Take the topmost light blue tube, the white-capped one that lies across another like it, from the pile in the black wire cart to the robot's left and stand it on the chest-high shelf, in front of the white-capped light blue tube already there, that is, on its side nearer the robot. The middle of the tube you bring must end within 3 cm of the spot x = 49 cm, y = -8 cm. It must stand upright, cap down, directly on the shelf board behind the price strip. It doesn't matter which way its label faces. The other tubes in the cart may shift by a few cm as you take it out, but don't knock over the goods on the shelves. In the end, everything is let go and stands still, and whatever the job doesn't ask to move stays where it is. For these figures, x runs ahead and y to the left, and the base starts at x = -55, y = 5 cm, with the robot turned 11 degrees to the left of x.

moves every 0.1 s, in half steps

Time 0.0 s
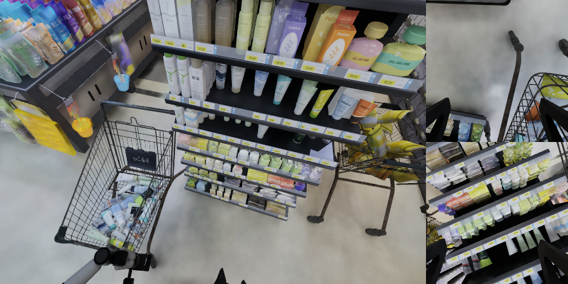C555 R518719259507562578416461538089e546748165 L410797275501600500400501507089e345737220

L500470500
L500440500
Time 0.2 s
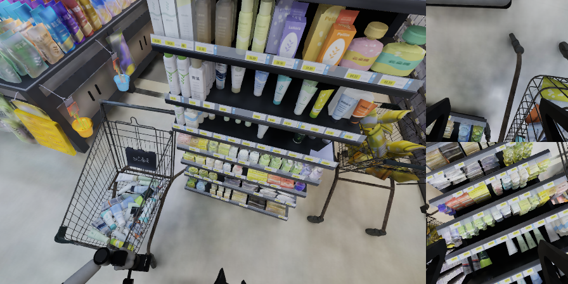C555 R518719259507562578416461538089e546748165 L410794274502600498400502507089e345734220

L499400506502494502500
L497380508504490502500e496368500
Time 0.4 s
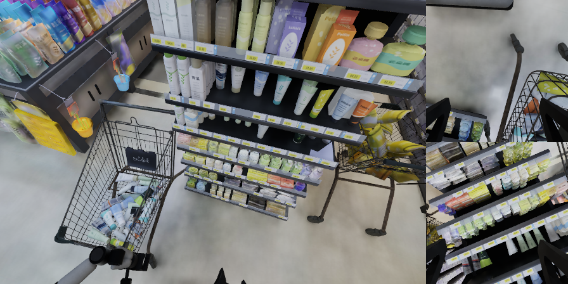C555 R518719259507562578416461538089e546748165 L410784274503600498400503504089e344725220

L470382499502478504500e501320470
L443392489500470504500
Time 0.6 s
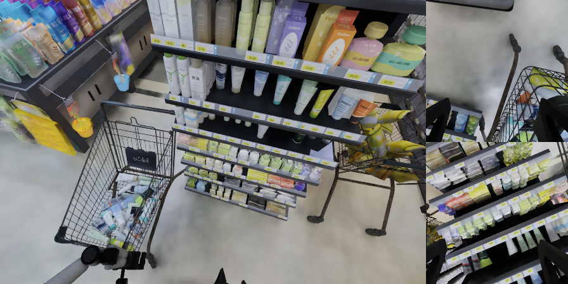C555 R518719259507562578416461538089e546748165 L408773273504600497400504496089e344707217

L414408482501464506500
L405416475500464504500
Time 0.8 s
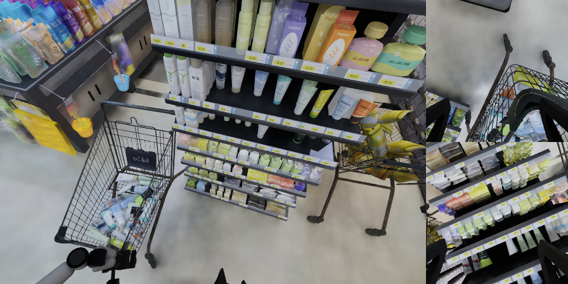C555 R518719259507562578416461538089e546748165 L400765272503600498401503484089e348689209

L399422467498464504500
L401424469498464502500
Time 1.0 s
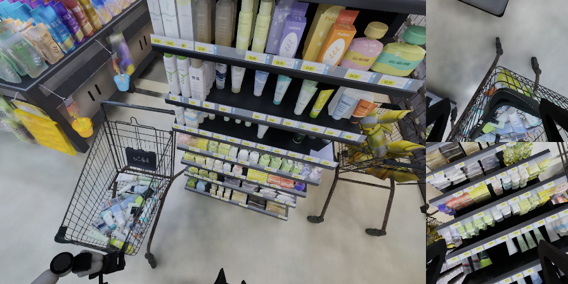C555 R518719259507562578416461538089e546748165 L390758268503600497404502472089e354677200

L399424471498462504500
L403426471498464502500e544456432
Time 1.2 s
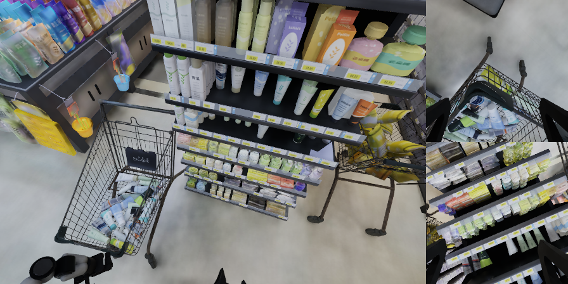C555 R518719259507562578416461538089e546748165 L381750265504600496409502459089e360670193

L403428469498464500500e539468442
L403428467498464502500
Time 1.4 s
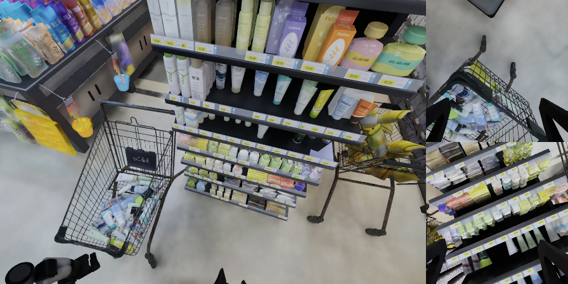C555 R518719259507562578416461538089e546748165 L371744262505600496415502448089e363667188

L403428467498466502500
L402432465498466502500
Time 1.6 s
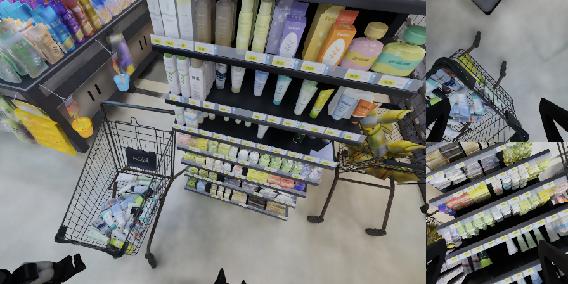C555 R518719259507562578416461538089e546748165 L361736260505600496422502438089e367664185

L421448469496472502500
L441464475496478500500
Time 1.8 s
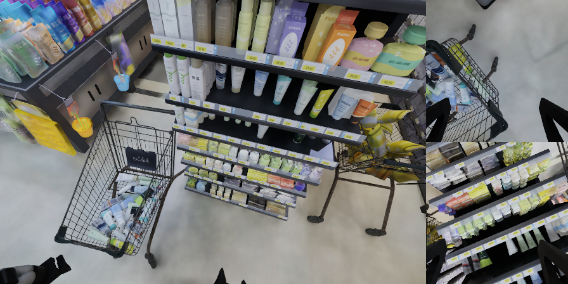C555 R518719259507562578416461538089e546748165 L353730257504600497428501430089e370662184

L470486485496490498500
L491502491
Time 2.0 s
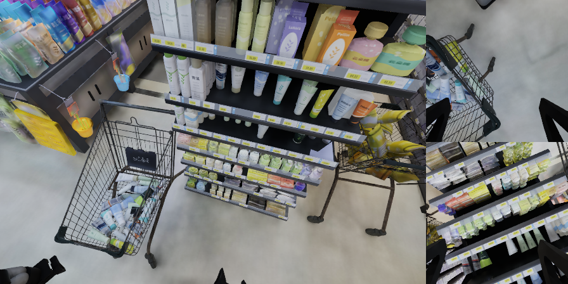C555 R518719259507562578416461538089e546748165 L351729256505600497430501428089e371662184

L500504496
L500502496
L500502496
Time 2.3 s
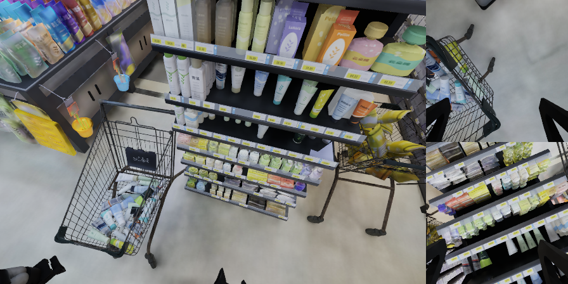C555 R518719259507562578416461538089e546748165 L351729256505600496430501428089e371662184

L502504496
L502502498
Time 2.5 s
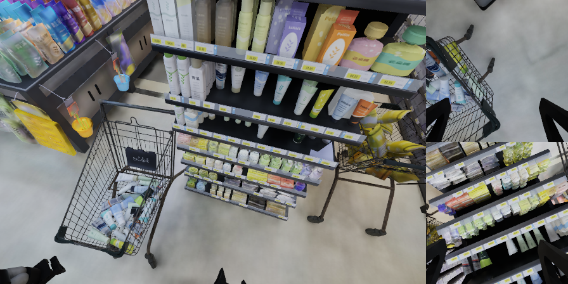C555 R518719259507562578416461538089e546748165 L351729256505600496430501428089e371662184

hold
hold
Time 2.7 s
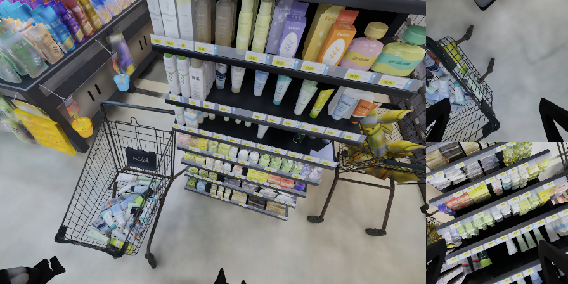C555 R518719259507562578416461538089e546748165 L351729256505600496430501428089e371662184

hold
B505500498
B510500496
B515500493
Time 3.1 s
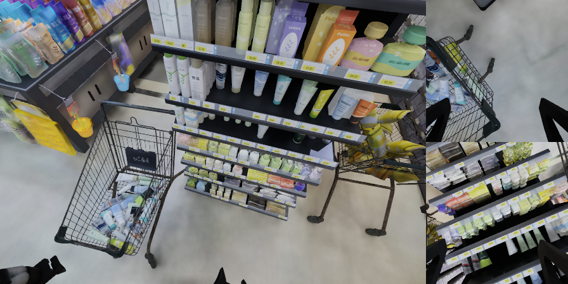C555 R518719259507562578416461538089e546748166 L351729256505600496430500428089e371662185

B518501493
B519501492
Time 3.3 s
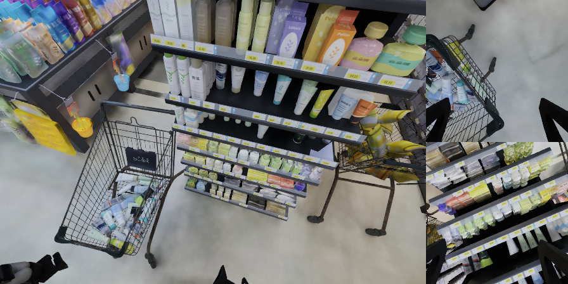C555 R519719261508562578416461539089e546748167 L352729259505600496430500429089e371662188

B519501492
B519501492
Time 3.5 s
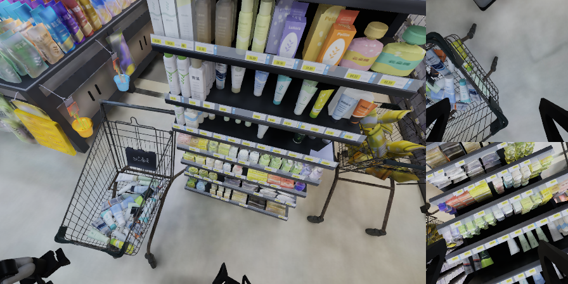C555 R519719263508562578417461539089e546748169 L353729263505600495429500430089e372662191

B519501492
B519501492
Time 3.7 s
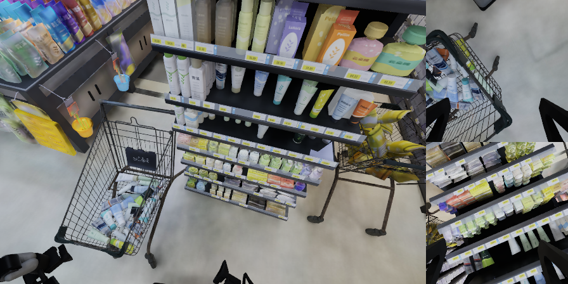C555 R521719265509562578417461540089e546748171 L354729267505600495428500430089e372662195

B519501492
B519501492
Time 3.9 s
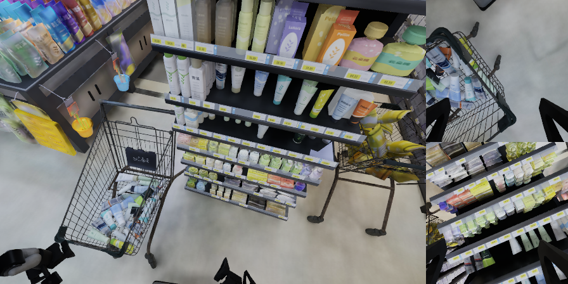C555 R521719267510562578417461541089e546748173 L355729270505600495428500431089e372662198

B519501492
B519501492
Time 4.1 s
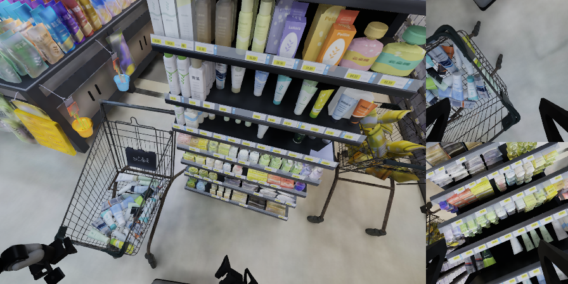C555 R522719269510562578418461542089e546748174 L356729273505600495427500432089e372662201

B519501492
B519500492
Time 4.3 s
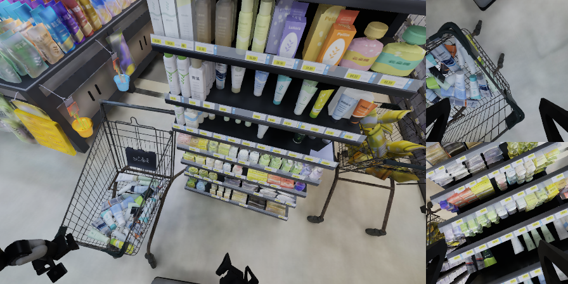C555 R523719271511562578418461542089e546748176 L356729276505600495427500432089e373662204

B519500492
B519500492
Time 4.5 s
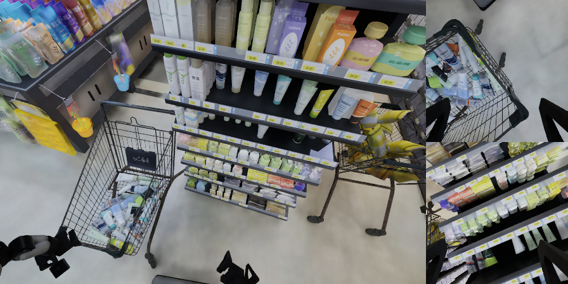C555 R524719272512562578418461543089e546748177 L357729279505600495426500433089e373662206

B519500492
B519500492
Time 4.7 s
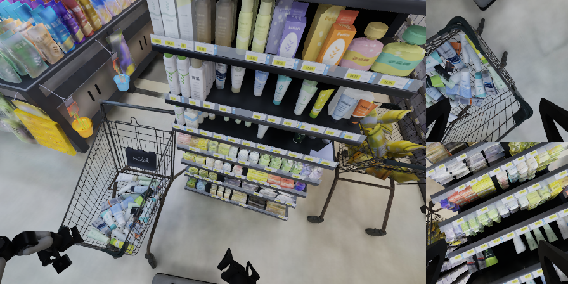C555 R525719275512562578419461544089e546748179 L358729283505600495425500433089e373662210

B519500492
B519499492
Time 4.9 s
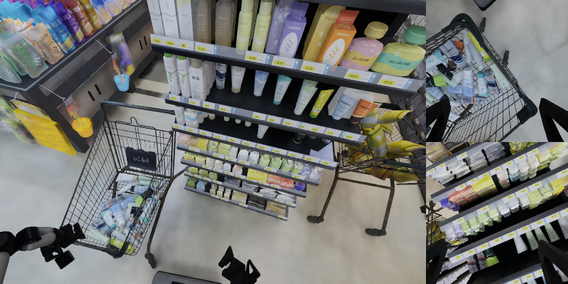C555 R526719276513562578419461544089e546748181 L359729286505600495425500434089e374662214

B519499492
B519499492
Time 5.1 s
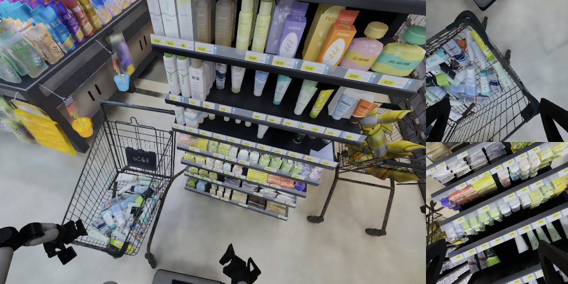C555 R526719278514562578420461545089e547748182 L360729289505600495424500435089e374662216

B519499492
B520499492
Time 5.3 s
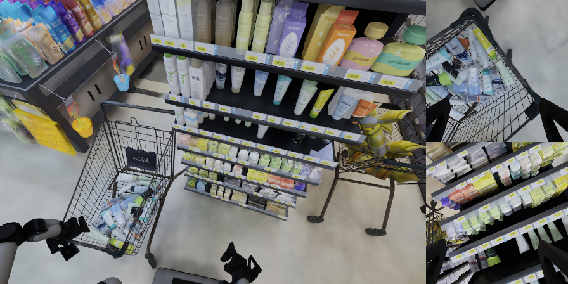C555 R528719280514562577420461546089e547748184 L362729293505600495424500435089e375662220

B520499492
B520500492
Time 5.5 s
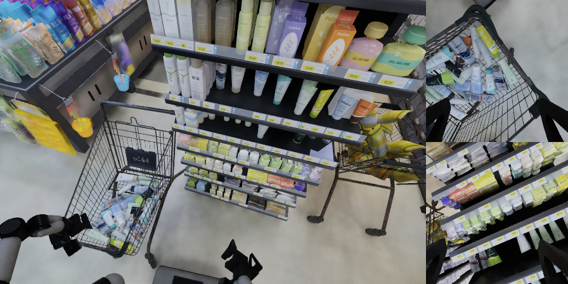C555 R529719281515562577420461546089e547748186 L362729295505600495423500436089e375662222

B519500492
B519500492
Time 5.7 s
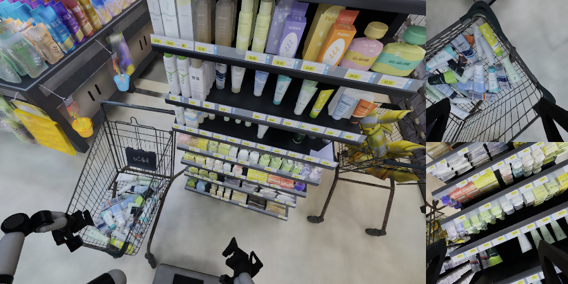C555 R530719284516562577421461547089e547748188 L364729299505600495423500437089e376662226

B519499492
B519499492
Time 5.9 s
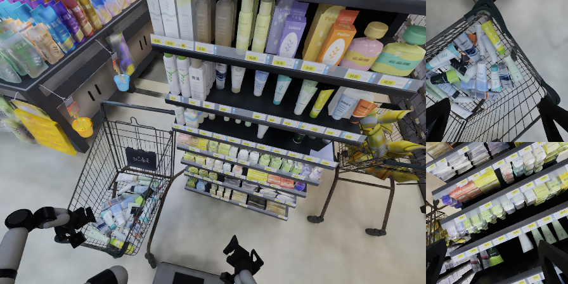C555 R531719286516562577421461548089e547748189 L365729302505600495422500437089e376662229

B519499492
B519499492
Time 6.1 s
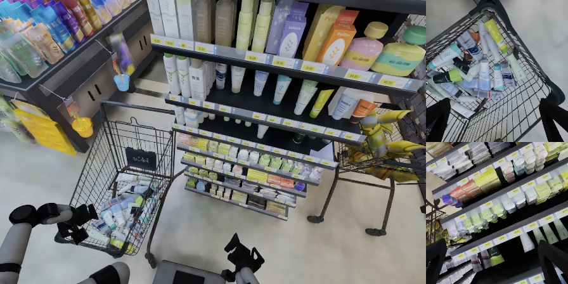C555 R532719287517562577422461548089e548748191 L366729305505600495422500438089e377662231

B519499492
B519499492
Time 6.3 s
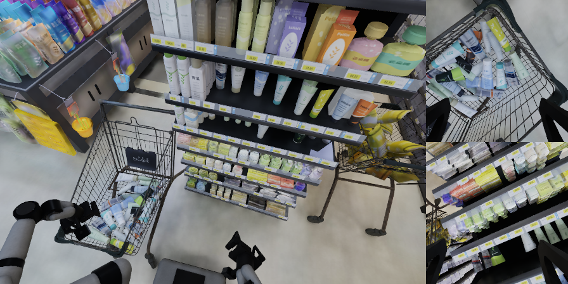C555 R533719289518562577422461549089e548748193 L367729309505600495421500439089e377662235

B519499492
B519500492
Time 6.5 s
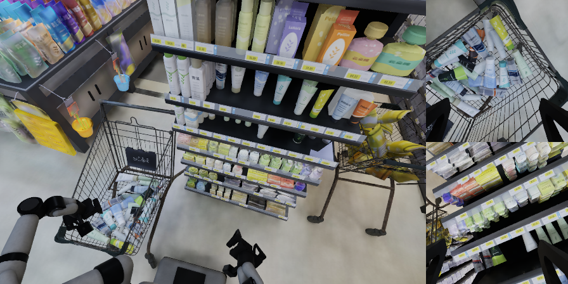C555 R534719291518562577423461550089e548748194 L369729312505600495420500439089e378662238

B520500492
B520500491
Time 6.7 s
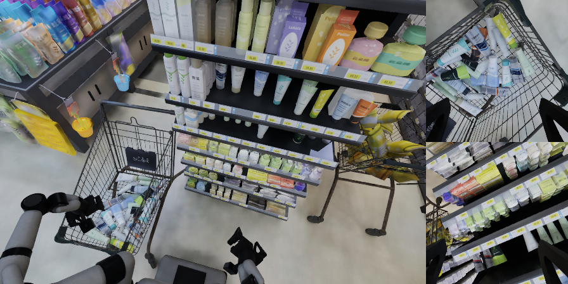C555 R535719292519562576423461550089e548748195 L370729314505600495420500440089e379662241

B520499492
B519499492
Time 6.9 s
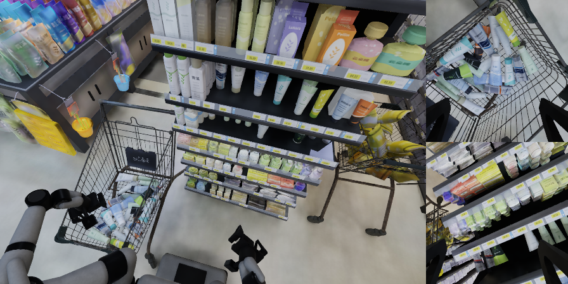C555 R536719294520562576423461551089e549748198 L371729318504600495419500441089e379662245

B519499492
B519499492
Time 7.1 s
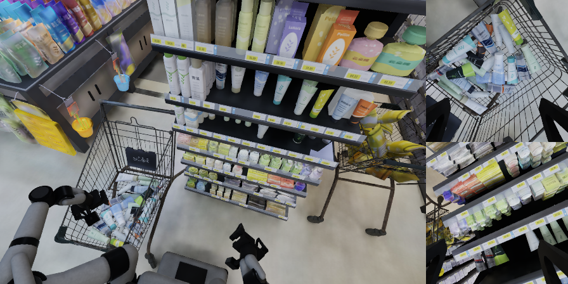C555 R538719296520562576424461552089e549748199 L373729322504600495419500441089e380662248

B519499492
B519499492
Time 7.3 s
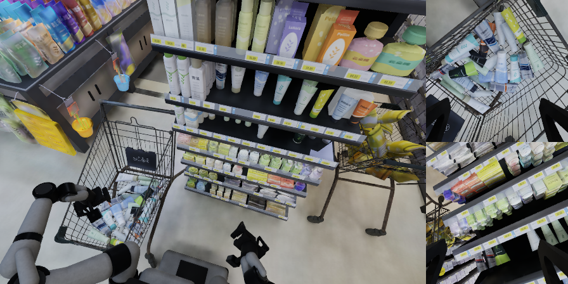C555 R539719298521562576424461553089e549748201 L374729325504600495418500442089e381662251

B519500492
B519500492
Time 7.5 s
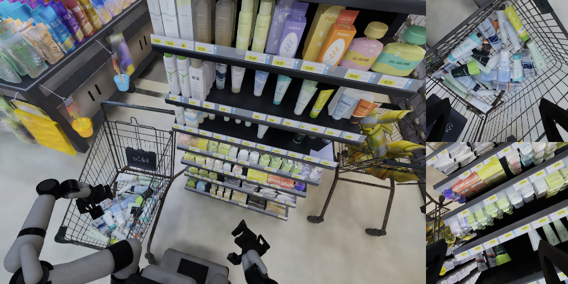C555 R540719299522562576425461553089e550748202 L376729328504600495418500443089e382662254

B520500492
B520499492
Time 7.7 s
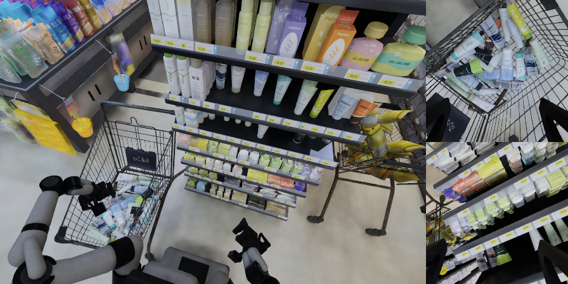C555 R541719301522562575425461554089e550748204 L377729331504600495417500444089e382662257

B520499492
B519499492
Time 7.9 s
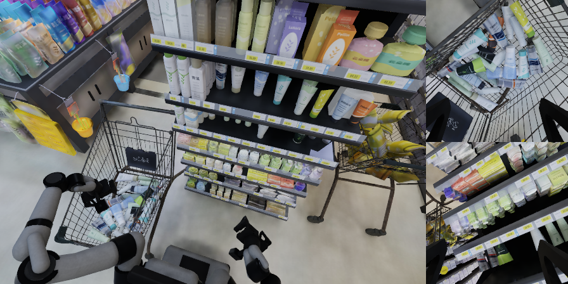C555 R542719303523562575426461554089e550748206 L378729334504600495417500444089e383662260

B519499492
B519500492
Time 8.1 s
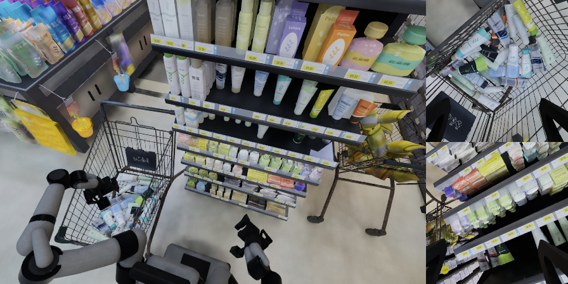C555 R543719305524562575426461555089e551748207 L380729337504600495417500445089e384662263

B519500492
B519500492
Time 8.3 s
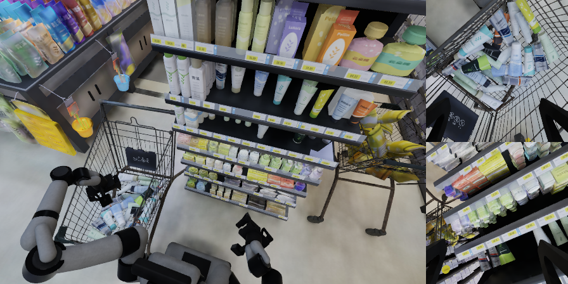C555 R545719306524562575427461556089e551748209 L381729340504600494416500446089e385662266

B520499492
B520499492
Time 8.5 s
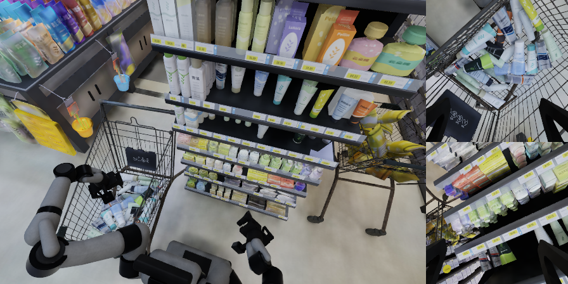C555 R546719308525562575427461556089e552748210 L383729343504600494416500446089e386662269

B520499492
B520499492
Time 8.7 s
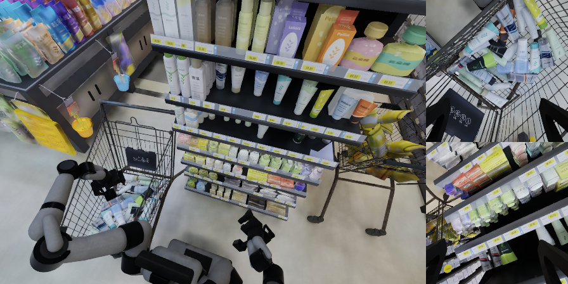C555 R547719310525562574428461557089e552748212 L385729346504600494415500447089e387662272

B519500492
B519500492
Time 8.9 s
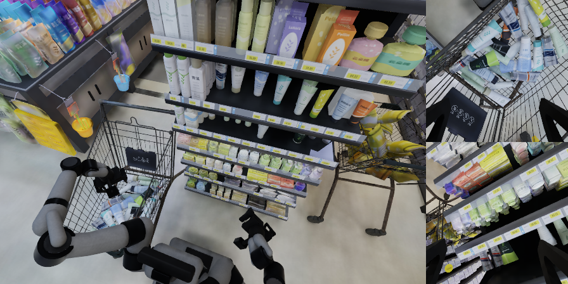C555 R548719311526562574428461558089e553748214 L386729349504600494415500448089e388662275

B519500492
B519499492
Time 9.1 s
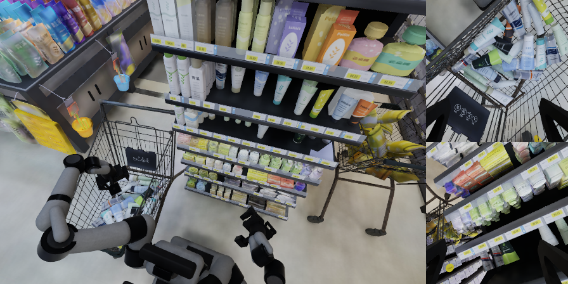C555 R550719313527562574429461558089e553748215 L388729352504600494414500449089e389662278

B519499492
B519499492
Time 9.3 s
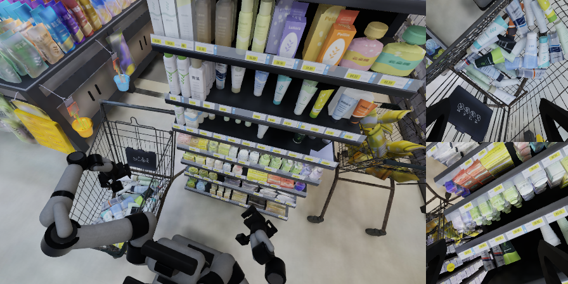C555 R551719314527562574429461559089e553748217 L389729355504600494414500449089e390662281

B519499492
B520500492
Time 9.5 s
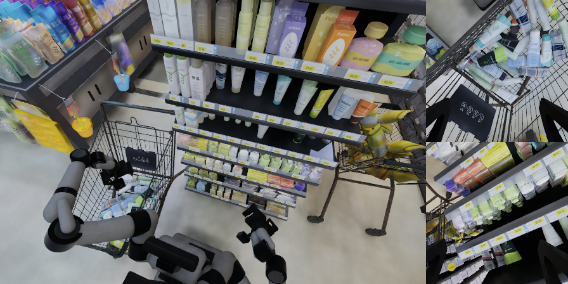C555 R552719316528562574429461559089e554748218 L391729357504600494413500450089e391662283

B520500492
B520500492
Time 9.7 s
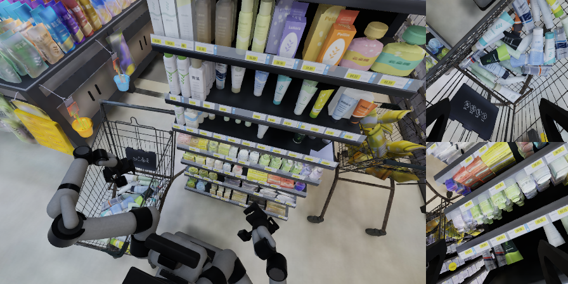C555 R554719318529562573430461560089e554748220 L393729361504600494413500451089e392662287

B515499494
B509499497
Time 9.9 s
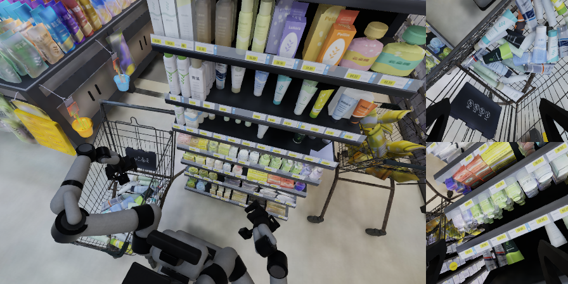C555 R555719319529562573431461560089e555748221 L394729364504600494413500451089e393662290

hold
hold
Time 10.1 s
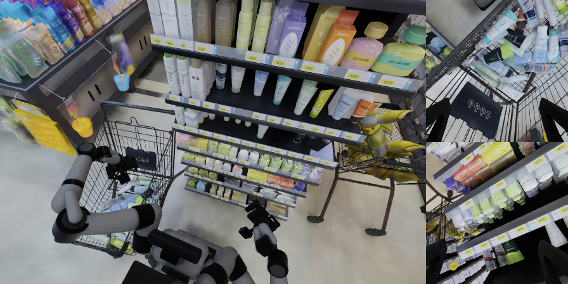C555 R555719319529562573431461561089e555748222 L395729364504600494413500451089e393662290

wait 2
L497504503e498500501
L489512509502500499500e494504507
L480524519e489510520
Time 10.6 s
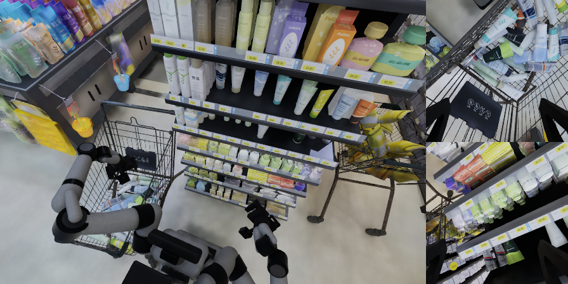C555 R555719319529562573431461561089e555748222 L393730365503600495412500452089e392663291

L468538528503498497500e481518533
L462554535502500495500e474526543
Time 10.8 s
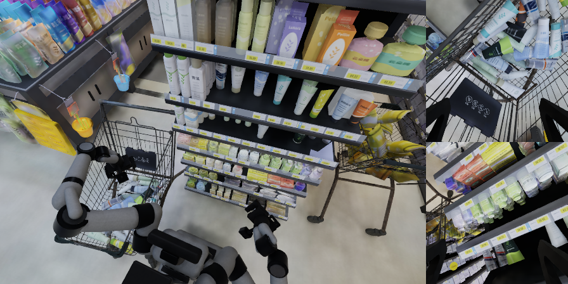C555 R555719319529562573431461561089e555748222 L391733368504600496413501451089e391664293

L454568536501500493500e472534552
L449582534499500492500e468542560
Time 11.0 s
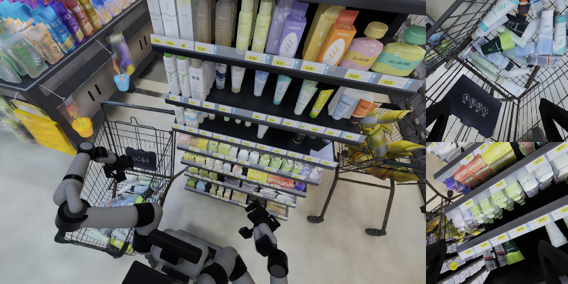C555 R555719319529562573431461561089e555748222 L384740372506600497413504452089e388668299

L441594526496500491500e467550563
L439606520494500490500e468558565
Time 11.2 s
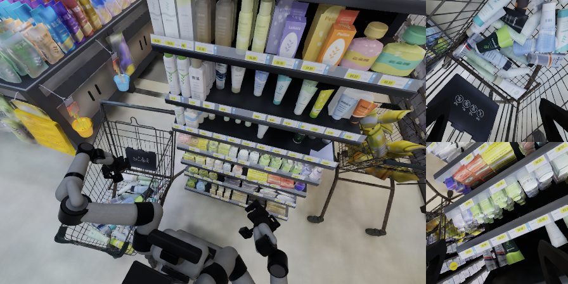C555 R555719319529562573431461561089e555748222 L377749375508600497413506451089e385672305

L438616508492498490500e468566565
L439624494487498490500e471572561
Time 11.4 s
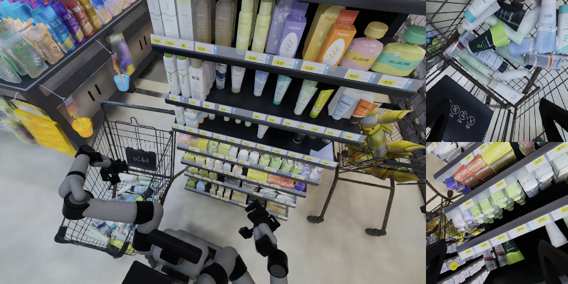C555 R555719319529562573431461561089e555748222 L372758376510599495413506451089e382677310

L442628478485498489500e472578559
L443628467483498490500e476582553
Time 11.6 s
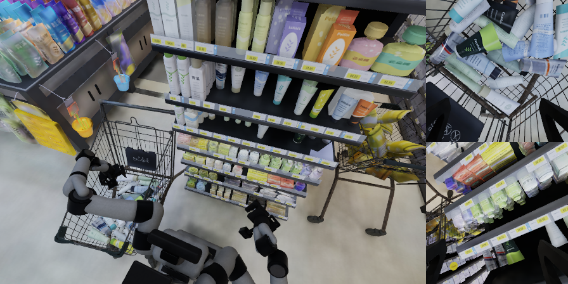C555 R555719319529562573431461561089e555748222 L364773374514599490414507450089e379686317

L449626449480496489500e480584547
L456620440478494489500e483584539
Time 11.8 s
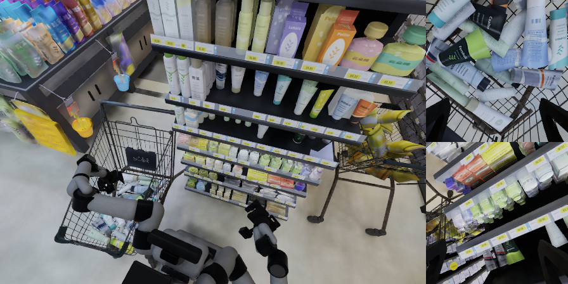C555 R555719319529562573431461561089e555748222 L358785369517597483415506448089e377694321

L461612430477494490500e487582531
L470600430478494489500e489578526
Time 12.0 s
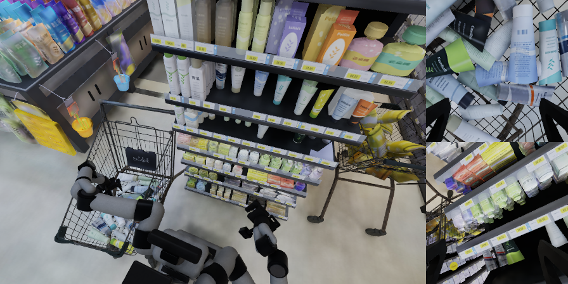C555 R555719319529562573431461561089e555748222 L354793363519596478416504446089e376700324

L477586434481494490500e493570520
L483572438482496492500e494558513
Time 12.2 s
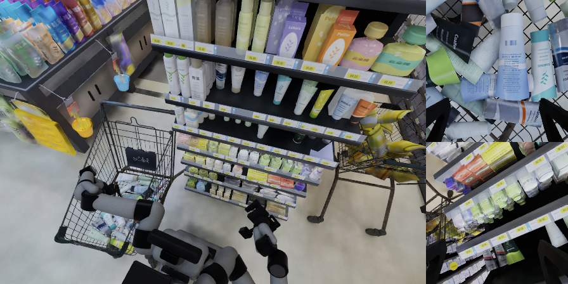C555 R555719319529562573431461561089e555748222 L351803355523593470417503444089e375709326

L488556442485496495500e497548508
L491540456488496496500e498534505
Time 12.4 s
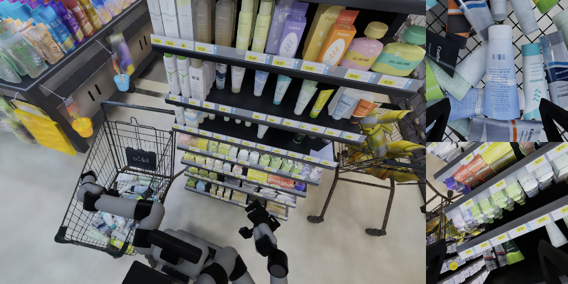C555 R555719319529562573431461561089e555748222 L350807350525591466418501443089e375713327

L495522476495498498500e499520503
L502506499e501508502
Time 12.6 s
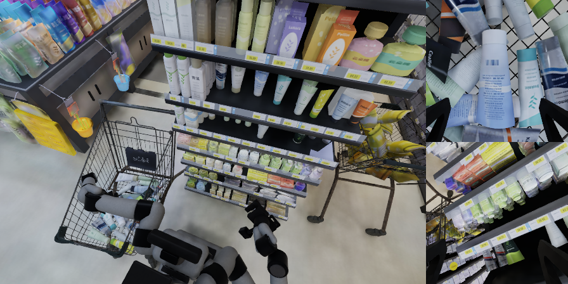C555 R555719319529562573431461561089e555748222 L349810347526590464418500442089e375715327

hold
L501500508
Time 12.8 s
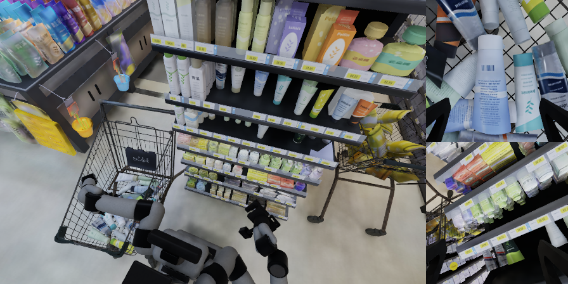C555 R555719319529562573431461561089e555748222 L349810345525589462418499442089e375715327

L501500513
L499500509
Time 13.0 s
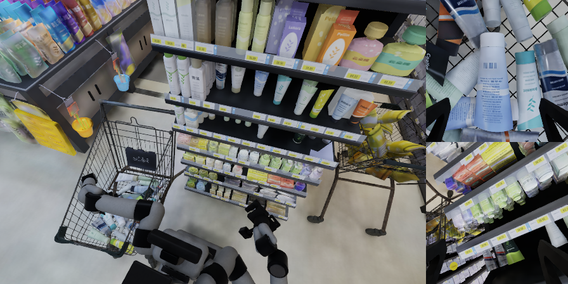C555 R555719319529562573431461561089e555748222 L349810346526589463418500442089e375715327

L501500504
hold
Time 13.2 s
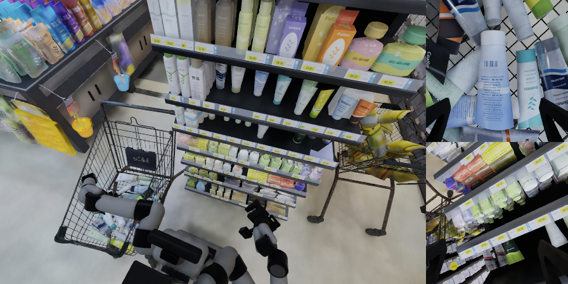C555 R555719319529562573431461561089e555748222 L349810347526590464418500442089e375715327

hold
hold
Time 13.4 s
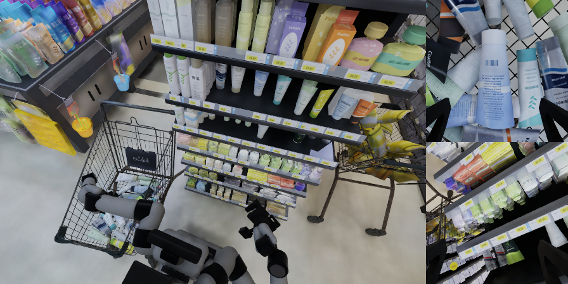C555 R555719319529562573431461561089e555748222 L349810347526590464418500442089e375715327

hold
L511526489497498499482
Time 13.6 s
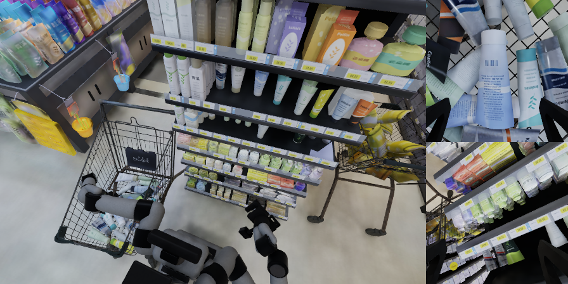C555 R555719319529562573431461561089e555748222 L349810347526590464418500442085e375715327

L519552477497498499482
L520548479497498499490
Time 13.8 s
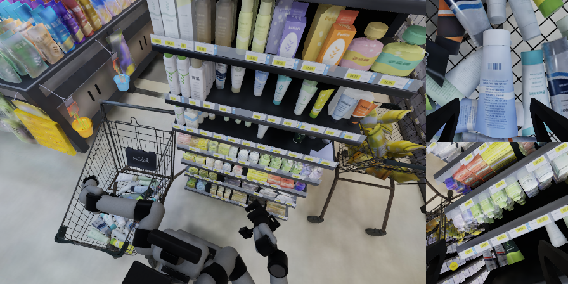C555 R555719319529562573431461561089e555748222 L351815346526590465419501441070e375717327

L510550483
L508562488497498499500
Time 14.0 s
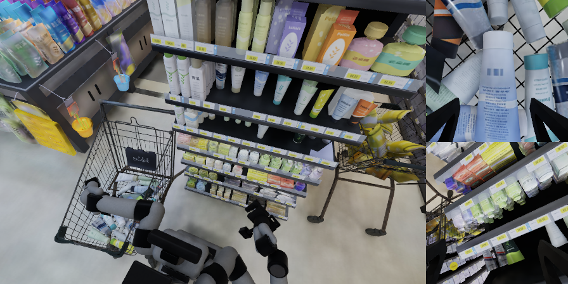C555 R555719319529562573431461561089e555748222 L352820345527590465419501441070e375720327

L508554484
L507544486
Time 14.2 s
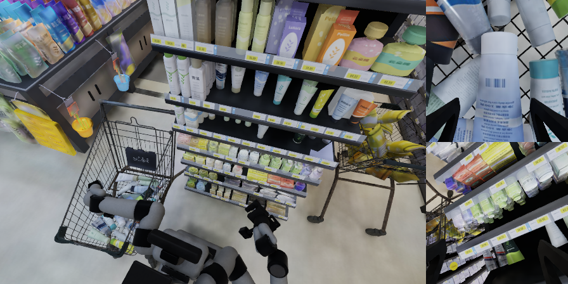C555 R555719319529562573431461561089e555748222 L353826343528589463420501441070e375725328

L500536496
L498528501
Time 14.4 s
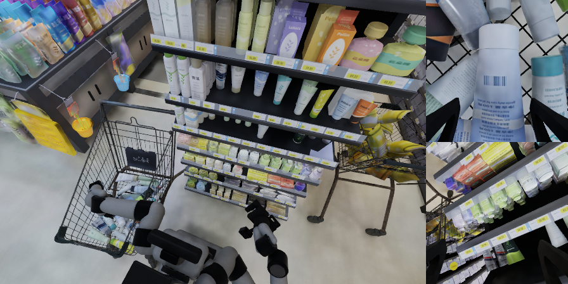C555 R555719319529562573431461561089e555748222 L353828344527589464419500441070e376727328

L501524493
L500512496498500501460
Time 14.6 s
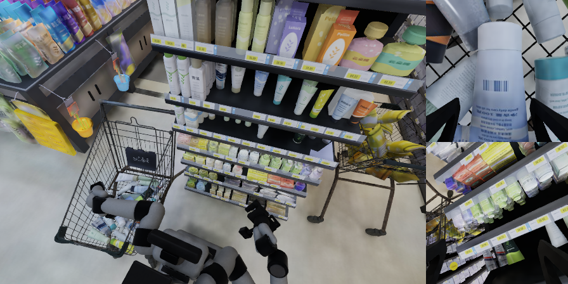C555 R555719319529562573431461561089e555748222 L353830343527589464419501441063e376729328

L499502496498500501460
L499500496500500500460
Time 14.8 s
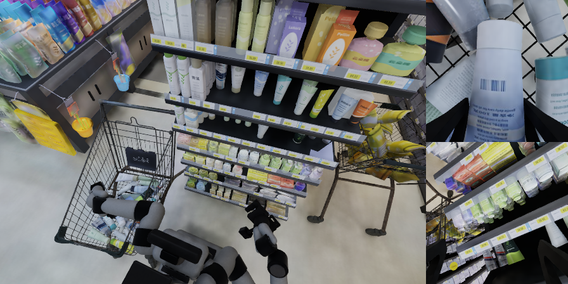C555 R555719319529562573431461561089e555748222 L353830343527589464419501441052e376730328

L499500496500500500460
L497500499500500500460
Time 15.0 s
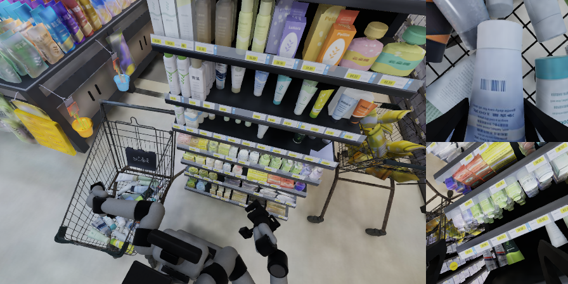C555 R555719319529562573431461561089e555748222 L353830343527589464419501441052e376730328

L495498498498500501460
L499486496
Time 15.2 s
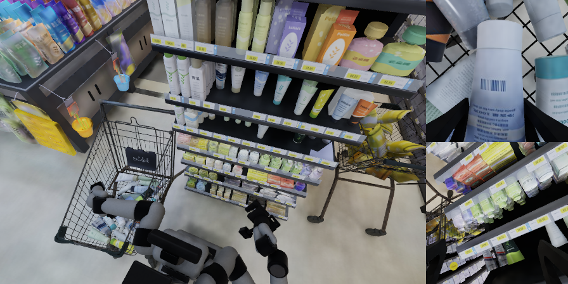C555 R555719319529562573431461561089e555748222 L353830343527589464419501441052e376729328

L499470498
L500440500507502501490e488418486
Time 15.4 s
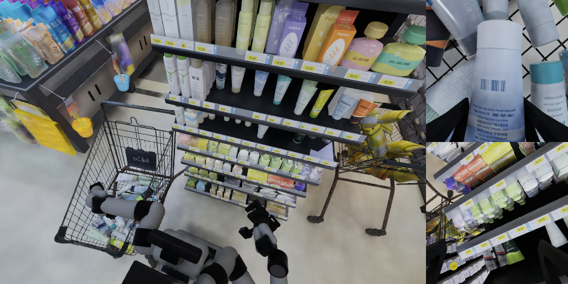C555 R555719319529562573431461561089e555748222 L354828342528589463419501441052e375726327

L499416509517506504490
L491388506523510508490
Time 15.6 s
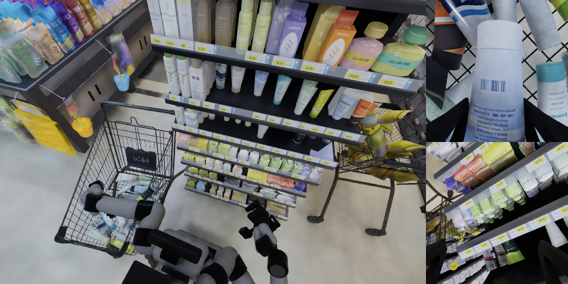C555 R555719319529562573431461561089e555748222 L355820342526591468417504444052e375714325

L493372503525510509490
L509362522531510507490
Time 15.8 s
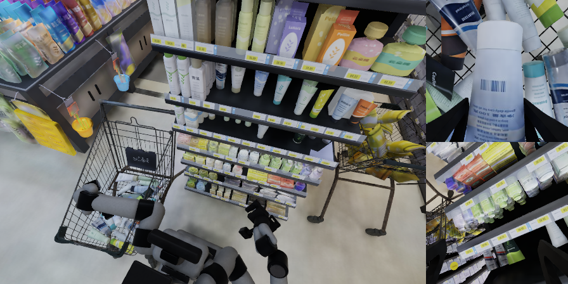C555 R555719319529562573431461561089e555748222 L355808342523594474415506447052e376700321

L517366526533510506490
L523372519531512507490
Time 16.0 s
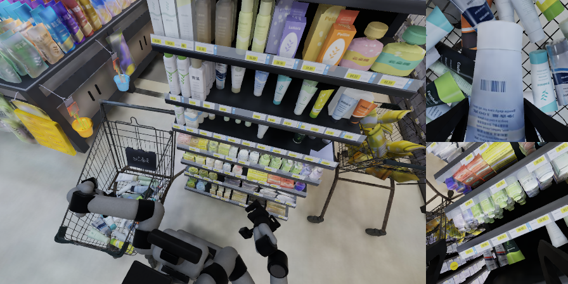C555 R555719319529562573431461561089e555748222 L358796344521596484413510451052e379687315

L528374515531512507490e524406395
L534374519530512505490e521422381
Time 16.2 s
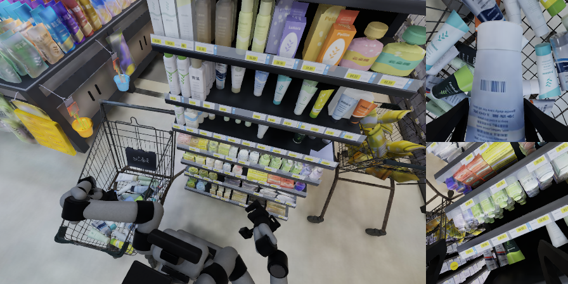C555 R555719319529562573431461561089e555748222 L362785345519598492411514456052e382678305

L538376524533512506490
L544380523533512506490
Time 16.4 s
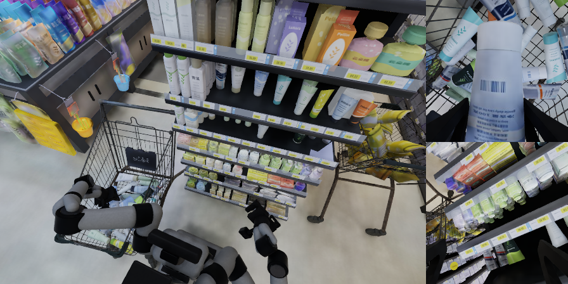C555 R555719319529562573431461561089e555748222 L367773347518598502410518461052e385672294

L545384514529512508490
L548384517529512508490e525478391
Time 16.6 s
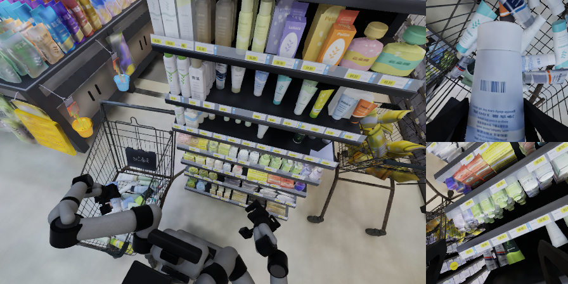C555 R555719319529562573431461561089e555748222 L372762348516598511407519467052e388668284

L554386517529512508490e521492392
L562388520532510504490
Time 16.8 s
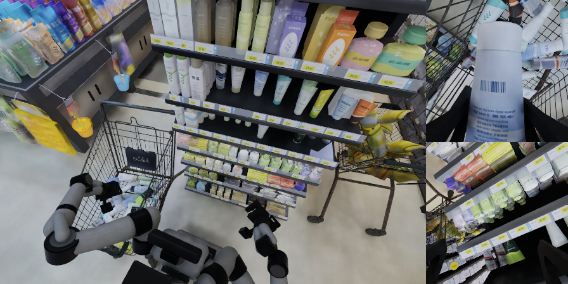C555 R555719319529562573431461561089e555748222 L378752350515597520406520473052e390668274

L565390521532512504490
L564398515528510506490
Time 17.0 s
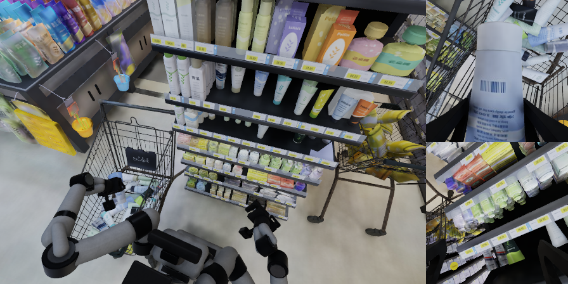C555 R555719319529562573431461561089e555748222 L385741353515594529405521479052e393667267

L569400515528510506490
L573402516528510506490e509516438
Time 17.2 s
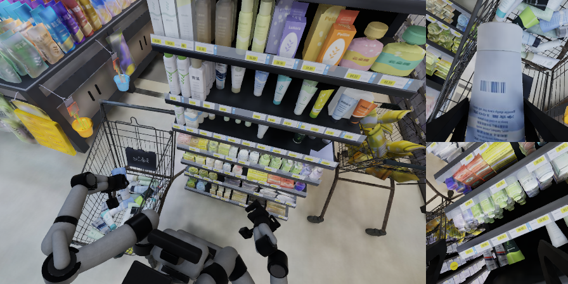C555 R555719319529562573431461561089e555748222 L392732354514592538404521484051e395667261

L573404516528510506490e498524447
L578404518530514505490
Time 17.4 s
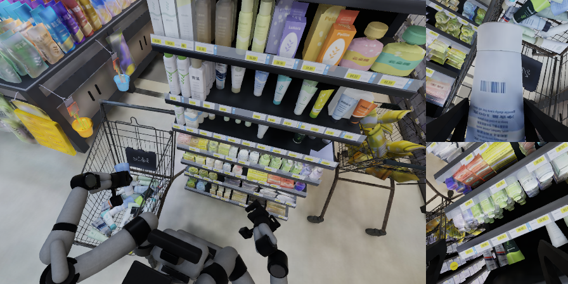C555 R555719319529562573431461561089e555748222 L400723356514588546403521490051e396669256

L583408518530514505490
L581412519528510506490
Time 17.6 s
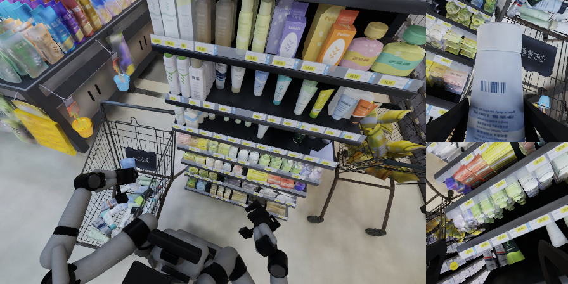C555 R555719319529562573431461561089e555748222 L409714358516583553402520497051e396670253

L581414519528510506490e481518486
L584418520528510504490e467522498
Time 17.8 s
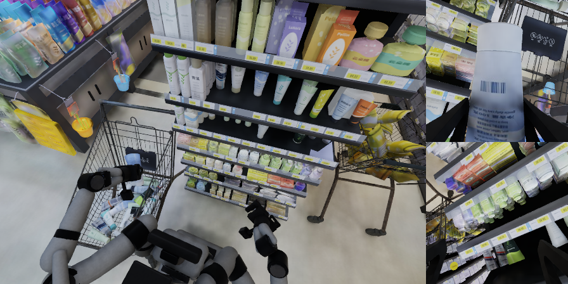C555 R555719319529562573431461561089e555748222 L416706360515578560402518501051e395671252

L593414521529514503490
L595416522530514505490
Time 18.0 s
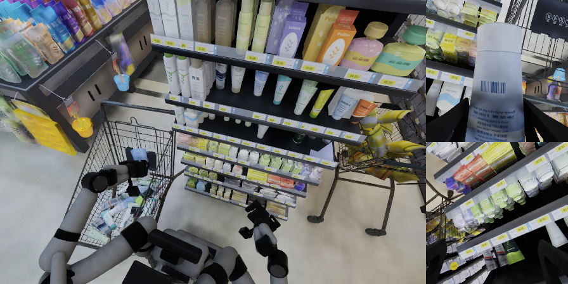C555 R555719319529562573431461561089e555748222 L426697363517572568402517508051e393672253

L593422521528514506490
L594426520528514504490e470498538
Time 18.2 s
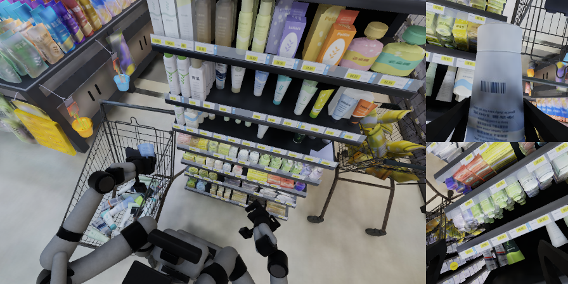C555 R555719319529562573431461561089e555748222 L435689365519565574402513513051e391671255

L597428521528512504490e466496550
L601430520528514504490
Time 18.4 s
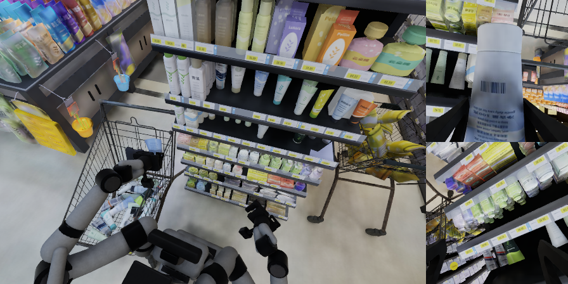C555 R555719319529562573431461561089e555748222 L444681367521557579402510519051e388670260

L603428519528514504490
L598438523526512505490
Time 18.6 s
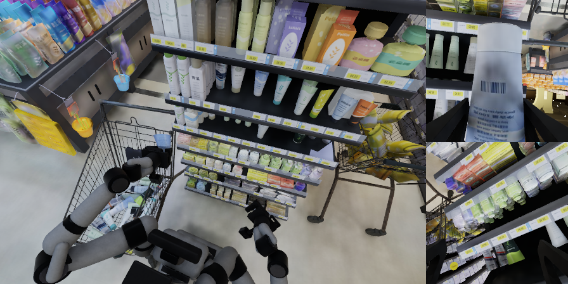C555 R555719319529562573431461561089e555748222 L452675368523551583403507523051e387669264

L600440524526514505490
L581454519519510503490
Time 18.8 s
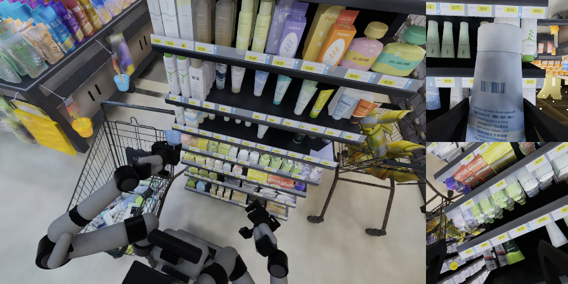C555 R555719319529562573431461561089e555748222 L464668370526541587404501529051e385667275

L559466517511508500490e490498586
L529486512504504500490e493502552
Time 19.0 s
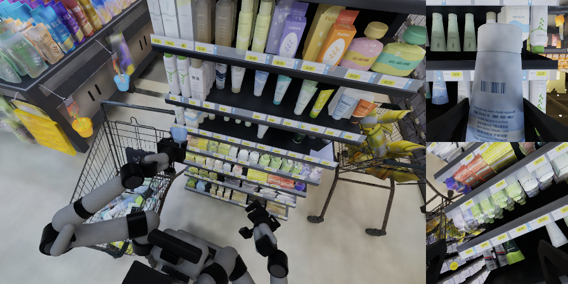C555 R555719319529562573431461561089e555748222 L469665372528539588405499531051e385667282

L511496506
hold
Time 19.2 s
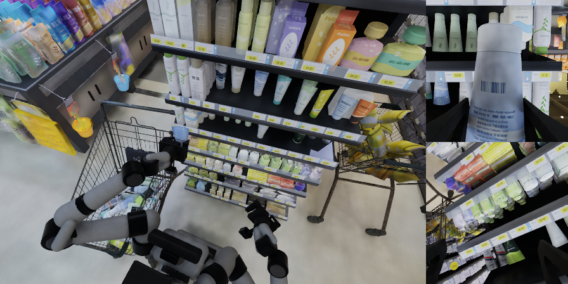C555 R555719319529562573431461561089e555748222 L470666373529539587405500531051e384667285

L499496498
L499494498
L500496500
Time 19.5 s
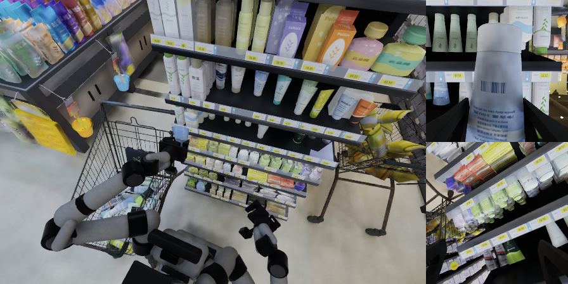C555 R555719319529562573431461561089e555748222 L470666373529539587405500531051e384667285

L500496500
L500494500
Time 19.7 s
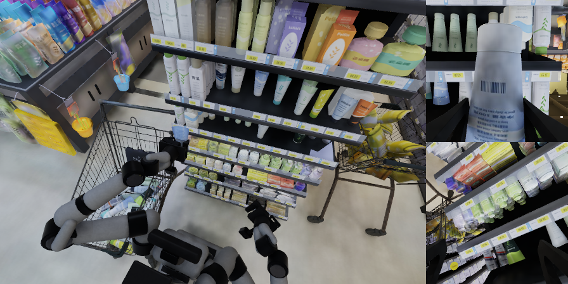C555 R555719319529562573431461561089e555748222 L470666373529539587405500531051e384667285

L500496500
hold
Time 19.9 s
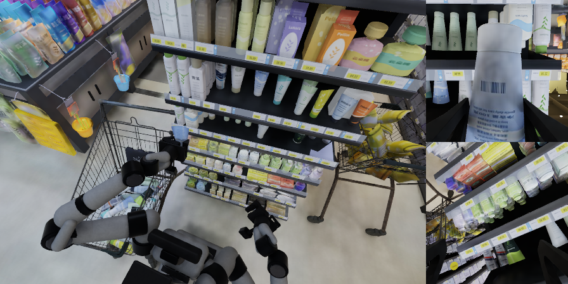C555 R555719319529562573431461561089e555748222 L470665373529539588405500531051e384667285

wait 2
B506498495
B511497489
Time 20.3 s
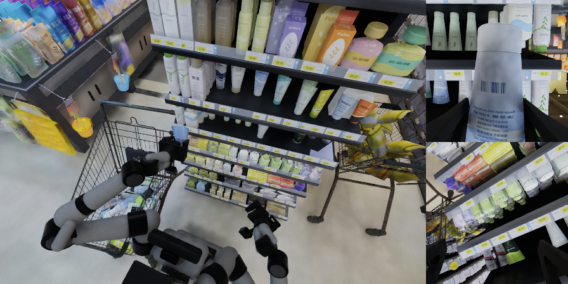C555 R556719319530562573431461561089e555748222 L470665373529539588405500531051e385667285

B515496484
B518496483
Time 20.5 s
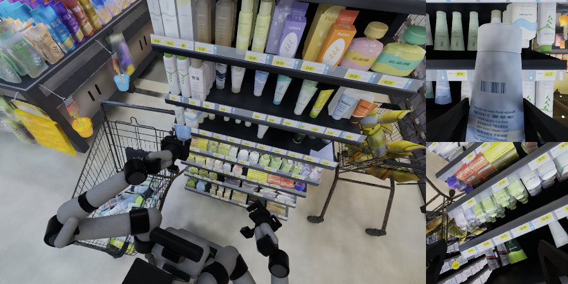C555 R557719319531562572432461562089e555748222 L473665374530539587405500533051e386667288

B519496482
B519496482
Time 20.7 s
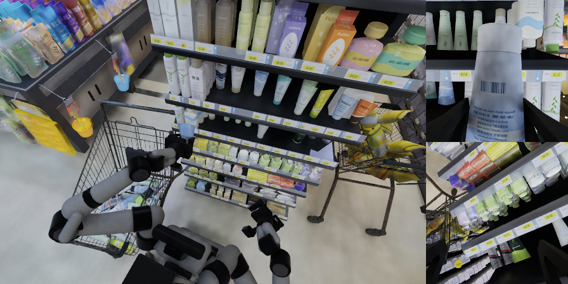C555 R560719320532562572433461563089e556748222 L476665376532539587406500534051e388667291

B519496482
B519496482
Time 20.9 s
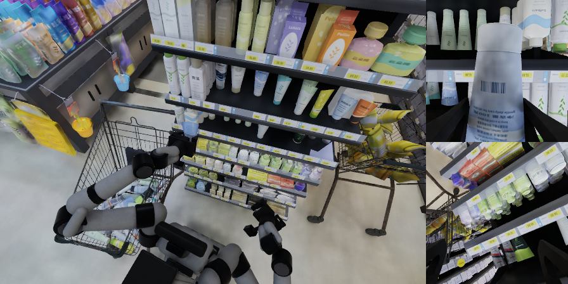C555 R562719320533562571434461564089e556748223 L480665378533539586407500536051e389667295

B519496483
B519496483
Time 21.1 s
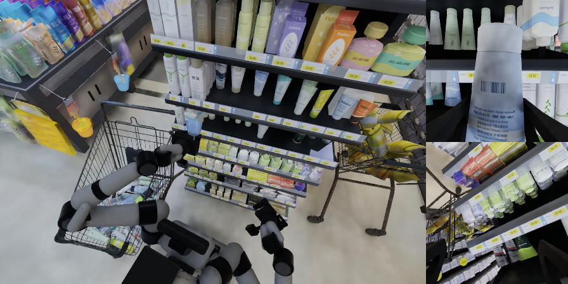C555 R564719320535562571435461566089e557748223 L483665380535539585407500538051e391667299

B519496483
B519496482
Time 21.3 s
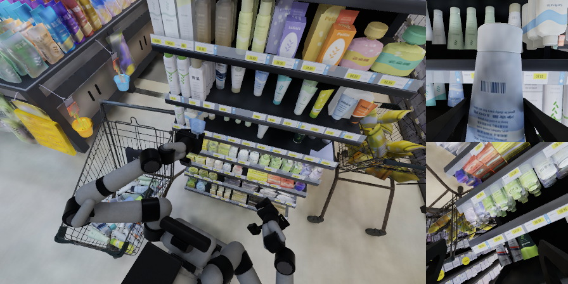C555 R567719321536562570437461567089e557748224 L487665382536539585408500540051e393667302

B519495482
B519495482
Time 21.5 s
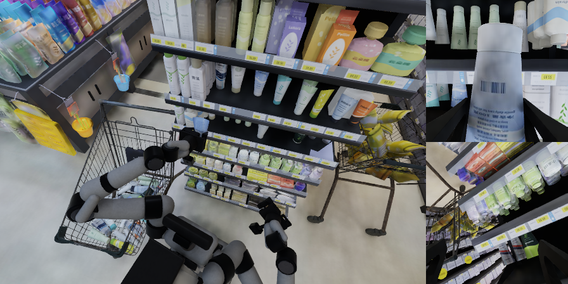C555 R569719321537562569438461568089e558748224 L490665383538539584409500541051e395667305

B519495483
B519496483
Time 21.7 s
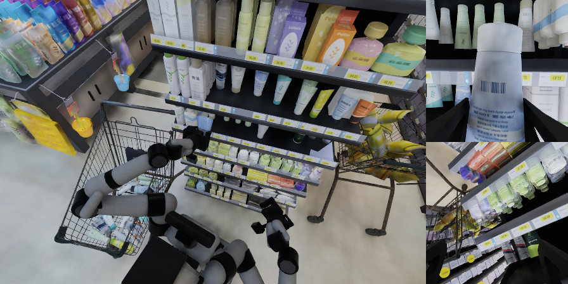C555 R572719321539562569439461569089e559748224 L494665385540539583410500543051e398667309

B518496483
B518496482
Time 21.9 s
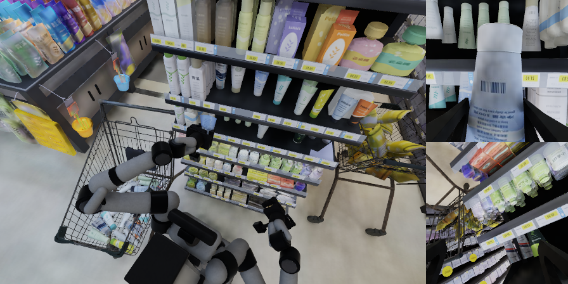C555 R574719321540562568440461570089e559748225 L497665386541539583410500545051e400667312

B518496482
B519496482
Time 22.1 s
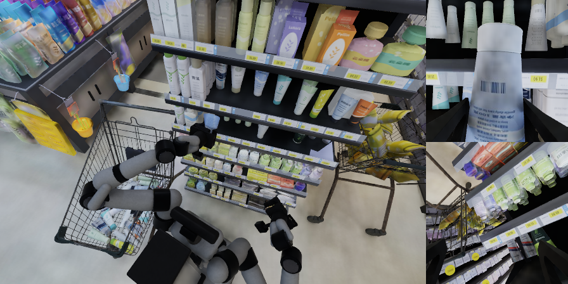C555 R576719321541562567442461571089e560748225 L501665388543539582411500546051e402667315

B519496482
B519496482
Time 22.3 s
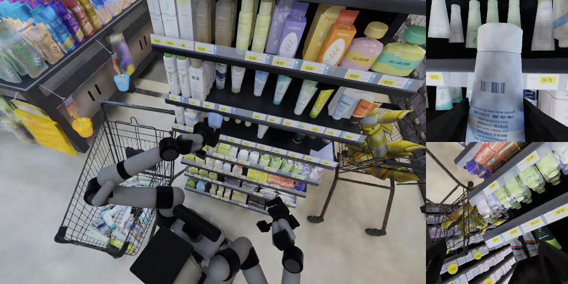C555 R578719321542562567443461572089e560748225 L504665389544539581412500548051e403667318

B519496483
B514497488
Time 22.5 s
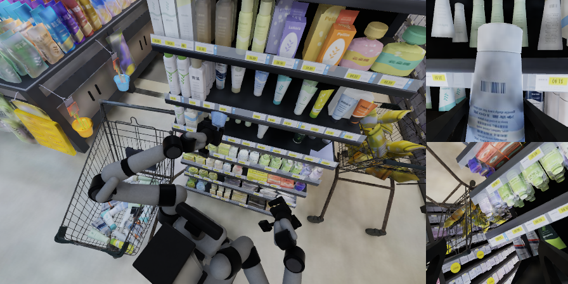C555 R581719321543562566444461573089e561748225 L508665390546539580413500549051e406667321

B509498494
B505499498
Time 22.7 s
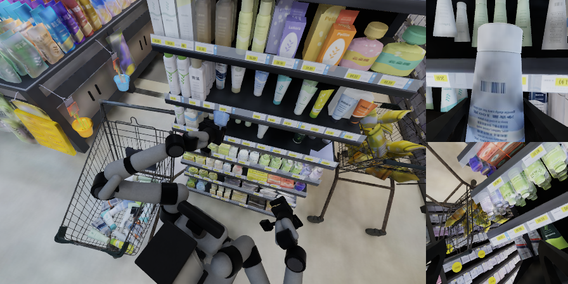C555 R582719321544562565445461574089e561748226 L510665391546539580413500550051e407667323

hold
hold
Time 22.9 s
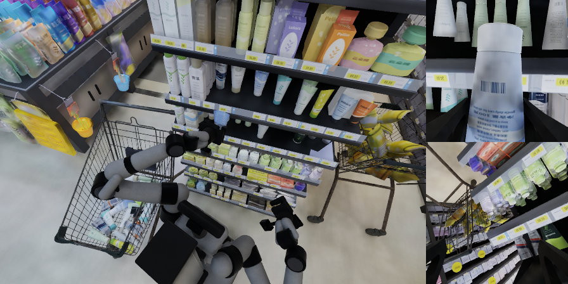C555 R582719321544562565445461574089e561748226 L510665391546539580413500550051e408667323

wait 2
L519480504
L542460508501500497490
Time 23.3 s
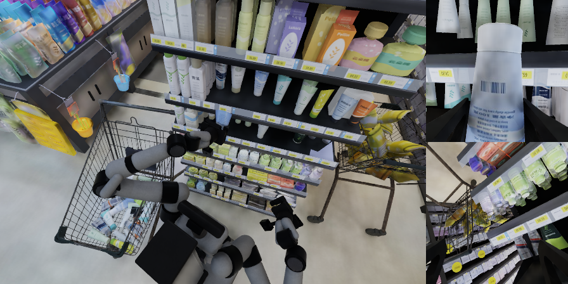C555 R582719322544562565445461574089e561748226 L513661390548536580414499551051e410666325

L555452523
L556460537494498499490
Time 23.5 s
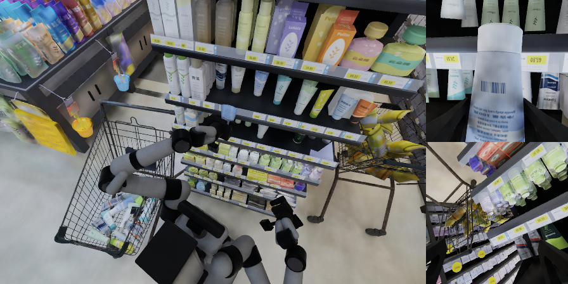C555 R582719321544562565445461574089e561748226 L519655392548536580414502551051e415662327

L562456535
L564458534496500501490
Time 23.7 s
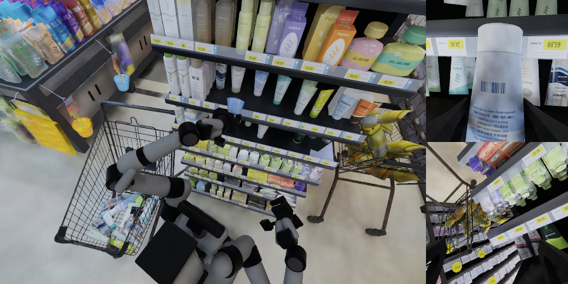C555 R582719321544562565445461574089e561748226 L525649394549536580414503551051e423658327

L566460537
L566462544498500501490
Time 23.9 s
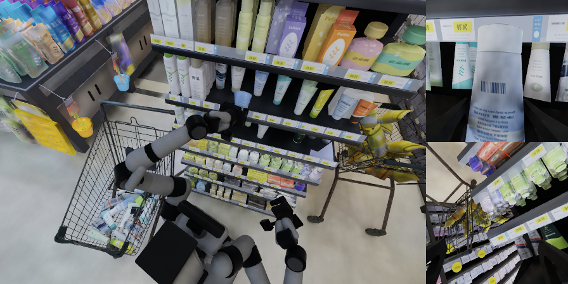C555 R582719321544562565445461574089e561748226 L532644398549536579414504551051e432654327

L561472548
L557480548
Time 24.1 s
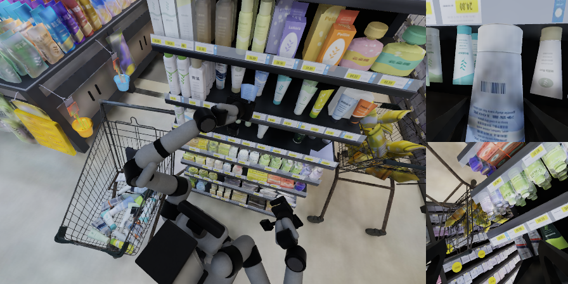C555 R582719321544562565445461574089e561748226 L536640401549535579414504551051e439653329

L543490538e555502545
L542500544e546510558
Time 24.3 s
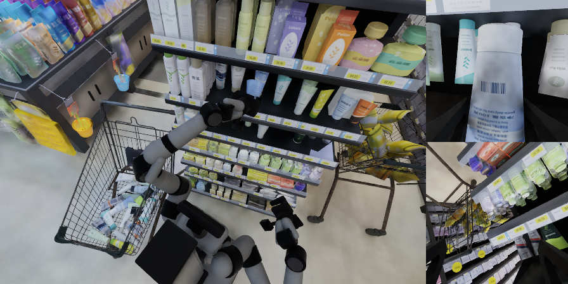C555 R582719321544562565445461574089e561748226 L543638404551536579415504553051e446653334

L538506559
L527508564
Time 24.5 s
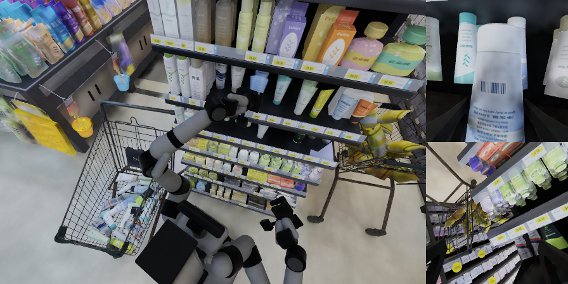C555 R582719321544562565445461574089e561748226 L546638410550536579415505552051e450654338

L528524556
L526526552e529522553
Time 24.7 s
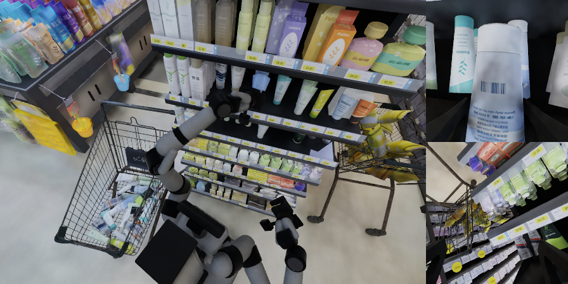C555 R582719321544562565445461574089e561748226 L549640415550536579415504552051e454655342

L523524548e523526555
L513522537
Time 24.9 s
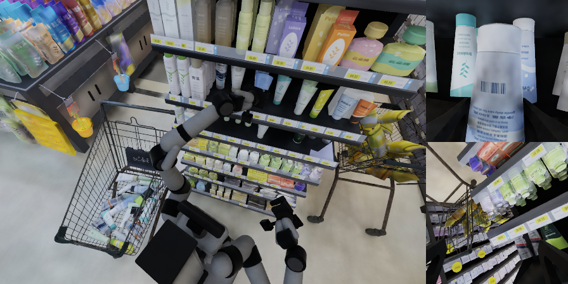C555 R582719321544562565445461574089e561748226 L552642418551537578415504553051e456657346

L503524529
L505524518
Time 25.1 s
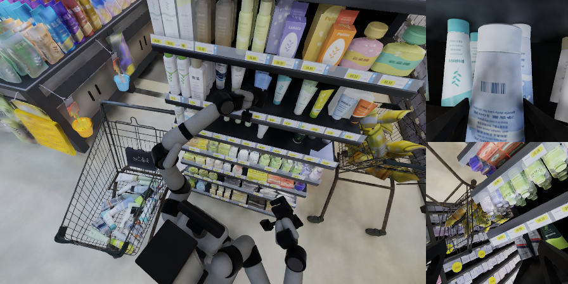C555 R582719321544562565445461574089e561748226 L552644421550537578415504552051e457658348

L503518515e493518529
L502514511e492520532
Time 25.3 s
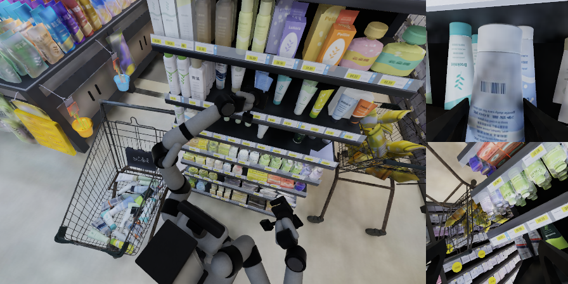C555 R582719321544562565445461574089e561748226 L554646420551537578415503553051e456659350

L496518515
L491514518
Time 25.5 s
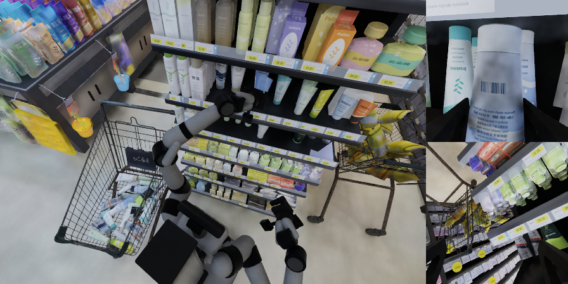C555 R582719321544562565445461574089e561748226 L553647421550537578415504553051e456660352

L495508511
L499510506
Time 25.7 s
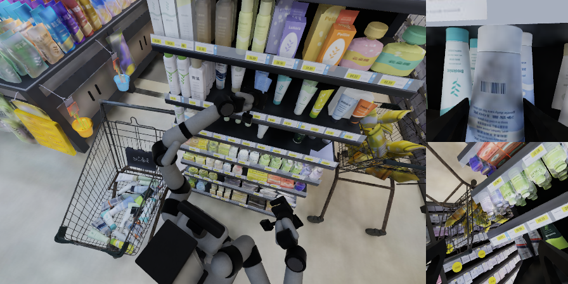C555 R582719321544562565445461574089e561748226 L553648422550537578415504553051e455661352

L498508504e491514518
L496508505e490516521
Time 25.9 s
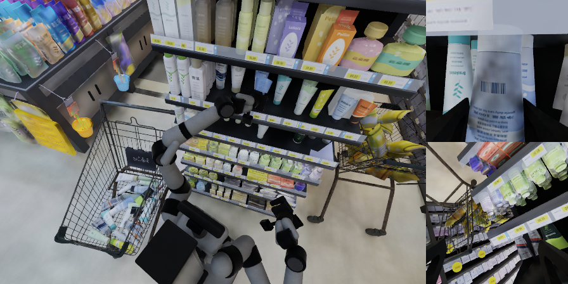C555 R582719321544562565445461574089e561748226 L554649421551537578415503553051e454662354

L497512509
L493504512
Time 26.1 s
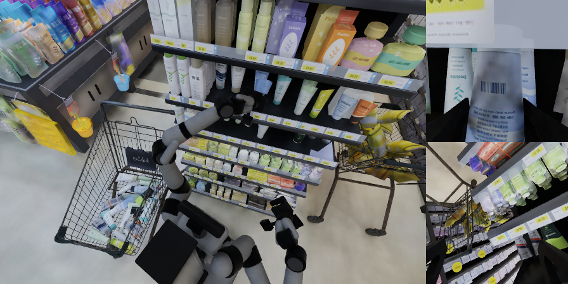C555 R582719321544562565445461574089e561748226 L554650421550537578415504553051e454663355

L494502509
L495500506
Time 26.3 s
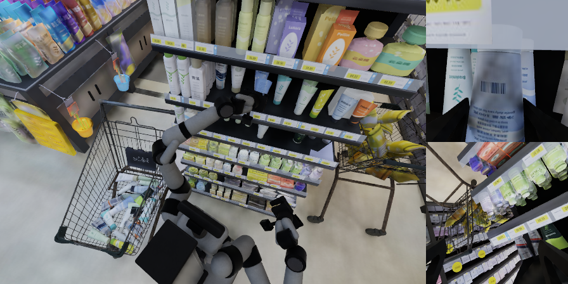C555 R582719321544562565445461574089e561748226 L554650421550537578415504553051e454663355

L495498506
L495498506
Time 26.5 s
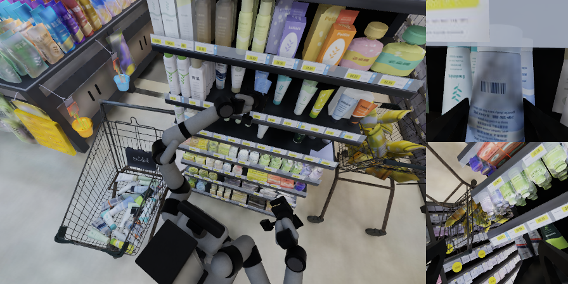C555 R582719321544562565445461574089e561748226 L554650422550537578415504553051e454663355

L495498506
L496498505
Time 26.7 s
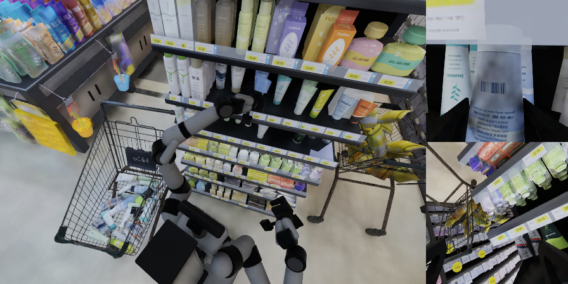C555 R582719321544562565445461574089e561748226 L553650422550537578415504553051e454663355

hold
hold
L500504500
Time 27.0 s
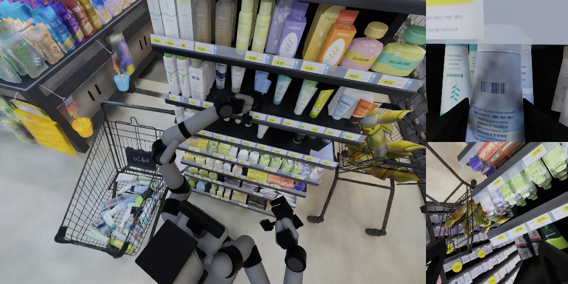C555 R582719321544562565445461574089e561748226 L553650422550537579415504552051e454663355

L500508500
L501510502
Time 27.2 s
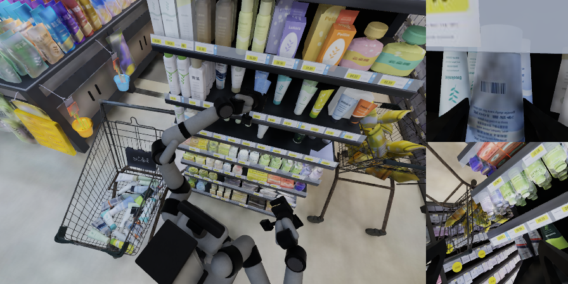C555 R582719321544562565445461574089e561748226 L553651422549537579415503552051e453663355

L500510500
L502510499
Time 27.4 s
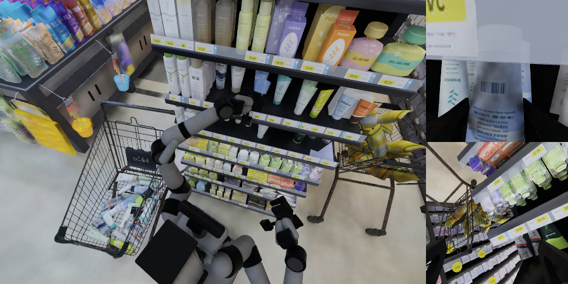C555 R582719321544562565445461574089e561748226 L553652423549537579415503552051e453663356

L501508497
L502510499e496512515
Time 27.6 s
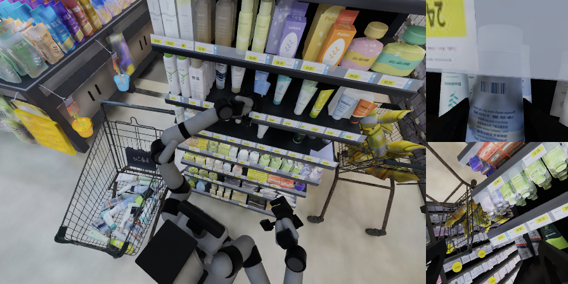C555 R582719321544562565445461574089e561748226 L553653422549537579415503552051e452664356

L501508497e496514515
L501514502
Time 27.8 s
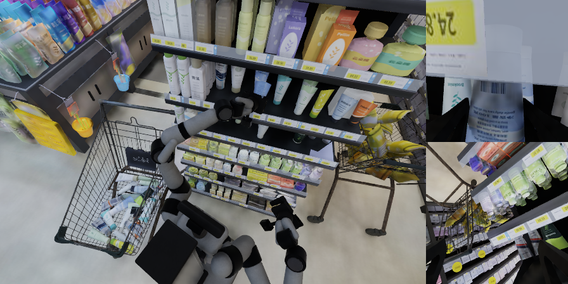C555 R582719321544562565445461574089e561748226 L553653422550536579415503552051e452665357

L499512503
L502514499
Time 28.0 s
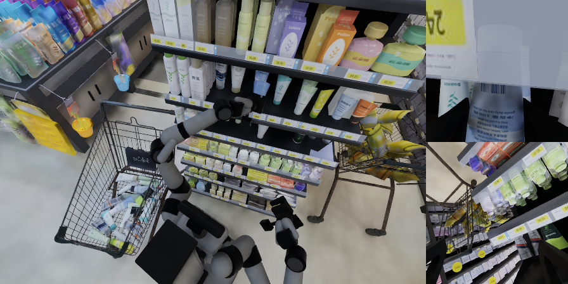C555 R582719321544562565445461574089e561748226 L553653423550536579415504552051e451665358

L503516498
L503520498
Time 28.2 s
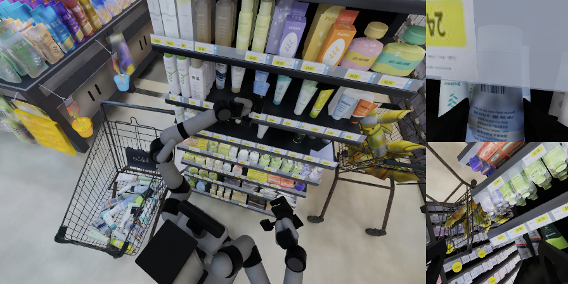C555 R582719321544562565445461574089e561748226 L553653422550535579414504552051e450665358

L504524499
L500500500500500500490
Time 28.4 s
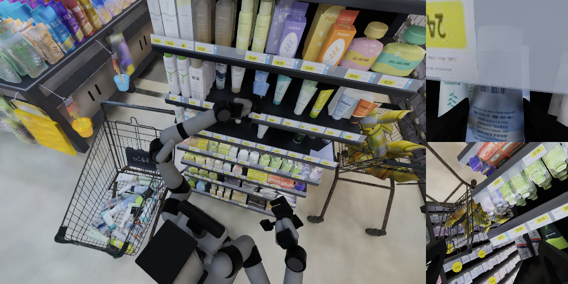C555 R582719321544562565445461574089e561748226 L553653422550534580414505552051e450666358

L500500500
hold
L502506499
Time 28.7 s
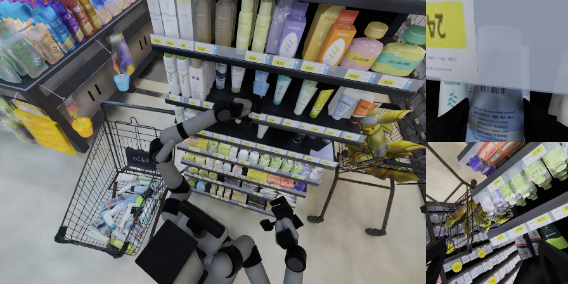C555 R582719321544562565445461574089e561748226 L553653422550534580414505552051e450666358

L502506499499500503539
L502506499499500503539
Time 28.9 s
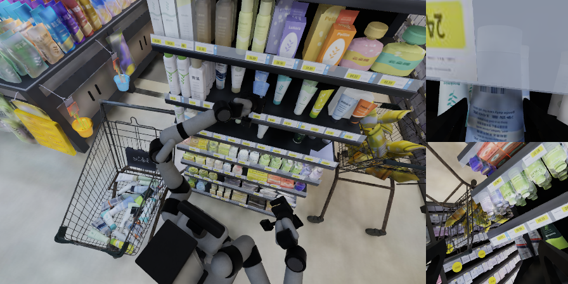C555 R582719321544562565445461574089e561748226 L553653422550534580414505551055e450666358

L502506499498500501535
L502504499500500500514
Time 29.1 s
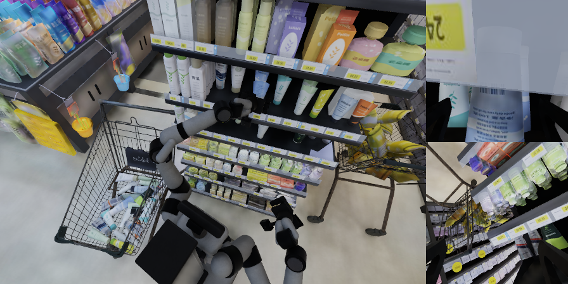C555 R582719321544562565445461574089e561748226 L553654422550534580414505551088e450666358

hold
hold
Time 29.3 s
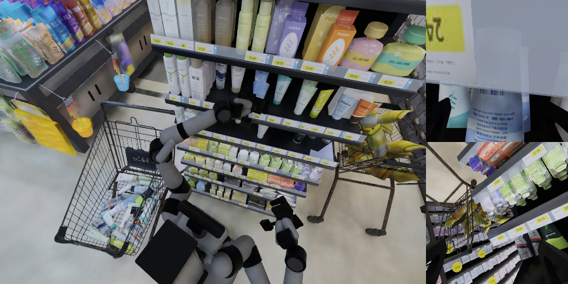C555 R582719321544562565445461574089e561748226 L553654422550534580414505551088e450666358

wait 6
L481486469e477498491
L439466399497500499500e428496476
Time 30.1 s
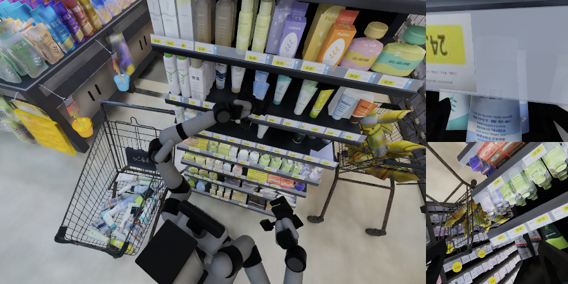C555 R582719321544562565445461574089e561748226 L550656419548537580413504550088e446666358

L401452337e389502462
L409440344505504494500e400506464
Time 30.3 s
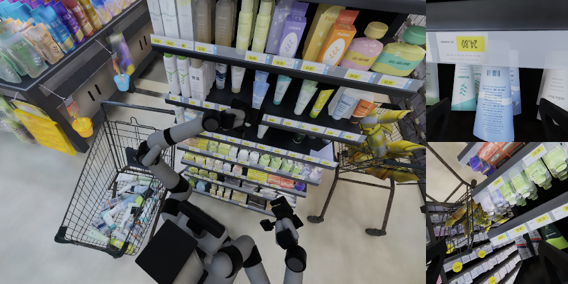C555 R582719321544562565445461574089e561748226 L541650402549536580414504551088e437666354

L449464426507502495500e449506482
L484498491
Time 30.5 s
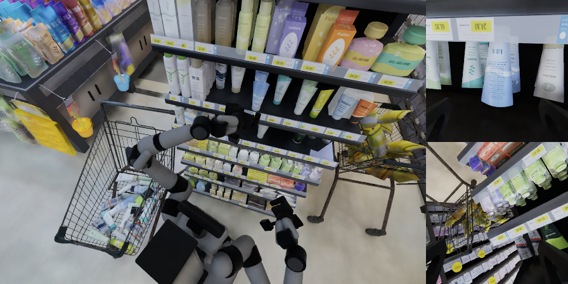C555 R582719322544562565445461574089e561748226 L537646395550532580415504552088e432667352

L499512513
L501506504
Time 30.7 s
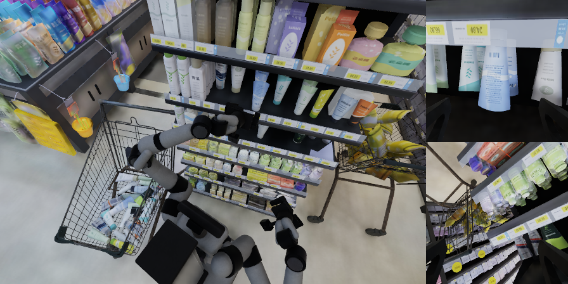C555 R582719322544562565445461574089e562748226 L537647396550533580414504551088e432667353

hold
hold
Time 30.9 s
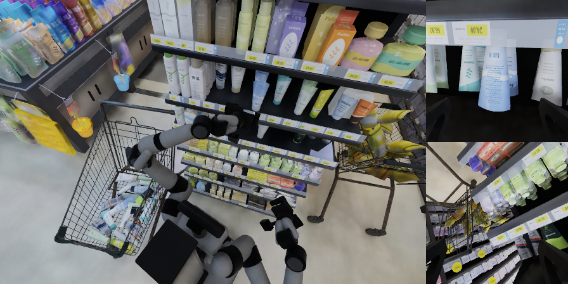C555 R582719322544562565445461574089e562748226 L537647396550533580414504551088e432667353

hold
hold
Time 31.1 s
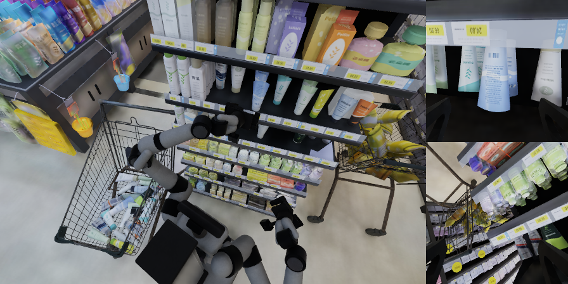C555 R582719322544562565445461574089e562748226 L537647397550533580414504551088e432667353

hold
hold
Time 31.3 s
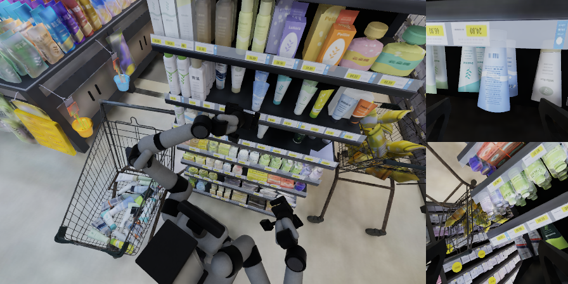C555 R582719322544562565445461574089e562748226 L537647397549534580414504551088e432667353

hold
hold
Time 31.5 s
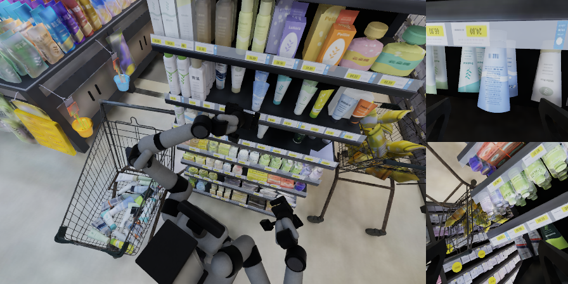C555 R582719322544562565445461574089e562748226 L537647397549534580414504551088e432667353

hold
hold
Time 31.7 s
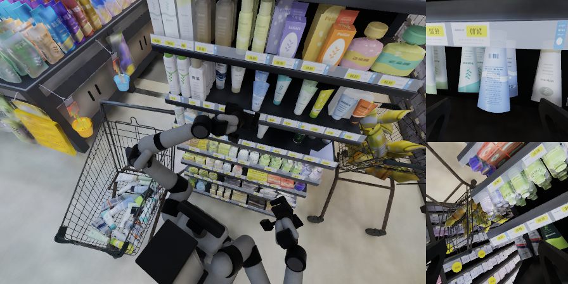C555 R582719322544562565445461574089e562748226 L537647397549534580414504551088e432667353

hold
hold
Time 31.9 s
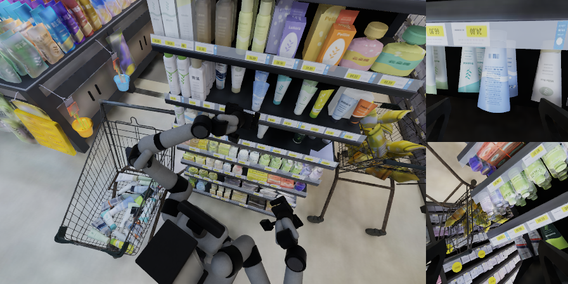C555 R582719322544562565445461574089e562748226 L537647397549534580414504551088e432667353

done
